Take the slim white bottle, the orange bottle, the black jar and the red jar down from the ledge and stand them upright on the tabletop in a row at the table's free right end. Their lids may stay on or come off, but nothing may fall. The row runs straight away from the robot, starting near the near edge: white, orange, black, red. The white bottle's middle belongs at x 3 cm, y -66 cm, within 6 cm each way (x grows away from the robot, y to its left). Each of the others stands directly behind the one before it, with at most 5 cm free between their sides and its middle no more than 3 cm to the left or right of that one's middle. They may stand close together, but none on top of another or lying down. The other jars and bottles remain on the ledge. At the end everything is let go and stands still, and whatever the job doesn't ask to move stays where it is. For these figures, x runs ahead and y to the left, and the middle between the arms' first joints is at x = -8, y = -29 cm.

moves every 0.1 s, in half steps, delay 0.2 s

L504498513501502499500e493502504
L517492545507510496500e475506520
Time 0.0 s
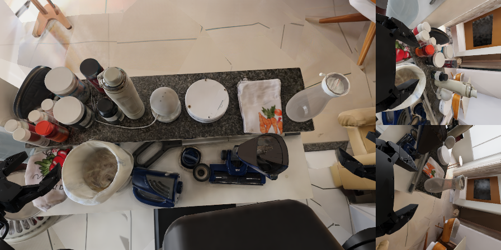C575 R620661284464558574590500543103e592640170 L398660271524556579596500471103e442643164

L535482589514522494500e448510541
L554474622518530493500e425508561
L569466643520536491500e408502578
L579462647516538493500e395490593
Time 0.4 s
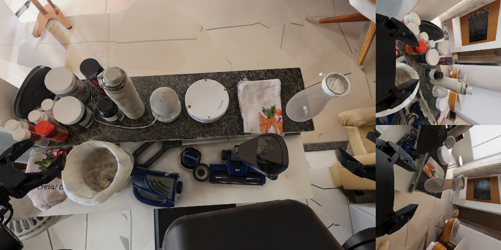C575 R620661284464558574590500543103e592640170 L403658283534550580592499461103e435644170

L579462641511538494500e393476602
L571466627507534499500e394458603
L550478612500526503500e398442599
L524488592494520508500e408428589
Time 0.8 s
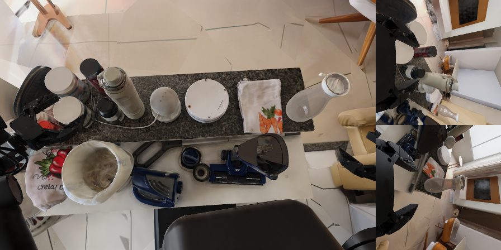C575 R620661284464558574590500543103e592640170 L421651315559538571577498436103e413639189

L496494575492512511500e421420576
L472496562493504513500e435420559
L456498547493498513500e451428544
L455500531492496511500e465442530
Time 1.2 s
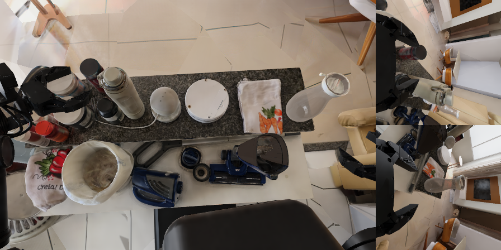C575 R620661284464558574590500543103e592640170 L423650329564544563571498430103e398628203

L467498518496496507500e480464517
L486496508e492486506
hold
hold
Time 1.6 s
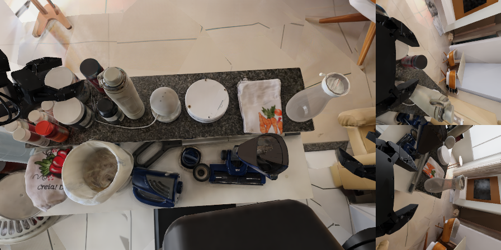C575 R620661284464558574590500543103e592640170 L417650334560550563573499431103e391618209

hold
hold
L504508507500500500476
L511514514500500500476
L516518518500500500481
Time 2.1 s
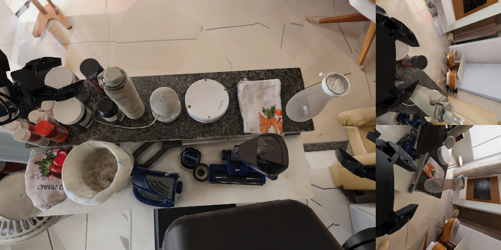C575 R620661284464558574590500543103e592640170 L417651335560550563573500431099e391618210

L516516518500500500493
L516516518
L517516520
L517516520
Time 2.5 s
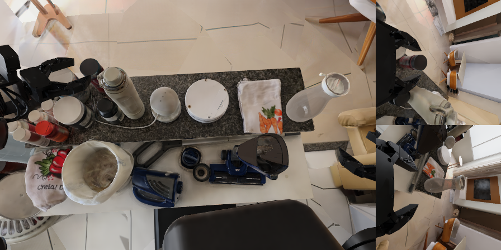C575 R620661284464558574590500543103e592640170 L419654338559550563573499431080e393620212

L514512517
L510510513
L508508511
L506504506501500501460
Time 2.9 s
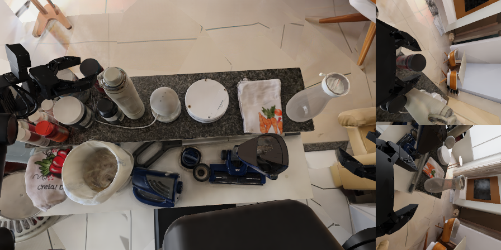C575 R620661284464558574590500543103e592640170 L422657341559550563573499431080e394622215

L503500503501500501460
L501500501500500500460
L500500500500500500460
L500500500500500500460
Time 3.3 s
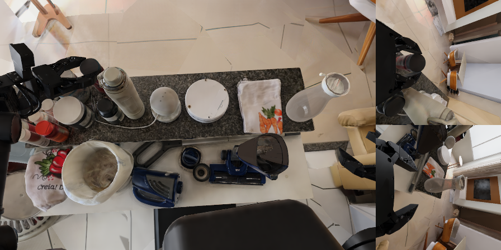C575 R620661284464558574590500543103e592640170 L423658342559550563573500431063e395623216

L500500500500500500460
L497490506
L497480511
L497470517
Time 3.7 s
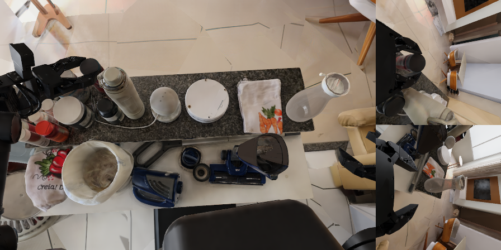C575 R620661284464558574590500543103e592640170 L423658342559550563573500432063e395622217

L497466520
L496466518
L496466518
L496468518
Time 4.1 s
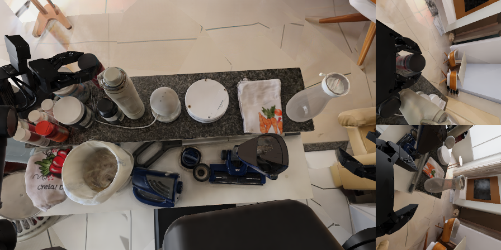C575 R620661284464558574590500543103e592640170 L422654345559551563573499432063e395621220

L497470517
L497468517
L497468517
L497466517
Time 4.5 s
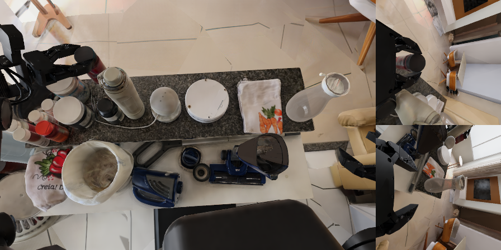C575 R620661284464558574590500543103e592640170 L422649348559551563573500432063e395620223

L499466518
L499466518
L499466518
L499468518
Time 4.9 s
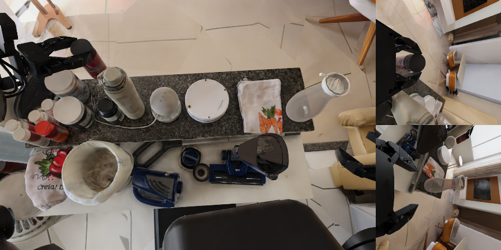C575 R620661284464558574590500543103e592640170 L421643351559551563573500432063e395618227

L499470516
L500478511
L500488506
L501494501
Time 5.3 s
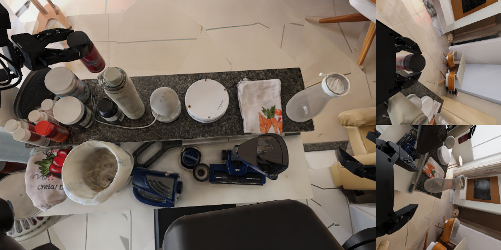C575 R620661284464558574590500543103e592640170 L421639354559551563573500432063e395616230

L503496500
L503496500
L501496501
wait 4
L524496504501504496490e506504506
L595486513501512487490e520514525
L691468518501522479490e541524552
L781440510501536473490e562526579
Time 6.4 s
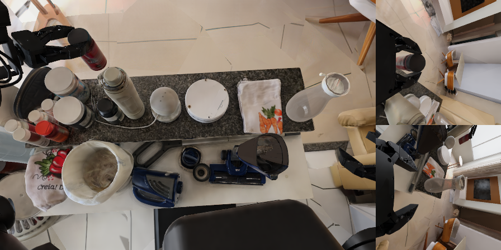C575 R620661284464558574590500543103e592640170 L428637355563548561571497429063e398617234

L848406477503552475490e584518600
L722430476503534486490e555506566
L738414438506540489490e565496571
L808400375503556494490e595482595
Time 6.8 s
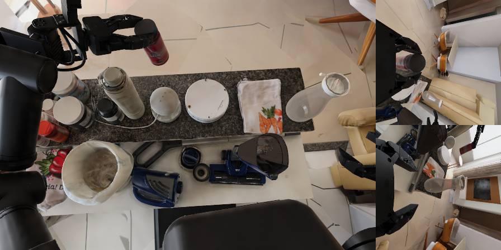C575 R620661284464558574590500543103e592640170 L479627354582537543550487415063e409621247

L746414384506550494490e576486571
L708422360511546503490e578472566
L728436298511556514490e600454575
L677444326510550507490e578464555
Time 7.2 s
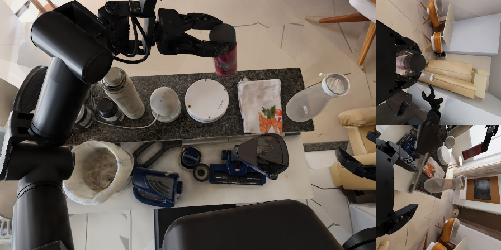C575 R620661284464558574590500543103e592640170 L527611334593533516522487403063e424618261

L621470344514540511490e569458544
L612496317516542521490e579450542
L604498291518550521490e585450540
L551504384514528514490e552466521
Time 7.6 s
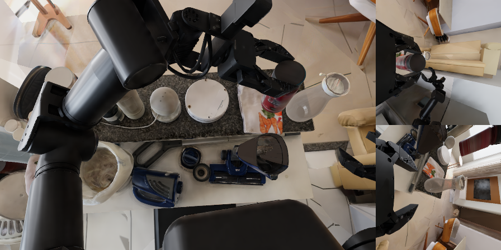C575 R620661284464558574590500543103e592640170 L561603297590541488489494401063e438611271

L517502458506510506490e520484508
L504502496
hold
hold
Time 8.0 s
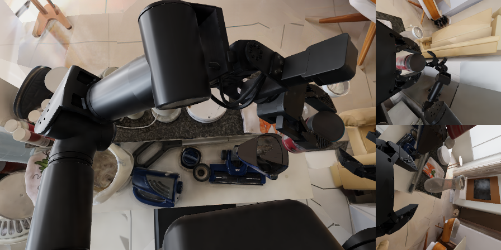C575 R620661284464558574590500543103e592639170 L571603275583550475472500404063e449605276

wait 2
R499496499501498499500e506496497
R499482496501490496500e525482489
R496466490500480492500e552460479
R490452484501470487500e572440473
R477440483501462487500e586420473
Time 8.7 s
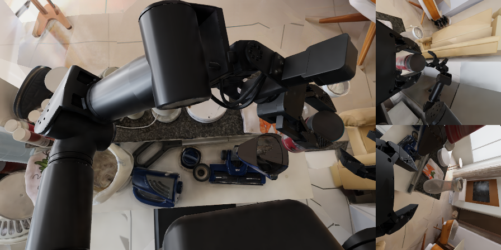C575 R619658283461557572588498548103e596637169 L571604275583550475472500404063e449605276

R462432484500456489500e598404482
R442428487500450492500e602390494
R422428487499446496500e599384511
R407430486497444503500e593384528
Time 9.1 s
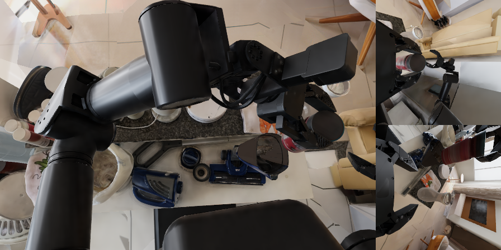C575 R611643281445558560569491572103e613621165 L571604275583550475472500404063e449605276

R398432486497446508500e582390545
R397438485496450513500e569404555
R404446483494456517500e555420561
R418454486494464517500e541438558
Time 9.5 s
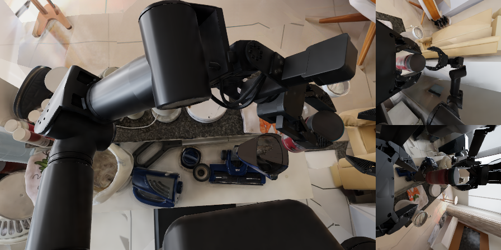C575 R590627278422554534536494593103e631599171 L571604275583550475472500404063e449605276

R439466490494474514500e528458548
R465482493497486508500e516476530
R489496497e506490511
hold
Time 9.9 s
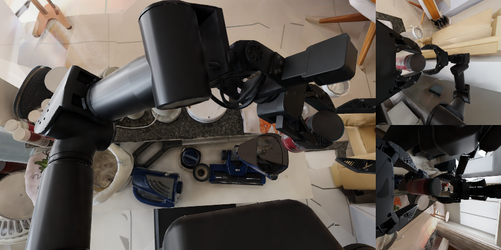C575 R574617276411544513514500599103e639588181 L571604275583550475472500404063e449605276

hold
hold
hold
R490506501500500500483
R480512503500500500483
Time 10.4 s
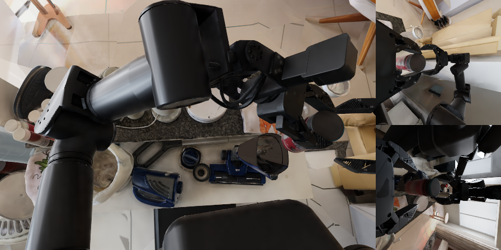C575 R573617275411544512513500599103e639587182 L571604275583550475472500404063e449605276

R473518499500498500486
R473518499500498500494 Le482478504
R473518499 Le479474504
R473518499 L494502506
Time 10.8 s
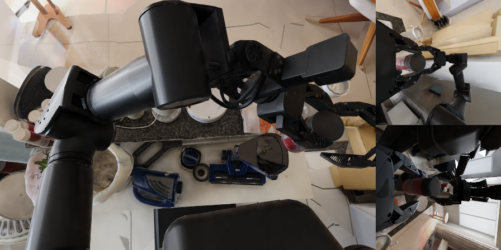C575 R569620276411544512513499599086e640587184 L571604275583549475471499404063e448604276

R476516499
R486510497 L501496496
R489506497499498499492
R489506500499500499492 Le483476503
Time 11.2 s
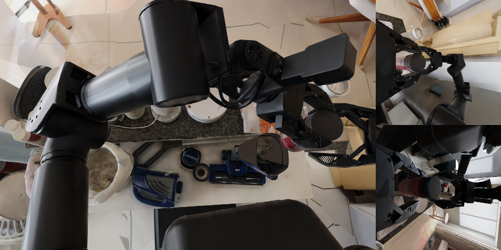C575 R565622277411544512513499599086e640587185 L571604275583550476472500404063e446602276

R493504499500500500460 Le483478503
R497502497500498500460 L496502507
R500502497500498500460
R500502497500500500460
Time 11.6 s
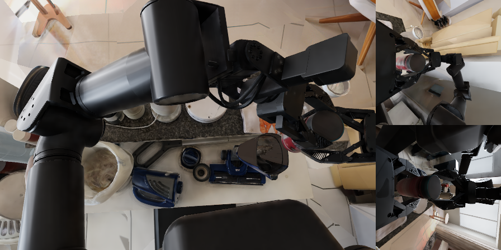C575 R564623277411544512513500599069e641587186 L571604275583550476472500404063e445599277

R500502497500500500460
R500502497500500500460
L501498499500500500514
L501498499500500500513
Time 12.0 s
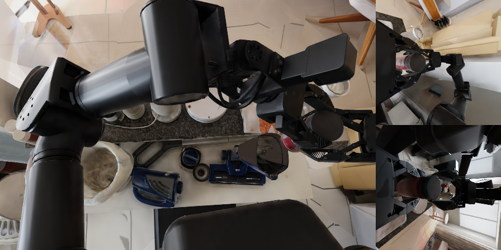C575 R564623277411544512513500599065e641587186 L571604275583550476472500404063e444599277

L500498500500500500511
L500504500500500500505
hold
L499504499
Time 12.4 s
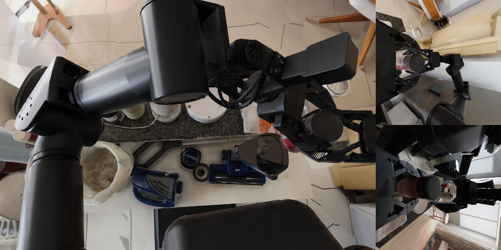C575 R564623276411544512513499599065e641587185 L571603275583550476472500404074e444599277

hold
hold
R508492500 L492494503
R518486499 L483486506
R527484501 L480478509
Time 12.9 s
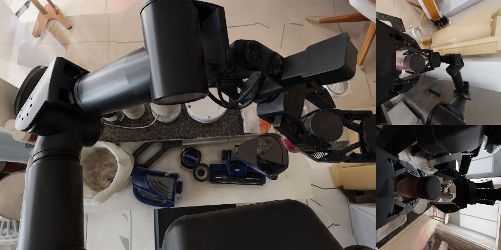C575 R564623276411544511512500599065e640587185 L570603275583550475472500404075e444599277

R527484501 L479476507
R527482501 L479476507e475470500
R527482501 L479476510e475468500
R524486504 L480482514
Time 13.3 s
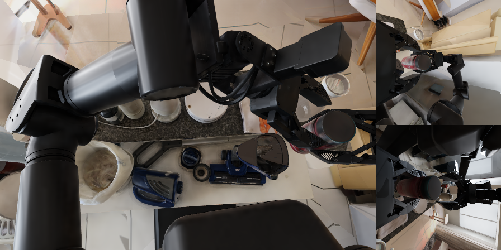C575 R568620275411544511512500599065e640587183 L567600276583549475471499404075e441597277

R513492504 L490490507
R506496503 L497494503
R503498503
hold
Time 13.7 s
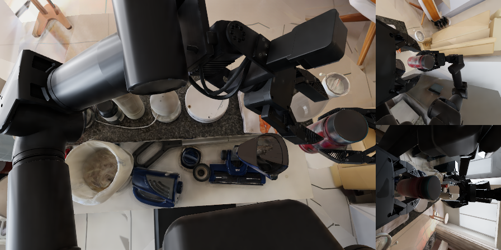C575 R571618275411544511513500599065e639587183 L564597277583550475472500404075e438593277

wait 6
R514506508501506499490e497504494
R555526530507522496490e487520476
R609554552511544494490e472544452
R654582558514560494490e455568438
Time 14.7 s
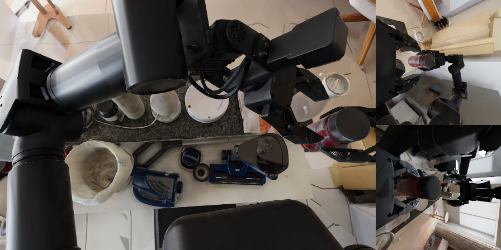C575 R576620278413545518519497598065e637590179 L564597277583550476472500404075e438593277

R678616542514570494490e435590432
R674654515510574499490e417610436
R634692490503568506490e401624452
R572718476499558510490e388630473
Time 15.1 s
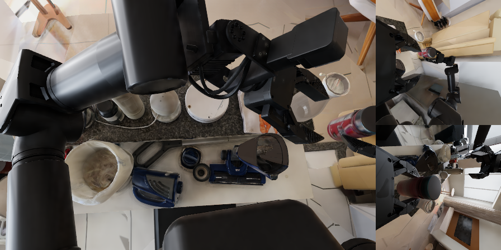C575 R607640287431547555556486581065e628602170 L564597277583550476472500404075e438593277

R499724479496546516490e381626494
R431708490494532520490e384610511
R388670504496518518490e397590524
R383620513499508516490e418564526
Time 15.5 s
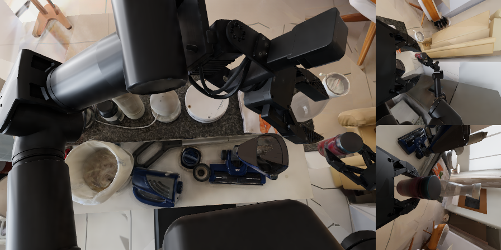C575 R619685282456546577584491554065e607626164 L564597277583550476472500404075e438593277

R418564514500504511490e449538520
R463522509e479516507
R490502504
hold
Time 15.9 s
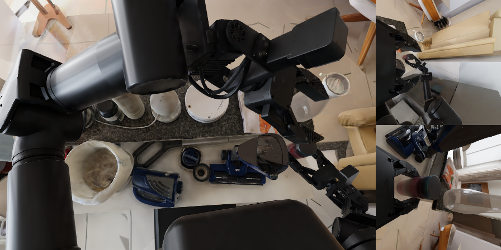C575 R602707284457544579588500548065e592638168 L564597277583550476472500404075e438593277

hold
hold
hold
hold
hold
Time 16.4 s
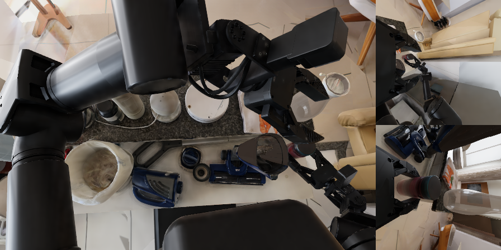C575 R601707284457544579588500548065e592638168 L564597277583550476472500404075e437593276

hold
L494494517499496496500e494506497
L476476569493486487500e477528489
L439464643486470475500e456556473
L386472705482454467500e433580453
L318510742479444467500e418592432
L247560748479436470500e409594412
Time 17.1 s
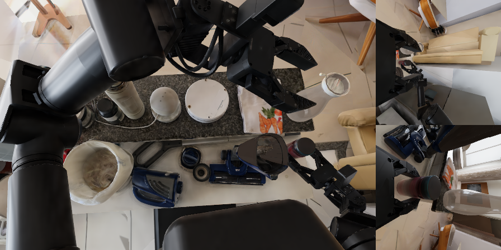C575 R601707284457544579588500548065e592638168 L555590297592537486485498401075e432600273

L328560644486458486500e443558438
L298592618484458493500e445550431
L210626618486446497500e432552404
L274612585486456503500e446536427
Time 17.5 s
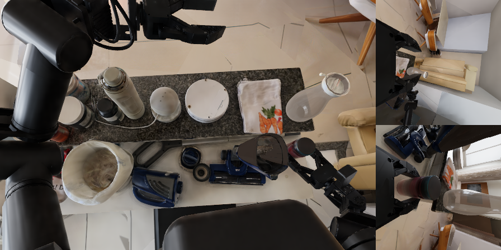C575 R601707284457544579588500548065e592638168 L516597337596522516519488403075e417614259

L285614534486464506500e452524427
L234630512487460513500e446518412
L298602507486468511500e460508435
L346580479489478511500e470502448
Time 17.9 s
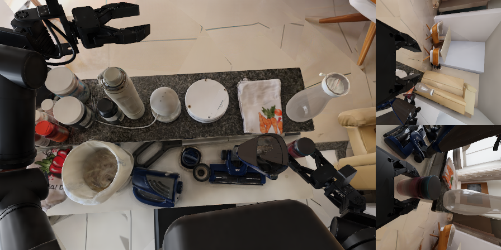C575 R601707284457544579588500548065e592638168 L465619352586526543548482414075e407621245

L340576468490480516500e470500445
L361564472489480511500e475496455
L450528484494494503500e490498482
L492510494
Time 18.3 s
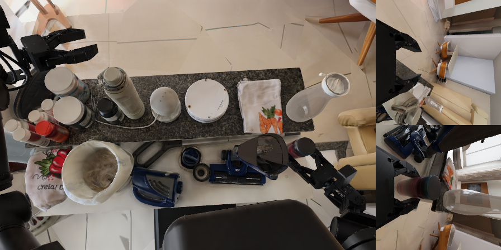C575 R601707284457544579588500548065e592638168 L430636349575538555564481426075e400622233

L499504499
hold
hold
hold
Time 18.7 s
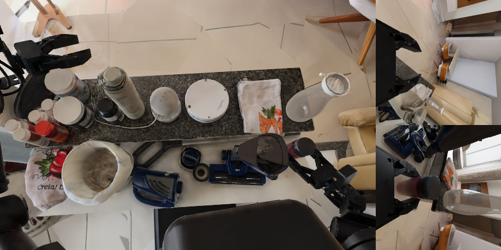C575 R601707284457544579588500548065e592638168 L426638348574539555565480427075e399622230

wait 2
L501504490501502501500e500504492
L503516466506508503500e499514473
L504532434510518507500e499526448
L504552400508524511500e499530428
L503562376508528514500e499528414
L500566361507532518500e499520408
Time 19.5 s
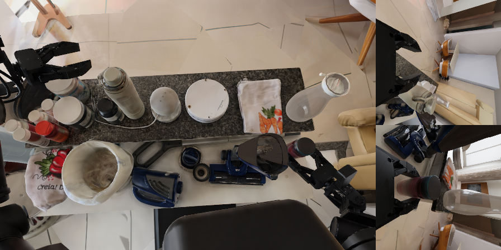C575 R601707284457544579588500548065e592638168 L427642336578539549556489418075e398625222

L497564364503530520500e497512415
L494552387500524517500e497504429
L496534425497514511500e499500456
L497516469497506506500e500500480
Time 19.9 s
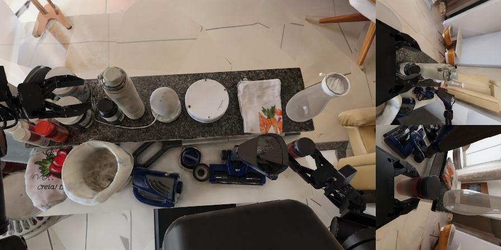C575 R601707284457544579588500548065e592638168 L427651313581547535539500408075e398628208

L500504492
hold
hold
hold
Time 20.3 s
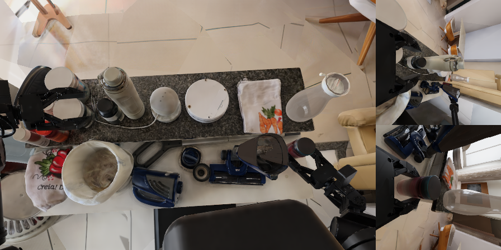C575 R601707284457544579588500548065e592638168 L427654306581550530535500406075e398628204

R500506506 L508508503500500500485
R500510511 L516516507500500500485
R500514514e535492510 L524520510500500497489
R501514513e545488508 L523518511
R497520506 L521518510e500502503
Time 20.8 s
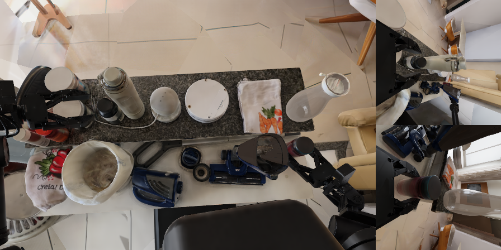C575 R601708287458543580588500547065e593639170 L429657307581550530535500406062e399629204

R497520506 L521518510e500500503
R499514513e525498514 L520520508
R501510510e530492510 L516514507
R500514500 L513508507
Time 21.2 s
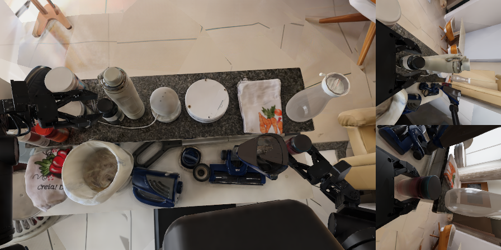C575 R600711288457544579588500548065e597638172 L433660309581550530535500406061e399630205

R501518499 L511508506
R501510501500500500514 L507506504500500500460
R501504501500500500512e511496503 L503502503500500500460
R503502497499500499510e511494500 L501500501500498500460
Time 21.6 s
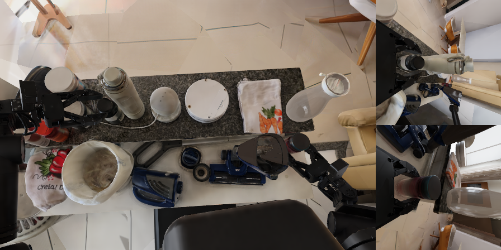C575 R600713289457544579588500548066e600638173 L435663310581550530535500406056e400631205

R501508493 L501500501500498500460
R503506494 L500500500500500500460
R503506497 L500500500500500500460
R503504497
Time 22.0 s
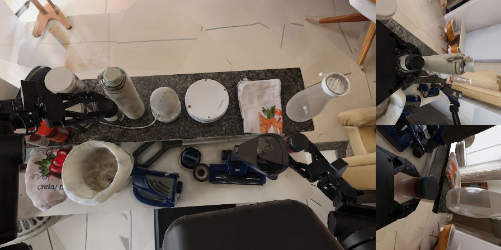C575 R600713290457543579588500548076e601638174 L436663310581550530535500406045e400631205

R506496489500500500527 L497490506
R510488482500500500527 L493480510
R513482479500500500521 L492472514
R513480479500500500508 L490470516
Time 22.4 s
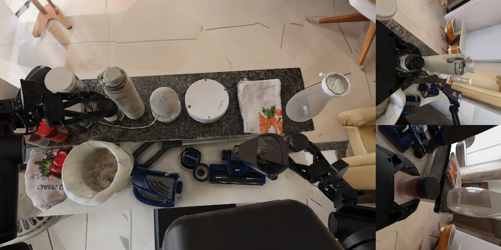C575 R601712288457544579588500548088e602637173 L435662310581550530536499407045e400631206

R513482479e520474483 L492470514
R508488486e521478490 L493480510
R504490482 L494480508
R506484480 L493476510
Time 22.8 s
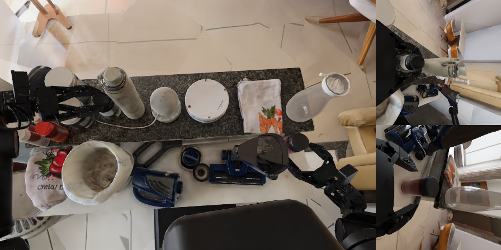C575 R604709284457544579588500547103e603633169 L434657313581550531536500407045e399629209

R510482479 L490470513
R511482480 L490472513
R513482479 L490472513
R508486486 L493480510
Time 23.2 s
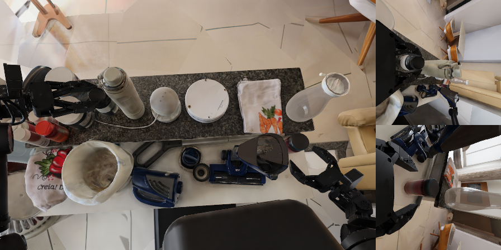C575 R605706280457544579588500548103e605630166 L432652315581550530536499407045e398627211

R503494494 L497488506
L500496500
Re508494500
Re508494500
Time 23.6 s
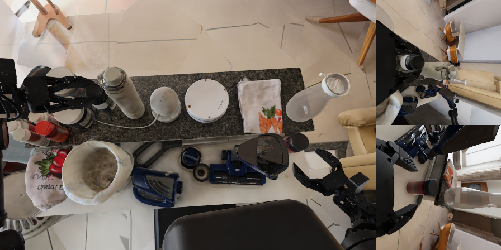C575 R607704278457544579588500548103e605628165 L431650316581550531536500407045e397626213

hold
hold
hold
hold
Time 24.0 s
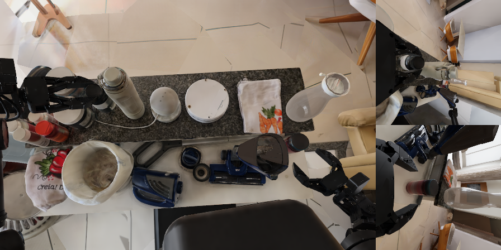C575 R606704278457544579588500548103e606627165 L431650316581550531535500406045e397626213

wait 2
L496490524501492496490e503500511
L489466582503476489490e507500538
L480440639504460482490e513498569
L476420660506454480490e517490585
L479420643503458483490e517484582
L489438593503474489490e511484559
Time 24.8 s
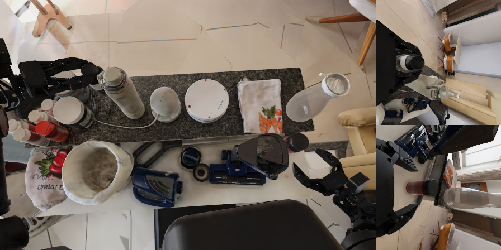C575 R606704278457544579588500548103e606627165 L427643335577543548555496416045e398626221

L500466540503492497490e506492528
L501492510
hold
hold
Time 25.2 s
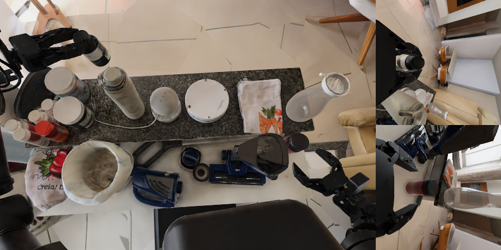C575 R606704278457544579588500548103e606627165 L425634351570538560567493426045e400624231

hold
L528496508500502494490e507504510
L603480521501510487490e524512530
L708454527500522480490e547518558
L808422511500536477490e572516583
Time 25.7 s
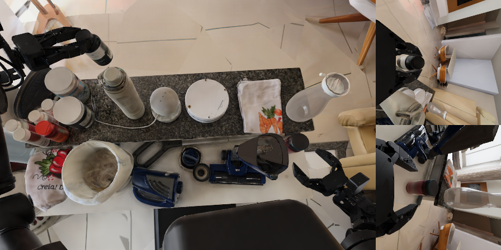C575 R606704278457544579588500548103e606627165 L430633352572536559566491425045e402624233

L708438498504526487490e550508558
L742422462504534490490e561500566
L832406405500546494490e591488593
L763418406504544496490e574490571
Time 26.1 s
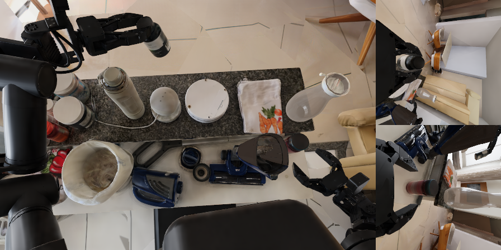C575 R606704278457544579588500548103e606627165 L477622354585527545550483415045e413627245

L732426367507544507490e575474569
L766444293509554520490e599458582
L703448322511550511490e578470558
L640476332517540520490e569462547
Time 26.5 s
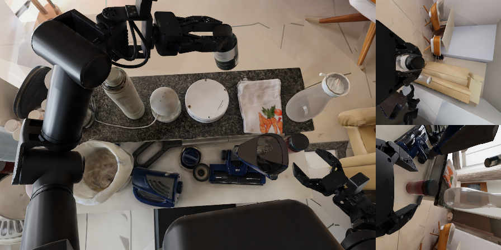C575 R606704278457544579588500548103e606627165 L542607321595530509515484402045e430622261

L629508298521542530490e578450549
L620510269524552527490e583450544
L554516373520528520490e551466525
L518504453510510507490e521484510
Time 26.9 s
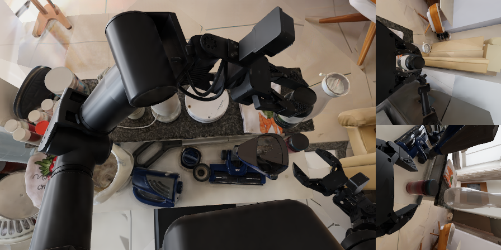C575 R606704278457544579588500548103e606627165 L565607287589544489490494401045e444616270

L504498493
hold
hold
hold
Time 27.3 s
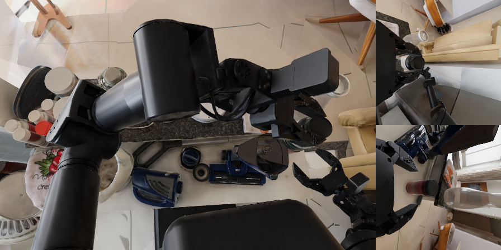C575 R606704278457544579588500548103e607627165 L569608277585550484482500402045e449612273

R507490501e506496500
R527462507503496497500e518484499
R547424518503490494500e535468499
R558386530506486492500e551452500
R547350538508478492500e561438504
R518330538507470493500e568426511
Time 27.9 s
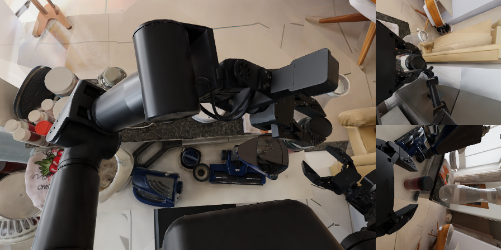C575 R613694281454543578586498551103e612622165 L569608277585550485482500402045e449613273

R482316538507462493500e569418518
R439316527504452493500e568416528
R400328510501444496500e562416537
R374348490497440497500e555422544
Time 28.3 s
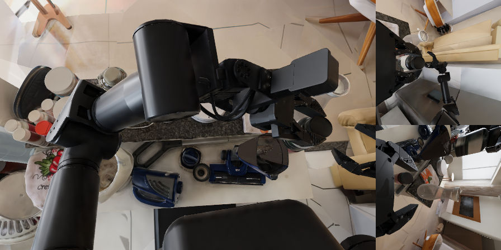C575 R613658288438541567571493570103e625608168 L569608277585550485482500402045e449613273

R363374468494440497500e547430547
R367400452492444497500e537440545
R385428445490452499500e528452542
R414450451493462499500e520466534
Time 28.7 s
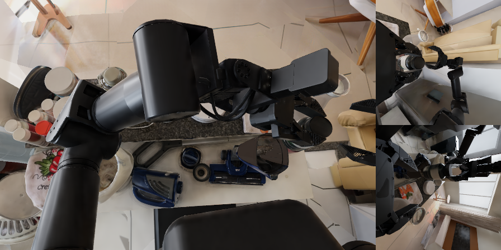C575 R588628285416542535537495593103e635593176 L569608277585550485482500402045e449613273

R449474466494476497500e511480520
R480492486499490499500e506492508
R496498496
hold
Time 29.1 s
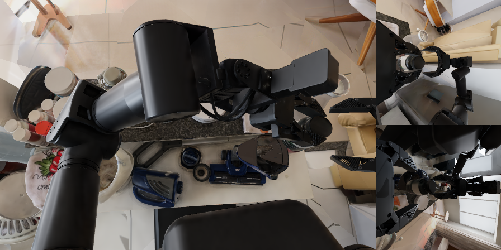C575 R573619277411544514515500599103e639587182 L569608277585550485482500402045e449613273

hold
hold
R490508499499500499483
R480514500499500499483
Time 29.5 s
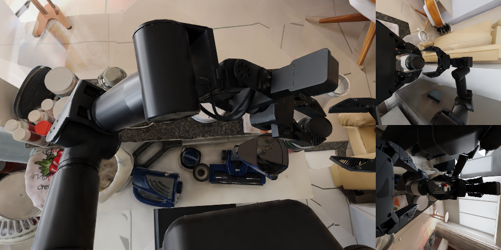C575 R572619277411544513514500599103e639587183 L569608277585550485482500402045e449612273

R473518499500498500486 Le482478507
R473518499500498500494 Le476470510
R473518499 L497504508
R476518499
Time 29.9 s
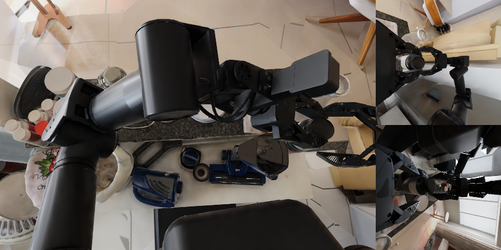C575 R569621277411544513515500599086e640587184 L569608276586549484482500402045e448611273

R479514499 L501498496e479472507
R482510499500500500492 Le475466509
R484508499500500500492 L496502510
R492504497500500500460
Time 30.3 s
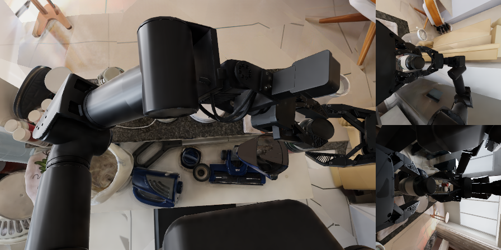C575 R565624277411544513515500599085e640587185 L569608276585549484482500402045e445608274

R496502499500498500460
R500500500500500500460
R499500499500500500460
R499500499500500500460
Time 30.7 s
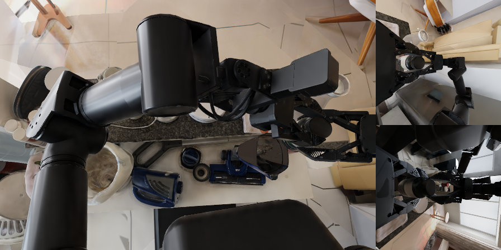C575 R563625277411544513515500599064e641587185 L569608277585550484482500402045e444606275

R499500499500500500460
L501498501500500500514
L501498501500500500511
L501498501500500500509
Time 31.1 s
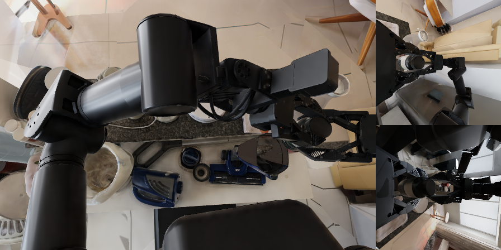C575 R563625277411544513515500599064e641587185 L569608276585550484482500402045e443606275

L500504497
L500504497
L500504497
hold
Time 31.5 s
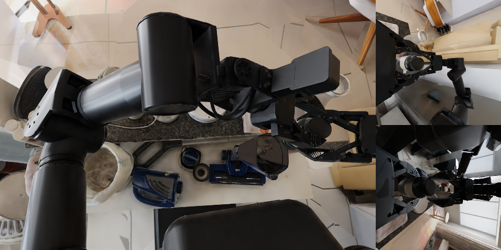C575 R563625277411544513515500599064e640587185 L569608277585550485482500402054e443605275

R510494499 L490494499
R520486497 L482486501
R527482501 L477478509e472472503
R525482503 L476478507e470470501
R524482501 L476480513
R525482500 L477478509
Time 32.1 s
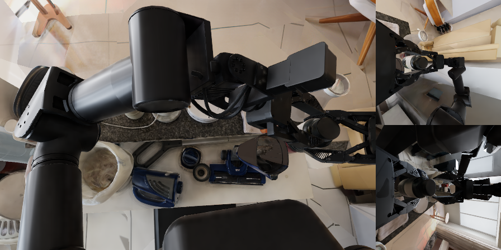C575 R567623276411544513514500599064e640587184 L566605276585550483481499402054e440603275

R524484501 L480480506
R514490503 L489490503
R506496503 L496496501
hold
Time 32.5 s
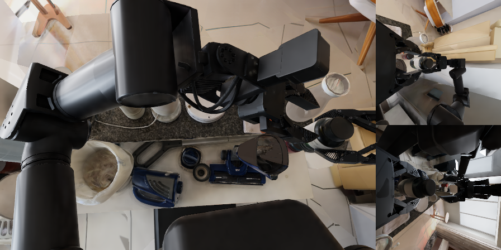C575 R571620276411544513514500599064e639587182 L562602278585550484482500402054e437600275

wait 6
R514506508501506499490e499504496
R555524530507522499490e487518476
R612554549513544496490e472538452
R660586549514560494490e453558434
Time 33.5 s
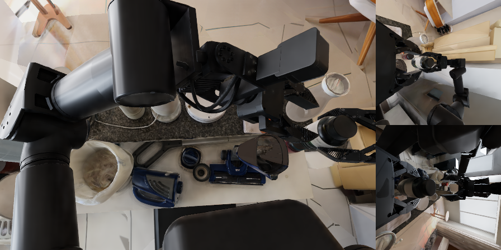C575 R576622279413544520521497598064e637590178 L562601278585550484482500402054e437600275

R684620528513570496490e435578427
R681660494510574499490e415594427
R641696457503570503490e397606436
R576722435497562508490e384612452
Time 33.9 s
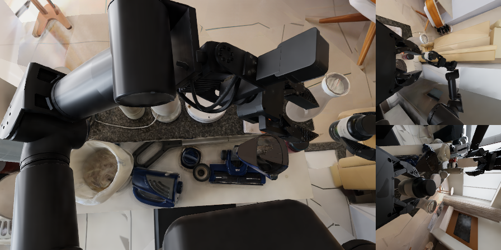C575 R608642285432545557558486580063e627600168 L562601278585550484482500402054e437600275

R501726431493548513490e380608473
R435712441492534517490e383596490
R391672462494522520490e394580504
R385622482497512517490e417558510
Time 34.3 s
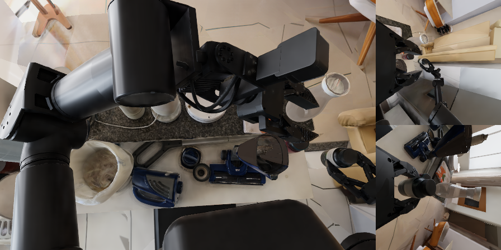C575 R618692270460546579587492549063e603622159 L562601278585550484482500402054e437600275

R419568496500506511490e451532510
R465524501e482512504
R493504501
hold
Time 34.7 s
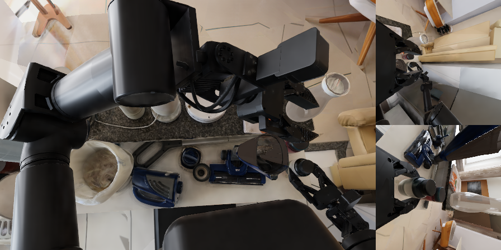C575 R603709267461544581590500543063e590631160 L562601278585550484482500402054e437600275

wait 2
L501498501500498497500e500504500
L503488506499496493500e499516496
L504478513500492486500e499532490
L503464520500488477500e497548483
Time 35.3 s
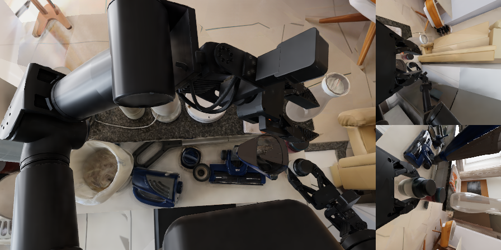C575 R602709268461544581590500543063e590632160 L562600279586548485483500401054e437602274

L497456528497482472500e496564476
L486450545496474467500e494576466
L472446559494470463500e493584456
L452448576493462462500e493592445
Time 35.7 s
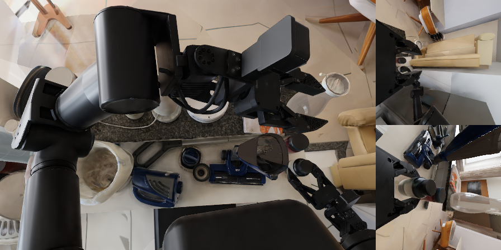C575 R602709268461544581590500543063e590632160 L562592284594534495494502400054e436610271

L428456589491454463500e491596432
L403468598490450462500e491596418
L376486608489444463500e490594405
L349512609483436469500e490588394
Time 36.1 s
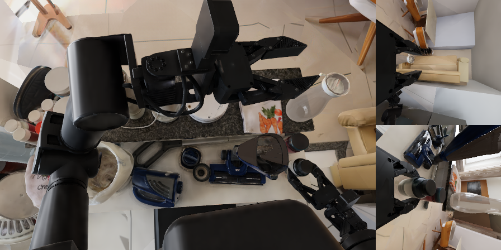C575 R602709268461544581590500543063e590632160 L550580301597508523524497403054e434627259

L323534601482432473500e491578384
L305554585482430479500e491568376
L289574567480428486500e491556370
L285586540480430492500e491542367
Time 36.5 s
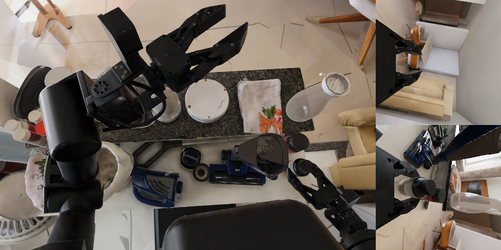C575 R602709268461544581590500543063e590632160 L512583325571493570567478429054e432644236

L286592516482432496500e491530367
L295592490482436501500e493518371
L310586469480440506500e493506380
L329572456483444508500e493496391
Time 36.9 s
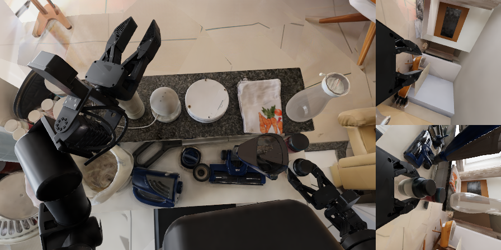C575 R602709268461544581590500544063e590632160 L468598330529501596591470473054e431651211

L353560446484452510500e493490402
L380548445486462511500e496486417
L405534451490470510500e496486434
L431522462493478507500e499488451
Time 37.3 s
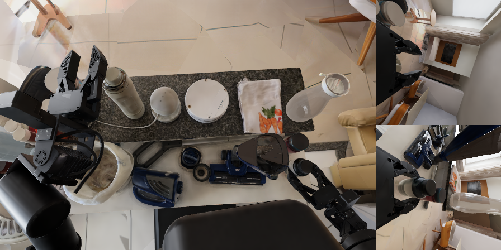C575 R602709268461544581590500544063e590632160 L439609322497510599596474506054e429651194

L462516476493486504500e499492470
L484508490497494503500e500496489
L497502497
hold
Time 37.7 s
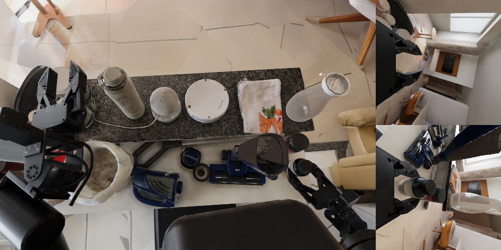C575 R602709268461544581590500544063e590632160 L427612316483514597596479520054e429649185

hold
hold
L450556479487484499500e521500473
L347682412455452500500e561492417
L377656422459462499500e549490431
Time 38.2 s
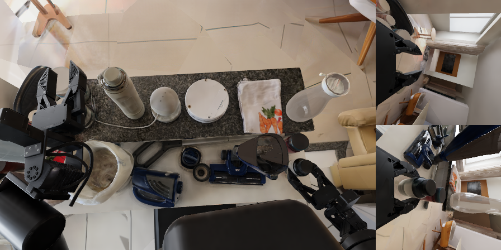C575 R602709268461544581590500544063e590632160 L425614315481515597595480522054e430648183

L364686362448456499500e559476415
L363674337448454504500e562470415
L422614391465472501500e540478446
L487530470492494500500
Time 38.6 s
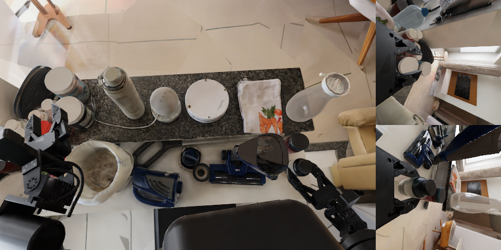C575 R602709268461544581590500544063e590632160 L397648293452543577583494555054e440646170

hold
L503504500
hold
hold
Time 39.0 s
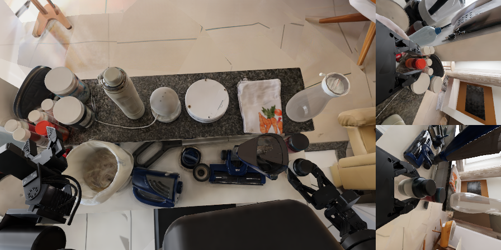C575 R602709268461544581590500544063e590632160 L391657285446550568579500562054e444644164

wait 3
R499504504 L496508507
R499508507 L490516516
R500514508e534492506 L490520518e458488497
R500514508e545486506 L489518520e449482494
R494518503 L490524516
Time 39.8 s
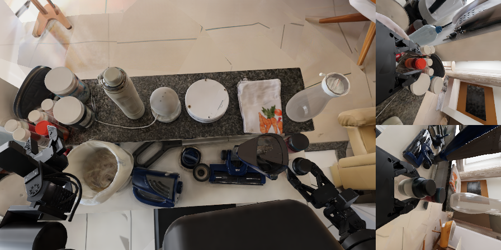C575 R602710269461543582590500543063e591632161 L390659287446549568579500562054e443644165

R496518501 L492522517
R499514507e527496510 L492518520e470494507
R500514508e533492510 L490518521e465492507
R497512500 L494514511
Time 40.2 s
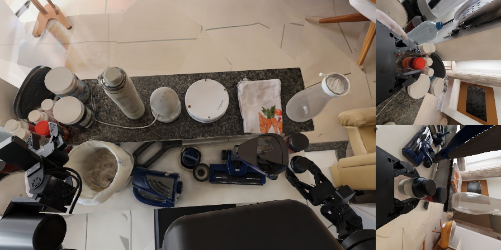C575 R602712271461543581590500543063e596631163 L387663290446550568579500562054e436642165

R499514499 L496510507
R501514501 L493508510
R501510499499500499514e514498506 L496504507500502500460
R501504499499500499514e514494503 L499500504500502500460e487494499
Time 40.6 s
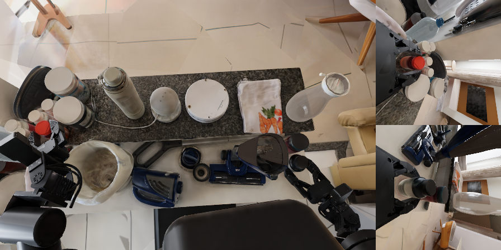C575 R602714272461543581590500544063e600631164 L386666292447550568579500562054e432642166

R499502496499500501512 L499498501500500500460e489494497
R499504496499500501506 L499498499500500500460
R499504496 L500498500500500500460
R501504496
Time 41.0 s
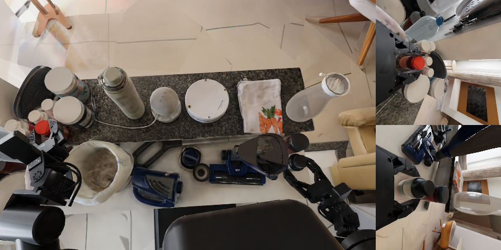C575 R602715272461543581590500544075e602631165 L385666293447550568579500561048e431641167

R501504496
R500504497
L500486500
L501474499
L500466500
L500468500
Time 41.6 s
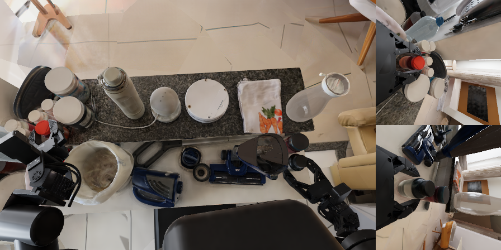C575 R602715272461544581590500544076e602631165 L386665293447551568579500561048e430641167

Re517492503 L499468499
Re520490503 L499466499e483492503
L497474500e483492500
R506492492500502500526 L497476500
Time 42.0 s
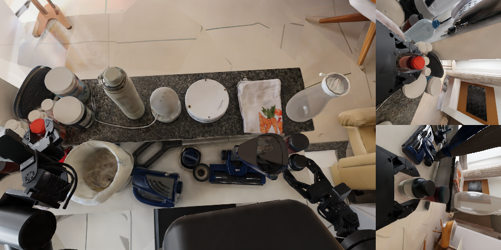C575 R602715272461544581590500544076e603630165 L386659292447551568579500561048e429641168

R511484483500502500526 L500474497
R511482480501500501520 L500466500
R510480479501500501508 L500466500
R513482479 L499466499
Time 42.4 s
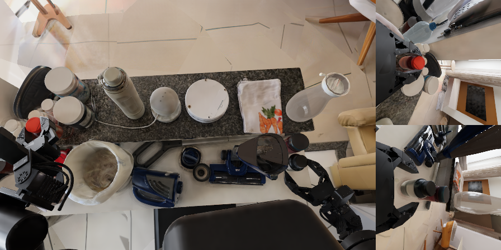C575 R603714269461544581590500544098e604628164 L386654292447551568579500561048e426640169

R507486487 L497476500
R506486489 L497476500
R508482486e517476492 L500474500
R511480480e517472489 L499466501
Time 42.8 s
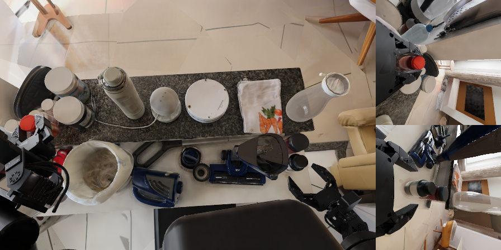C575 R605711265461544581590501544103e604624161 L387649291447551568579500561048e424640171

R508482480 L499466499
R508480480 L499466499
R508486489 L497476500
R503494497 L497488503
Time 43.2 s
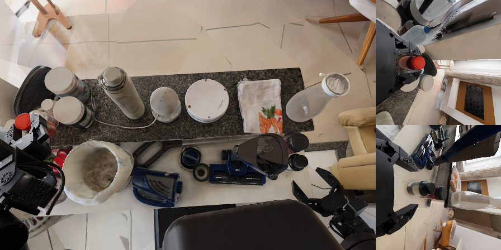C575 R606708261461544581590501544103e606621159 L387644291447551568579500561048e422640173

R500496503
R500496503
R500496503
R501496504
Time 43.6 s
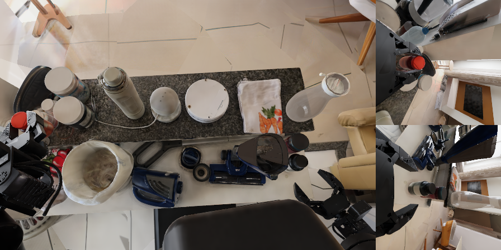C575 R607707260461544581590501544103e606620158 L387641291447550568579500561048e420640174

hold
hold
hold
hold
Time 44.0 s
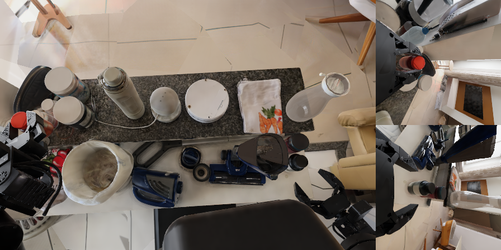C575 R607706260461544581590500543103e606619158 L387641291447550568579500561048e420640174

hold
L503490506503502503490e503504506
L509464520508504508490e507518527
L518428535514506514490e511532557
L524394547520506520490e513540583
L521370547527504524490e517540599
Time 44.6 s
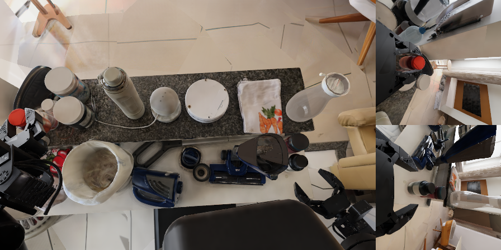C575 R607706261461544581590500543103e606619158 L388637294446546571580502560048e421642178

L520364540530502524490e521534603
L518374527527500521490e520524599
L516396516523500517490e514514585
L508432508514500511490e510506555
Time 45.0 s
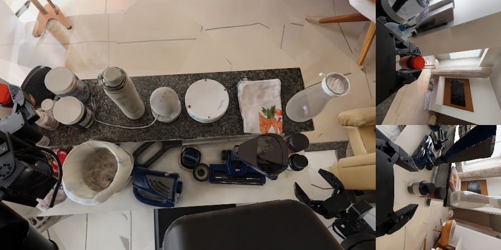C575 R607706261461544581590500543103e606619158 L391614301441525577580508559048e424649195

L506470503506500503490e501502527
L501490501
hold
hold
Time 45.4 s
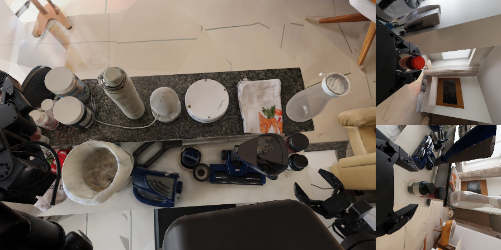C575 R607706261461544581590500543103e606619158 L393602303440515578580508560048e426650206

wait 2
L508500508501504499490e501500499
L531502528501512496490e504502510
L567508555501526493490e509502528
L603506581503540489490e513502544
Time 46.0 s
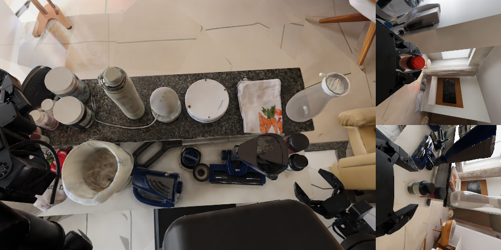C575 R607706261461544581590500543103e606619158 L394602304442515580581507558048e426650207

L637502595503550486490e516500561
L675490602504560484490e517496576
L712478596506568486490e521490586
L745466580506576489490e526484593
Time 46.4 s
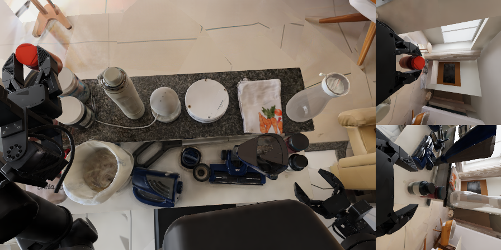C575 R607706261461544581590500543103e606619158 L418603321470518594595499530048e428650216

L767458552504582493490e528476599
L784452518506586497490e531468602
L787452481504586501490e533460598
L780462443501588507490e534452596
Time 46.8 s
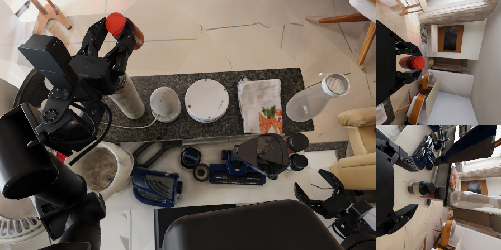C575 R607706261461544581590500543103e606619158 L477597335534515593594492467047e434645236

L762476411501586513490e534448590
L732492387501580518490e533444581
L699514368500576523490e533442572
L661530364499570524490e530442564
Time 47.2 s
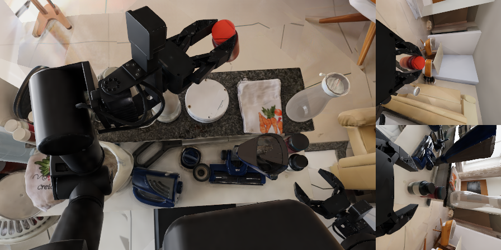C575 R607706261461544581590500543103e606619158 L525593321577519561563496422047e439637252

L626544371497562528490e527442555
L593550384497552528490e525444548
L565550401497542525490e521452538
L542548421497534523490e517462528
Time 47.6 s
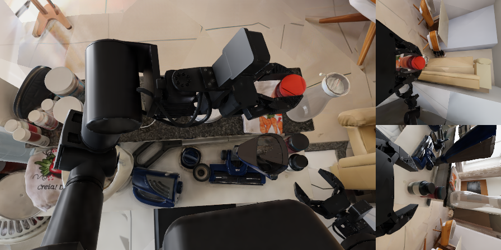C575 R607706261461544581590500543103e606619158 L556601294591536518519501402047e445626264

L525536443497524517490e514470520
L513520467499512510490e508482511
L506508486500506503490e504494504
hold
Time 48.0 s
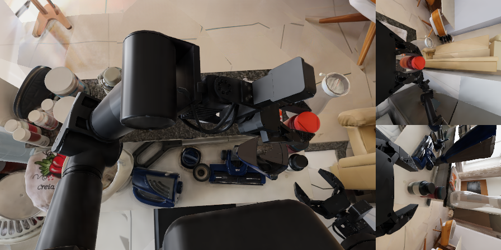C575 R607706261461544581590500543103e606619158 L564611278587550497497500400047e448619269

hold
hold
hold
hold
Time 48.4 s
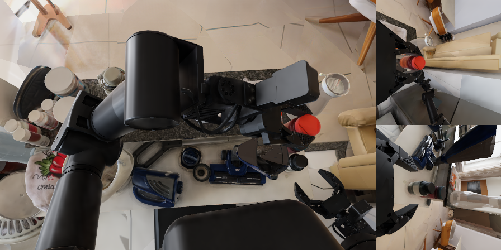C575 R607706261461544581590500543103e606619158 L565611278587550496496500400047e448619270

hold
R507492504501500499500e503496500
R527470516501496496500e516486501
R551436534503492494500e533472504
R565402554506488492500e548458508
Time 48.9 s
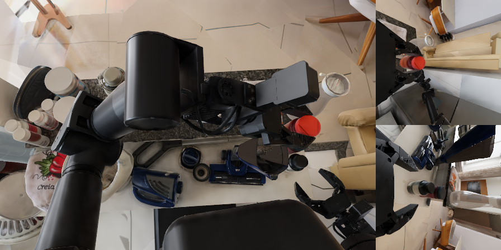C575 R608705261460544581590500544103e608618159 L565611278587550496496500400047e448619270

R558374566507480490500e558446516
R534348576507472490500e565436523
R499330581506464492500e568430531
R455324574506456494500e567426538
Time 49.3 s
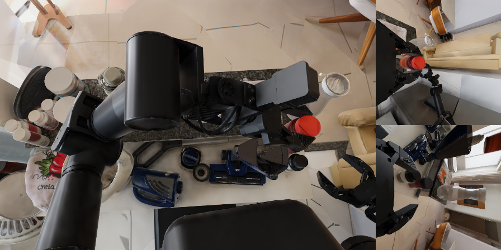C575 R620679275452542577583494556103e619608162 L565611278587550496496500400047e448619270

R415330559504450496500e564428547
R380346535499444499500e557432554
R359364509496440499500e550438558
R353388483493442499500e541444558
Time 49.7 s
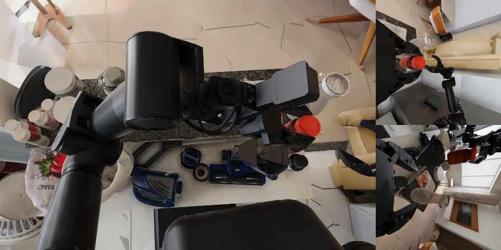C575 R603644287428541556559492581103e631594171 L565611278587550496496500400047e448619270

R364412463490446499500e534454554
R385434453490452499500e525464548
R417456456493464499500e517474537
R453478470496480499500e509484520
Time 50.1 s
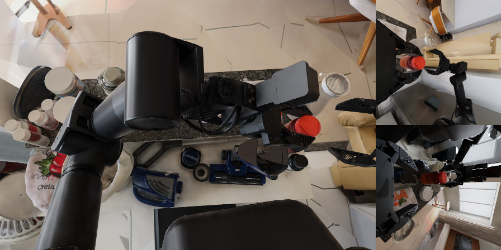C575 R578626282413543525527498596103e638586180 L565611278587550496496500400047e448619270

R483492489499492499500e503494506
R497498497
hold
hold
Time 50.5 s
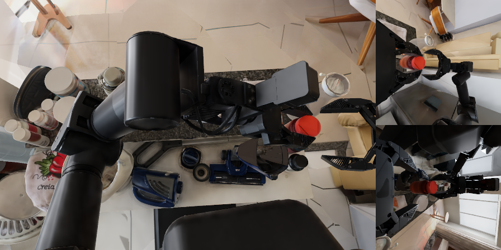C575 R569621277411544513514500599103e641583185 L565611278587550496496500400047e448619270

hold
R490506501500500500473
R480512503500500500473
R475516500500500500477
R475516500500500500489 Le472472511
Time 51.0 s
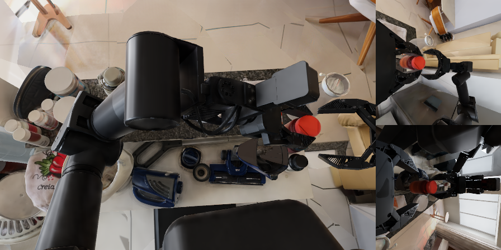C575 R567622278411544513514500599086e641583185 L565611278587550496496500400047e448618270

R475516500 Le465464513
R475514500 L492506514501496504490
R479512501
R484510501499500499492 L503494497e470468510
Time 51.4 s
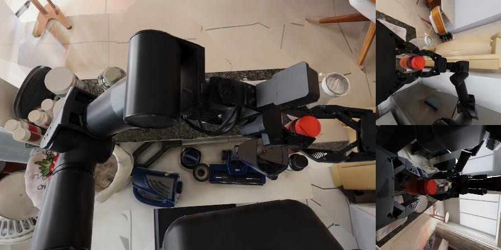C575 R563625278411544513515499599076e641583187 L565611278587550496496500400047e444615271

R489508500499500499492 Le460458511
R493504499500500500460 L493506510
R499502499500500500460
R500502500500500500460
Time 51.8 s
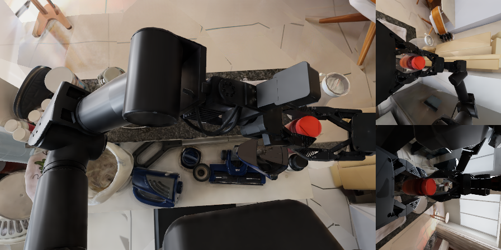C575 R560626278411544513515500599061e642583189 L565611278586550497496500400047e441612272

R500502500500500500460
R500502500500500500460
R500500500500500500460
L501498499500500500514
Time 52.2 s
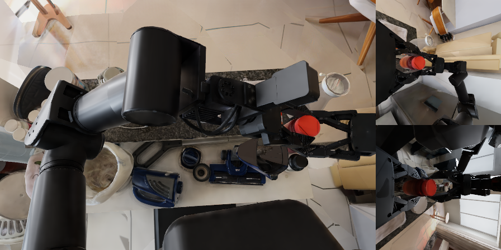C575 R560626278411544513515500599054e642583189 L564611278586550496496500400047e440611272

L501498499500500500508
L500500500500500500506
L500504500
hold
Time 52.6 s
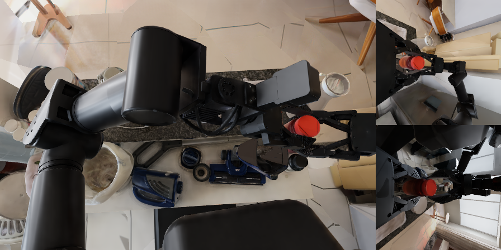C575 R560626278411544513515500599054e642583189 L565610278587550496496500400054e440610272

hold
R510494499 L492494500
R520486497 L482484501
R527482499 L477478506e467470501
R527484501 L476478504e463466503
R527484501 L475482506
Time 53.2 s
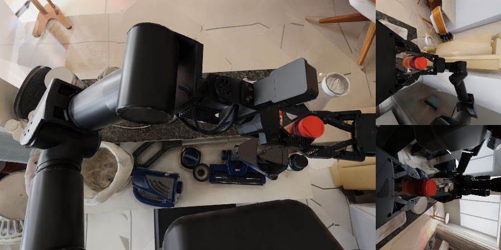C575 R562625277411544512514500599054e642583188 L563609277587550496496499400054e439609272

R527484499 L477480506
R524486499 L482480504
R514492500 L489488503
R506496503 L496496501e487490499
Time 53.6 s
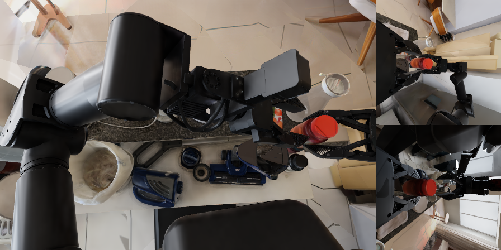C575 R566622277411544512514500599054e641582185 L558605278586550496496499400054e434604273

Le490492499
hold
hold
hold
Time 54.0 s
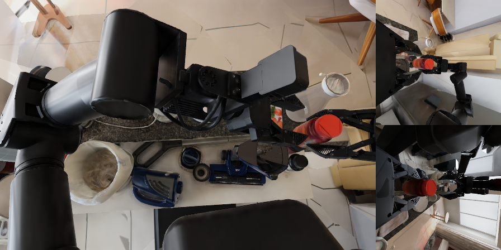C575 R567621277411544513514500599054e640583184 L557604278586550497496499400054e432602273

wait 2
R514504506501504501490e497504494
R551518525507518499490e490512476
R602538542511536494490e479524453
R650558545514552494490e465538434
R682584530516564496490e449552421
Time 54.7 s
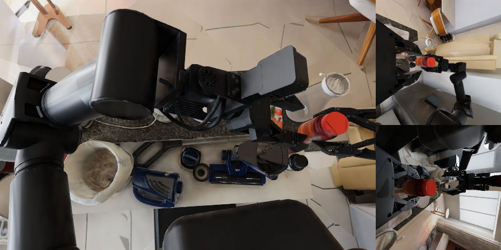C575 R578625282415545526527495596054e637586179 L557604278586550496496500400054e432602273

R698614497513570496490e433568417
R685646456507570496490e418580418
R646676419503566500490e404590429
R585700395499558507490e392596444
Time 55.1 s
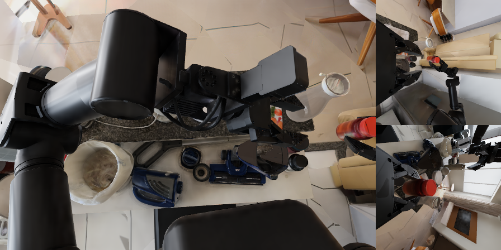C575 R613644284436545562563484576054e627596166 L557604278586550496496500400054e432602273

R515710388494548511490e387596460
R449700398493536516490e388588476
R401674418494526520490e394578490
R380638445496518521490e407564500
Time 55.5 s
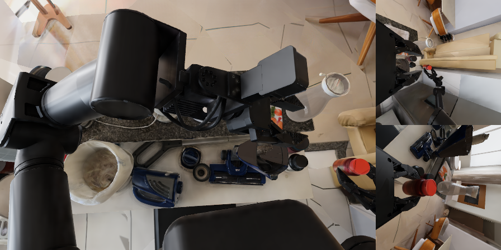C575 R627684262463546581587487547054e606613155 L557604278586550496496500400054e432602273

R388596468497510517490e429546506
R425552487499504510490e459526504
R469518497e484510504
R493502501
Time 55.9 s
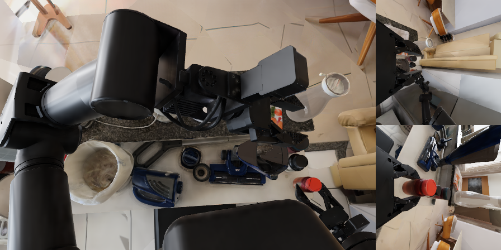C575 R606710251467545583593499537054e589625154 L557604278586550496496500400054e432602273

hold
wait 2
L500496503500498497500e497506497
L499484510501494490500e497520492
L494468523503488483500e494542483
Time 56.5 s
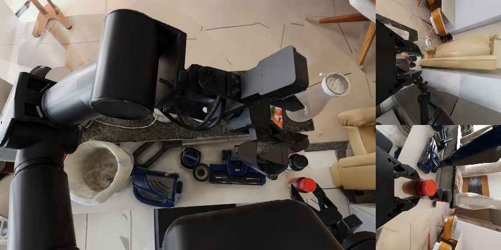C575 R604711251467544583593500537054e588626154 L557604278587550497496500400054e432603272

L487454538503480475500e493560473
L475446554501472467500e490576462
L453444569499464465500e487588448
L427448585497454463500e487594434
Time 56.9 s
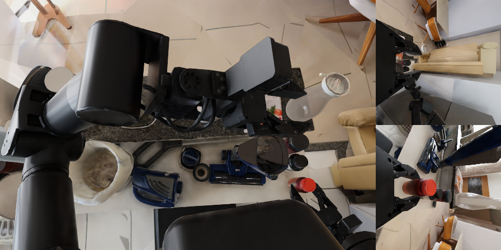C575 R604711251467544583593500537054e588626154 L556596284593537508508502400054e431611268

L397458598497446463500e484598419
L367478605497440466500e483596404
L339500605494434472500e483588393
L315522592491430477500e484578383
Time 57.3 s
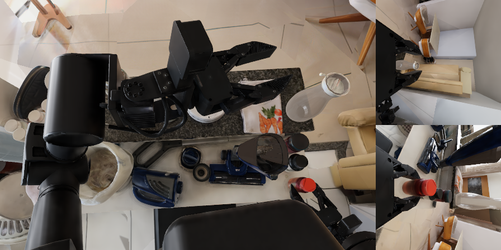C575 R604711251467544583593500537054e588626154 L539584303590512541541497409054e428629255

L299540574492428483500e484566377
L295554552492428492500e486552376
L301562527489432497500e487538380
L316560506490440501500e489524387
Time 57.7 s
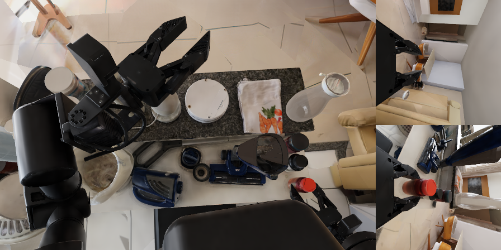C575 R604711251467544583593500537054e588626154 L500587321560502580580486441054e424643232

L339554489492448506500e490514397
L367546480492456506500e493506414
L404534480494468506500e496502436
L443522486496482504500e497500460
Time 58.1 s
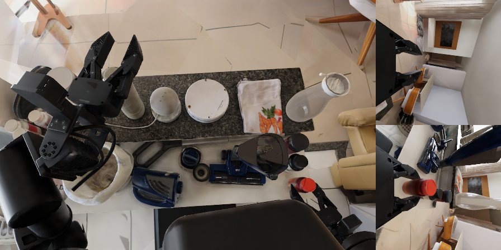C575 R604711251467544583593500537054e588626154 L464596322522507597597486479054e422648212

L477512494499492501500e499500484
L492504500
L500504500
hold
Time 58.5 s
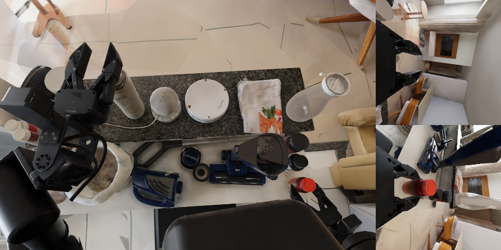C575 R604711251467544583593500537054e588626154 L454599320510509599599488491054e422648205

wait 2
L463520503494488497500e507504490
L370574500483458492500e532514456
L261646471466424486500e564522414
L199714400452400486500e588516381
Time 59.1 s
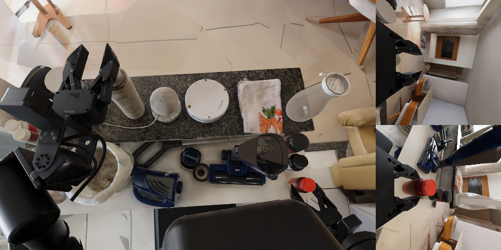C575 R604711251467544583593500537054e588626154 L447603320502512599599486499054e424649202

L316644415469438492500e558506419
L341648367465442493500e558496419
L312660309456426499500e565488412
L381612362467452499500e542490441
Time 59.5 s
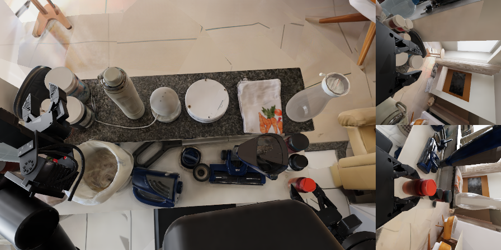C575 R604711251467544583593500537054e588626154 L396637302449538577580488559054e437651184

L449558418482478499500e523492469
L473524459492488500500e510496487
L487514479496494499500
hold
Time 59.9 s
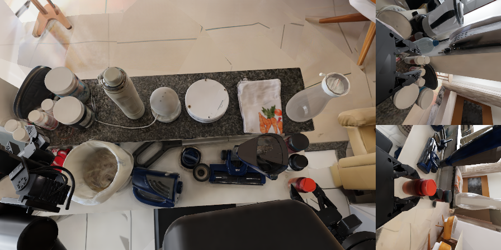C575 R604711251467544583593500537054e588626154 L378654280432550554562500578054e444650174

L497502497
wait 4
R499504504 L492508506
R500510508 L486516511
R500514508e533498510 L486518517e460484486
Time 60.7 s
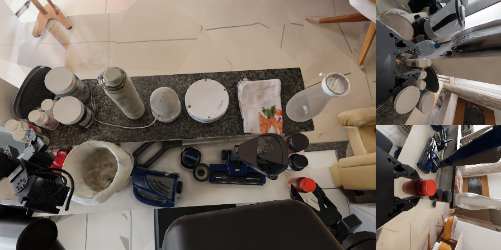C575 R604711252467544583593500537054e589626154 L377655280432550553562500579054e443649173

R501514510e545494511 L486516517e452480483
R496516504 L484522513
R496516504 L484522516
R500514508e533500516 L486520517e469488497
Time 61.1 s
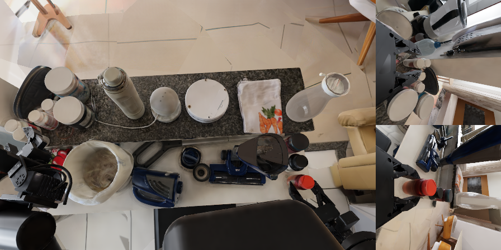C575 R604714254467544584593500537054e593626156 L374658283432550554562499579054e438647172

R501512510e541496516 L489514517e465486496
R497516500 L492514511
R499518499 L493512510
R501510501500500500514 L496504507500500500460
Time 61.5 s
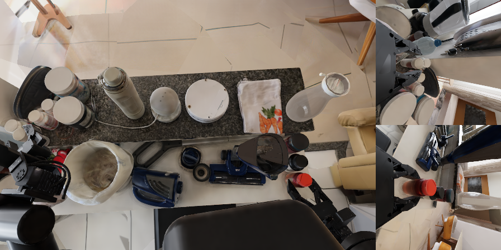C575 R604716255467544584593500537054e597626158 L371661285432550554562499579054e434645172

R501504501500500500513e514498506 L500500506500500500460e489494497
R501502499500500500511e516496504 L501498504500502500460e489494494
R500504494499498499505 L501498501499502501462
R500504494 L501498501501500501462
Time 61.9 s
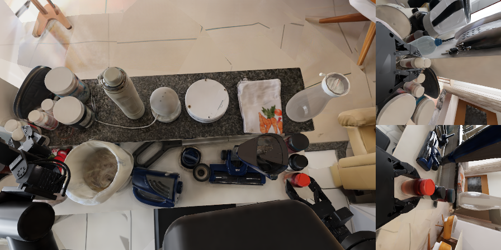C575 R603717256467543584593500536063e598627159 L370663286432550553562500579038e432645172

R501504496 L501498501501500501462
hold
R506494489500500500537 L507488499
R508486480500500500537 L510478496
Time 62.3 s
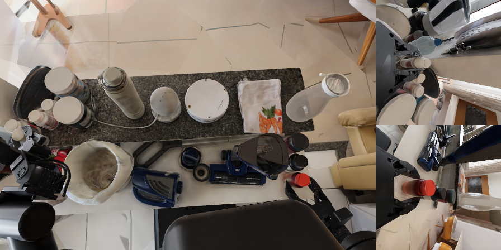C575 R603718256467544584593500537065e599626159 L370663286432550553562500579038e432645172

R510482476500500500528 L508472494
R508480480500500500512e520474491 L508472494e484490493
R508482480e524472493 L511472494e482488493
R500490483 L506480497
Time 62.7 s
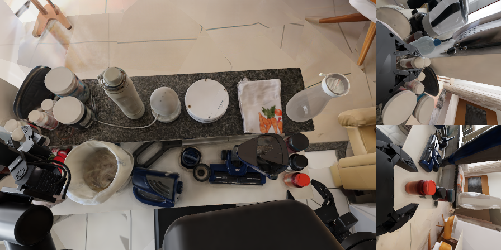C575 R605715252467544584593500536101e600624158 L373659285432550554562500578038e432644171

R503490483 L506480497
R506482483 L508476494
R507480479 L510470496
R508480477 L510470496e484492499
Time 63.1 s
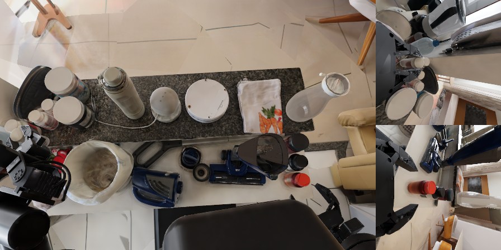C575 R606713248467544584593500537103e603620156 L375655284432551553562500578038e429643171

R510482479e514478494 L510470496e482490499
R506488486e516484499 L504480496
R499496493 L499490499
L497496500
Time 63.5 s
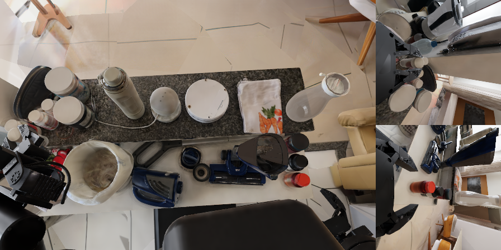C575 R608709244467544584593500537103e604616154 L377650283432550554562500578038e427642171

hold
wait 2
L501488504501500504490e506508511
L513460513501500513490e523530537
L525424523504498524490e544550572
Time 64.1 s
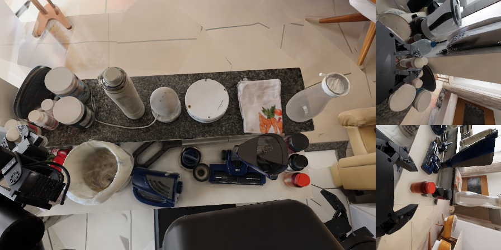C575 R608709244467544583593500537103e605615154 L377649283432549554562501579038e428643172

L527392524510494530490e558560600
L527384513513490527490e562552613
L520394503513488521490e554538605
L514430500510490513490e535520575
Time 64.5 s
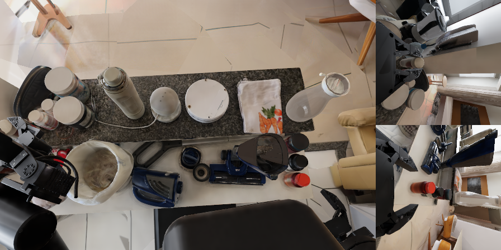C575 R608709244467544584593500537103e605615154 L380634285421535551558512581038e435651184

L507468501507496504490e517508534
L506492503
hold
hold
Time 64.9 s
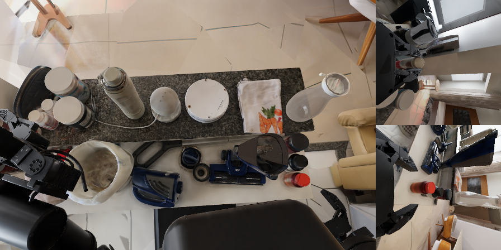C575 R608709244467544584593500537103e605615154 L382622285416526548552513584038e442655197

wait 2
L508502511501504499490e503502508
L533504547504516493490e503502523
L572504595507532487490e501502544
L612494637513548484490e503502565
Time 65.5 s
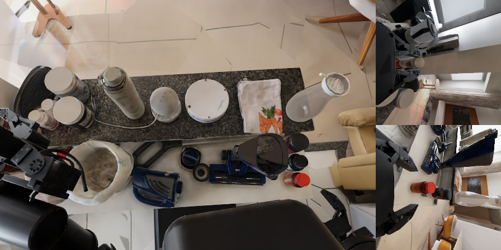C575 R608709244467544584593500537103e605615154 L385622289419527553557510582038e443655200

L660478665516564482490e504498581
L707458672518576482490e506492596
L752432664521588484490e507484606
L796412634521596487490e507474615
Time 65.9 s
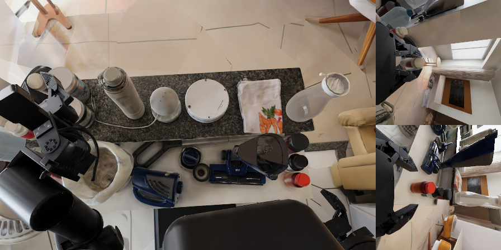C575 R608709244467544584593500537103e605615154 L412621316448530580583497556038e444655212

L827396592520602491490e510464620
L695432539511560497490e506474576
L698432505513560501490e507468572
L783426471513588504490e510452592
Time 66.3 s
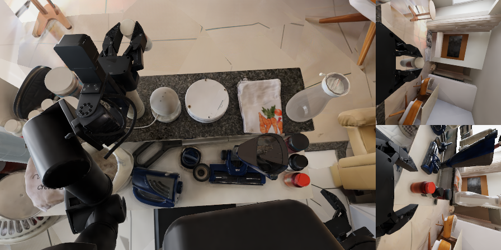C575 R608709244467544584593500537103e605615154 L469605339511520597599485492038e445650233

L699446467508562506490e509462568
L675458443508558511490e507454566
L730472394506582517490e507438581
L743490350506594525490e513422589
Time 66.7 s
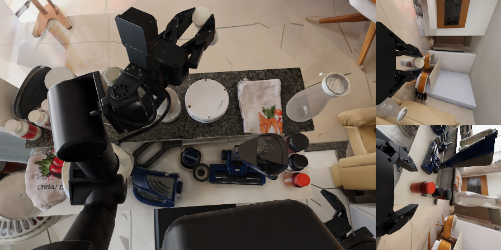C575 R608709244467544584593500537103e605615154 L513594334555515582584489446038e447642248

L685516349503582531490e510418581
L638538353499572533490e510420569
L595550368497560531490e509426557
L561556391497548531490e507434544
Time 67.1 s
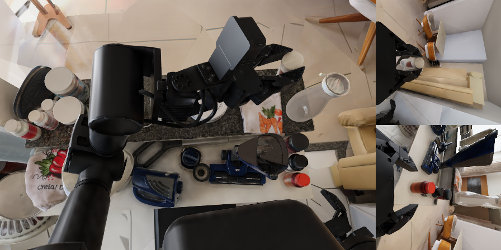C575 R608709244467544584593500537103e605615154 L556596303589528535536500407038e449629263

L534552418496536527490e506444534
L517540443496524521490e504458524
L506524469499514513490e503474514
L503508489500506506490e500490506
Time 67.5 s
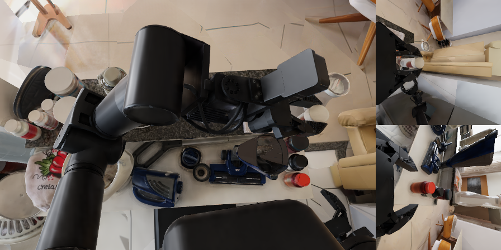C575 R608709244467544584593500537103e605615154 L568606282588547504504500400038e450617271

hold
hold
hold
hold
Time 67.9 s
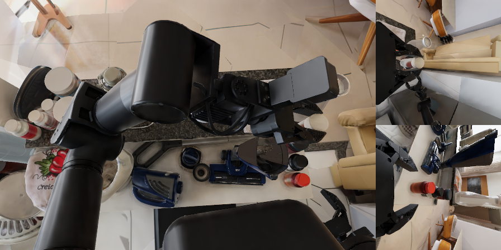C575 R608709244467544584593500537103e605615155 L569608279586550499499500400038e451614272

hold
R507496504e504500501
R527480518500496497500e516492504
R554458540503492494500e528482508
R574430562506490492500e542472514
R574404579504484490500e552460518
R561378595506476492500e559452523
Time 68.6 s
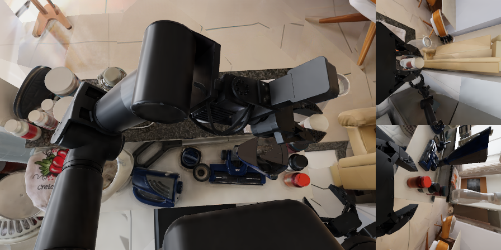C575 R615702249465544583592498540103e609612156 L569608279586550499499500400038e451614272

R541356606508470492500e565448531
R507344609507464493500e564444538
R468336603504458496500e564440544
R427334591503452497500e559440551
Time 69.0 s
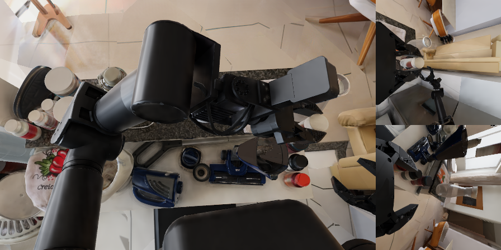C575 R625677269452542577583492555103e621603161 L569608279586550499499500400038e451614272

R393342568501446499500e555444555
R370356540497442500500e548448559
R361376511494442500500e541454558
R366396487494444500500e533460555
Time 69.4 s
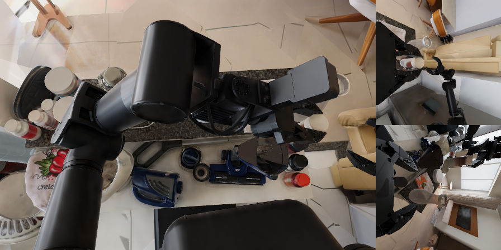C575 R608644285428541556558492581103e633592172 L569608279586550499499500400038e451614272

R378418469493450499500e525466548
R400440462492458497500e520474540
R428458465494468497500e513482530
R460476477496482499500e506488517
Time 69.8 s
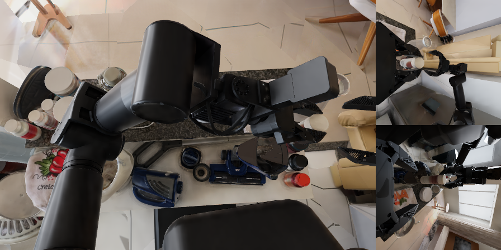C575 R582624282412543523524498597103e639584182 L569608279586550499499500400038e451614272

R486492492499494499500e503494506
hold
hold
hold
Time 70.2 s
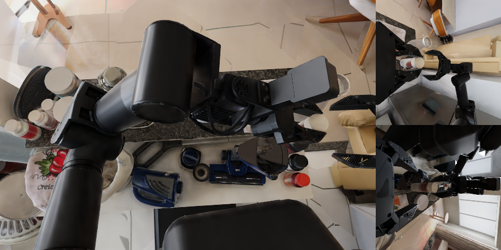C575 R574619278411544511513500599103e641582186 L569608279586550499499500400038e451614272

hold
R492506500500500500460
R480512503500500500460
R475516500499500501461 Le472480506
R473516499499500501476 Le465472507
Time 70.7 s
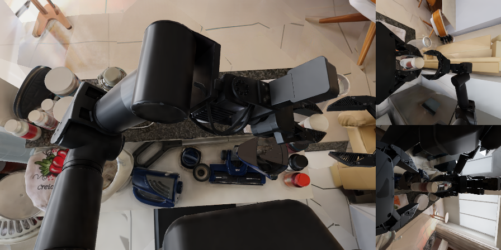C575 R572620279411544512513499599082e641582186 L569608279586550499499500400038e450613273

R475516500499498499492 L493506510
R475516500
R482512501 Le467470507
R487510499499500501491 Le460462509
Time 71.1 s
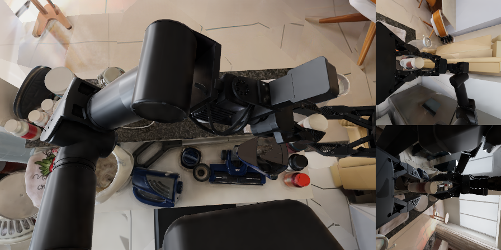C575 R568623279411544512513500599059e642582188 L568609279586551500500500400038e447611274

R489508500500500500491 L494506508
R493504499500500500460
R497502500500500500460
R500502500499500501460
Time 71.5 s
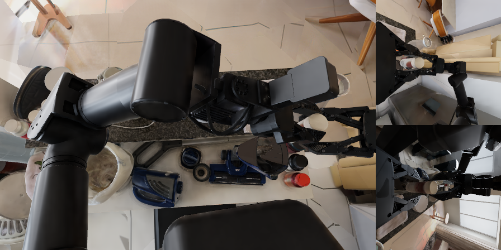C575 R565625279411544511512499599043e642582189 L568608279586551500499500400038e444607274

R500502500500500500464
R500500500500500500464
R501500501500500500464
L501498499500500497522
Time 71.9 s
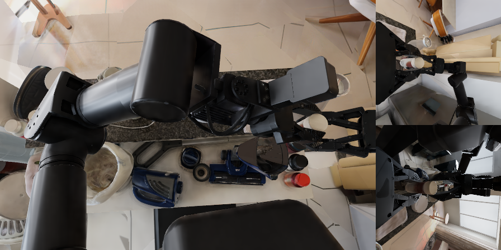C575 R565625279411544511512500599036e642582189 L568609279586551500500500400038e443606274

L501498499500500497522
L501500499500500500519e493492501
L499502501500500503508e494490503
L499502504
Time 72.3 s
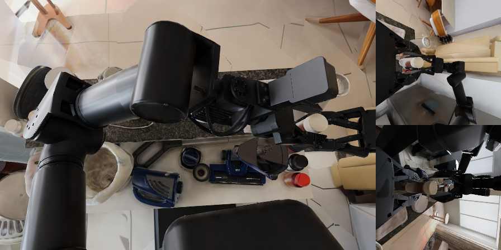C575 R565625279411544511512500599036e642582189 L569608279587549499499500400054e442606274

hold
hold
hold
R508494497 L492494500
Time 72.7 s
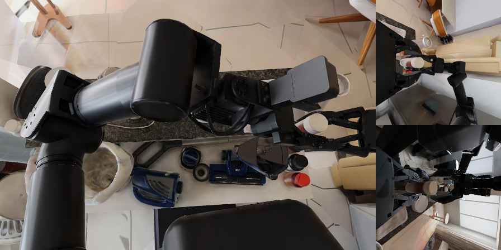C575 R565625279411544511512500599036e642582189 L569608279586550500500500400059e442605275

R518486496 L483484500
R525482500 L477478503
R527482501 L476478504e466472500
R525482500 L476480504e465470499
R525482500 L475482506
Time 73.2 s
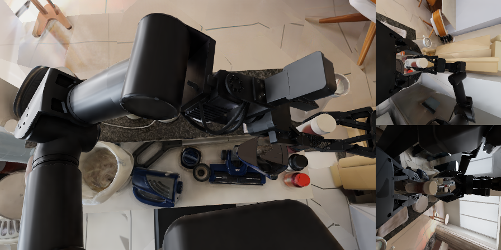C575 R568623278411544510512500599036e642582188 L566605278587550499499499400059e440603275

R521484501 L480482503
R513492501 L489490503
R504496501 L496496501
hold
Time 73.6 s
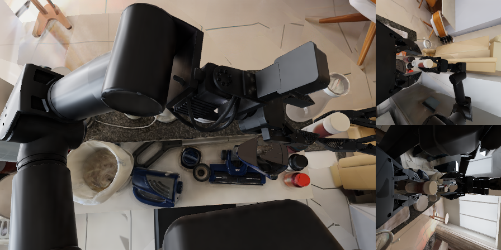C575 R573620278411544511512500599036e641582186 L561602279586550500500500400059e435599275

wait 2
R511504506500506500490e497502492
R544518521504520499490e490508476
R589542535508536497490e480516455
R630566534511552497490e469528435
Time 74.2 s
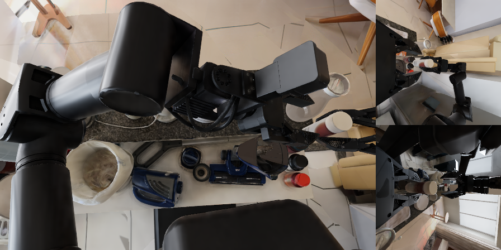C575 R575620279411544514516499599036e640583184 L561602279586550499499500400059e435599275

R661590520511564497490e455538421
R678616489510570496490e441548412
R677642450507572496490e426558412
R650664409503570500490e412566415
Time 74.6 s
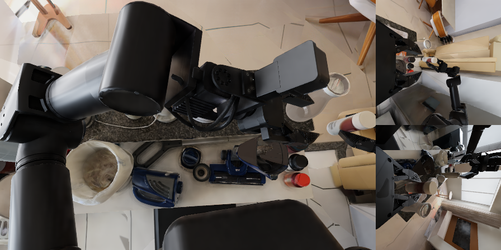C575 R608639284430545556557488581036e630590169 L561601279586550499499500400059e435599275

R602682378500566503490e398570424
R542690364497560506490e390570435
R480684364494550511490e387568449
R428664377496540516490e388562465
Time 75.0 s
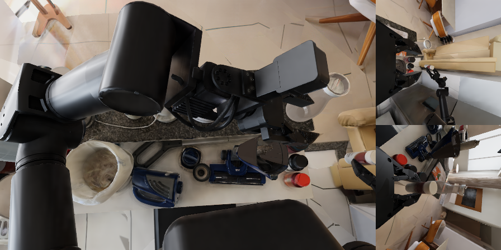C575 R631670266460545580585485550036e615601155 L561601279586550499499500400059e435599275

R394638403497532517490e398554477
R384606429497522517490e412542489
R397570456500514514490e432530494
R435538477500510508490e459518499
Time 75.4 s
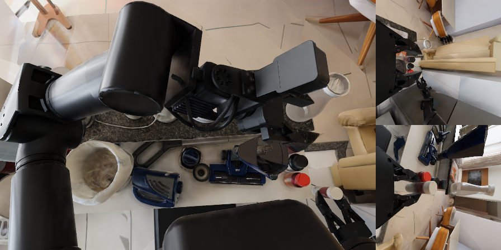C575 R617702242479545587597495526036e594613148 L561601279586550499499500400059e435599275

R473514493e484506499
R494500500
hold
hold
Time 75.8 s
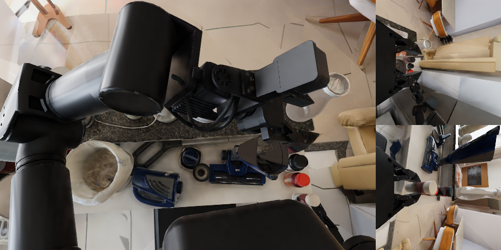C575 R606709238482544588598500520036e586616147 L561601279586550499499500400059e435599275

hold
R497508508
R497518517
R499522521e537512517
R499522521e548508520
R493514510
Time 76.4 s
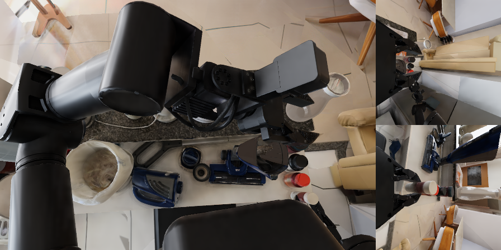C575 R606711240483544588598500519036e586618148 L561601279586550499499500400059e435599275

R493512504
R500514503e531504514
R500508503500498500514e530500513
R496504499499496501514
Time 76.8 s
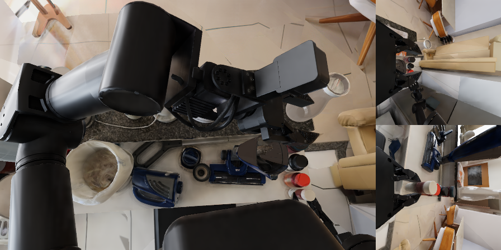C575 R605714242483544588598500519036e592619151 L561601279586550499499500400059e435599275

R499502499500500500512
R500502500500500500505
hold
hold
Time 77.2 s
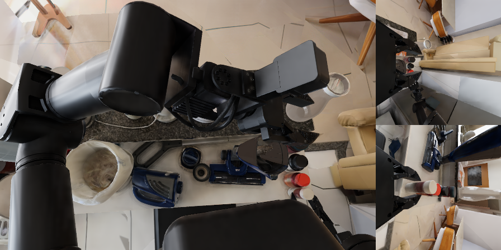C575 R605715242482544588598500520048e595619152 L561601279586550499499500400059e435599275

hold
R501494490500500500526
R503486480500500500526
R506482475500500500520e525474494
R507482476500500500507e531472497
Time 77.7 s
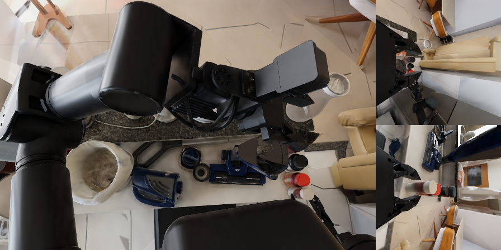C575 R605714241482544588598500520061e596618152 L561601279586550499499500400059e435599275

R501486473
R500492480
R501488482
R503482480e518480499
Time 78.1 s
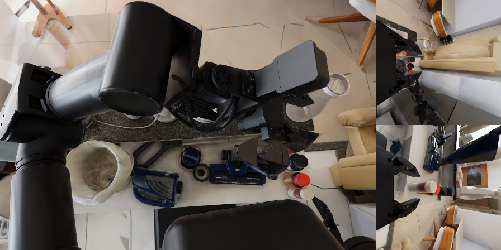C575 R607711236482544588598500520073e599613151 L561601279586550499499500400059e435599275

R506482477e521476499
R503486475
R504486473
R504490482
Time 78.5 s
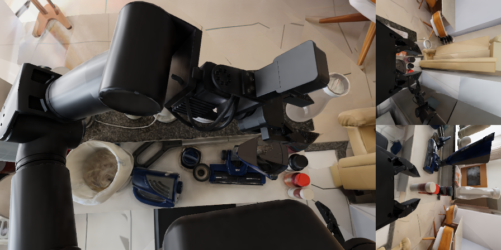C575 R607708233482543588598500520073e601611150 L561601279586550499499500400059e435599275

R503496492
hold
hold
hold
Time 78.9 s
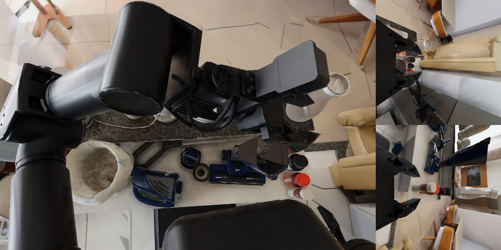C575 R608706230482544588598500520073e601609149 L561601279586550499499500400059e435599275

hold
hold
hold
hold
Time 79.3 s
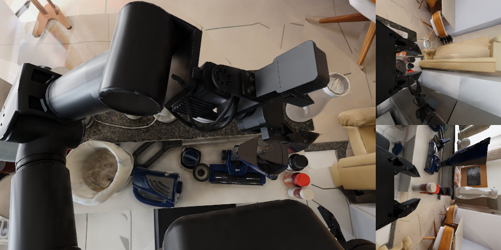C575 R608706230482544588598500520074e601608149 L561601279586550499499500400059e435599275

hold
hold
hold
hold
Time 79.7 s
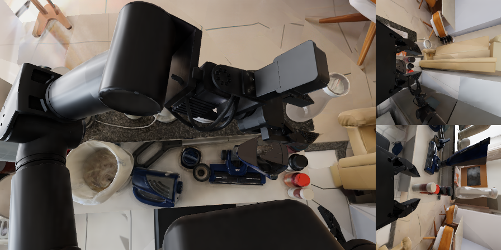C575 R608706230482544588598500520074e601608149 L561601279586550499499500400059e435599275

hold
hold
hold
hold
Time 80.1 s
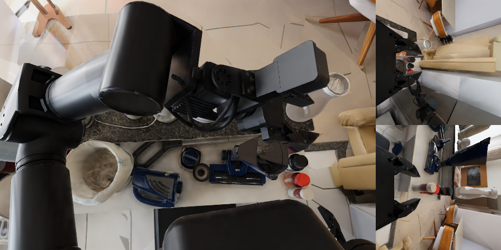C575 R608706230482544588598500520074e601608149 L561601279586550499499500400059e435599275

done
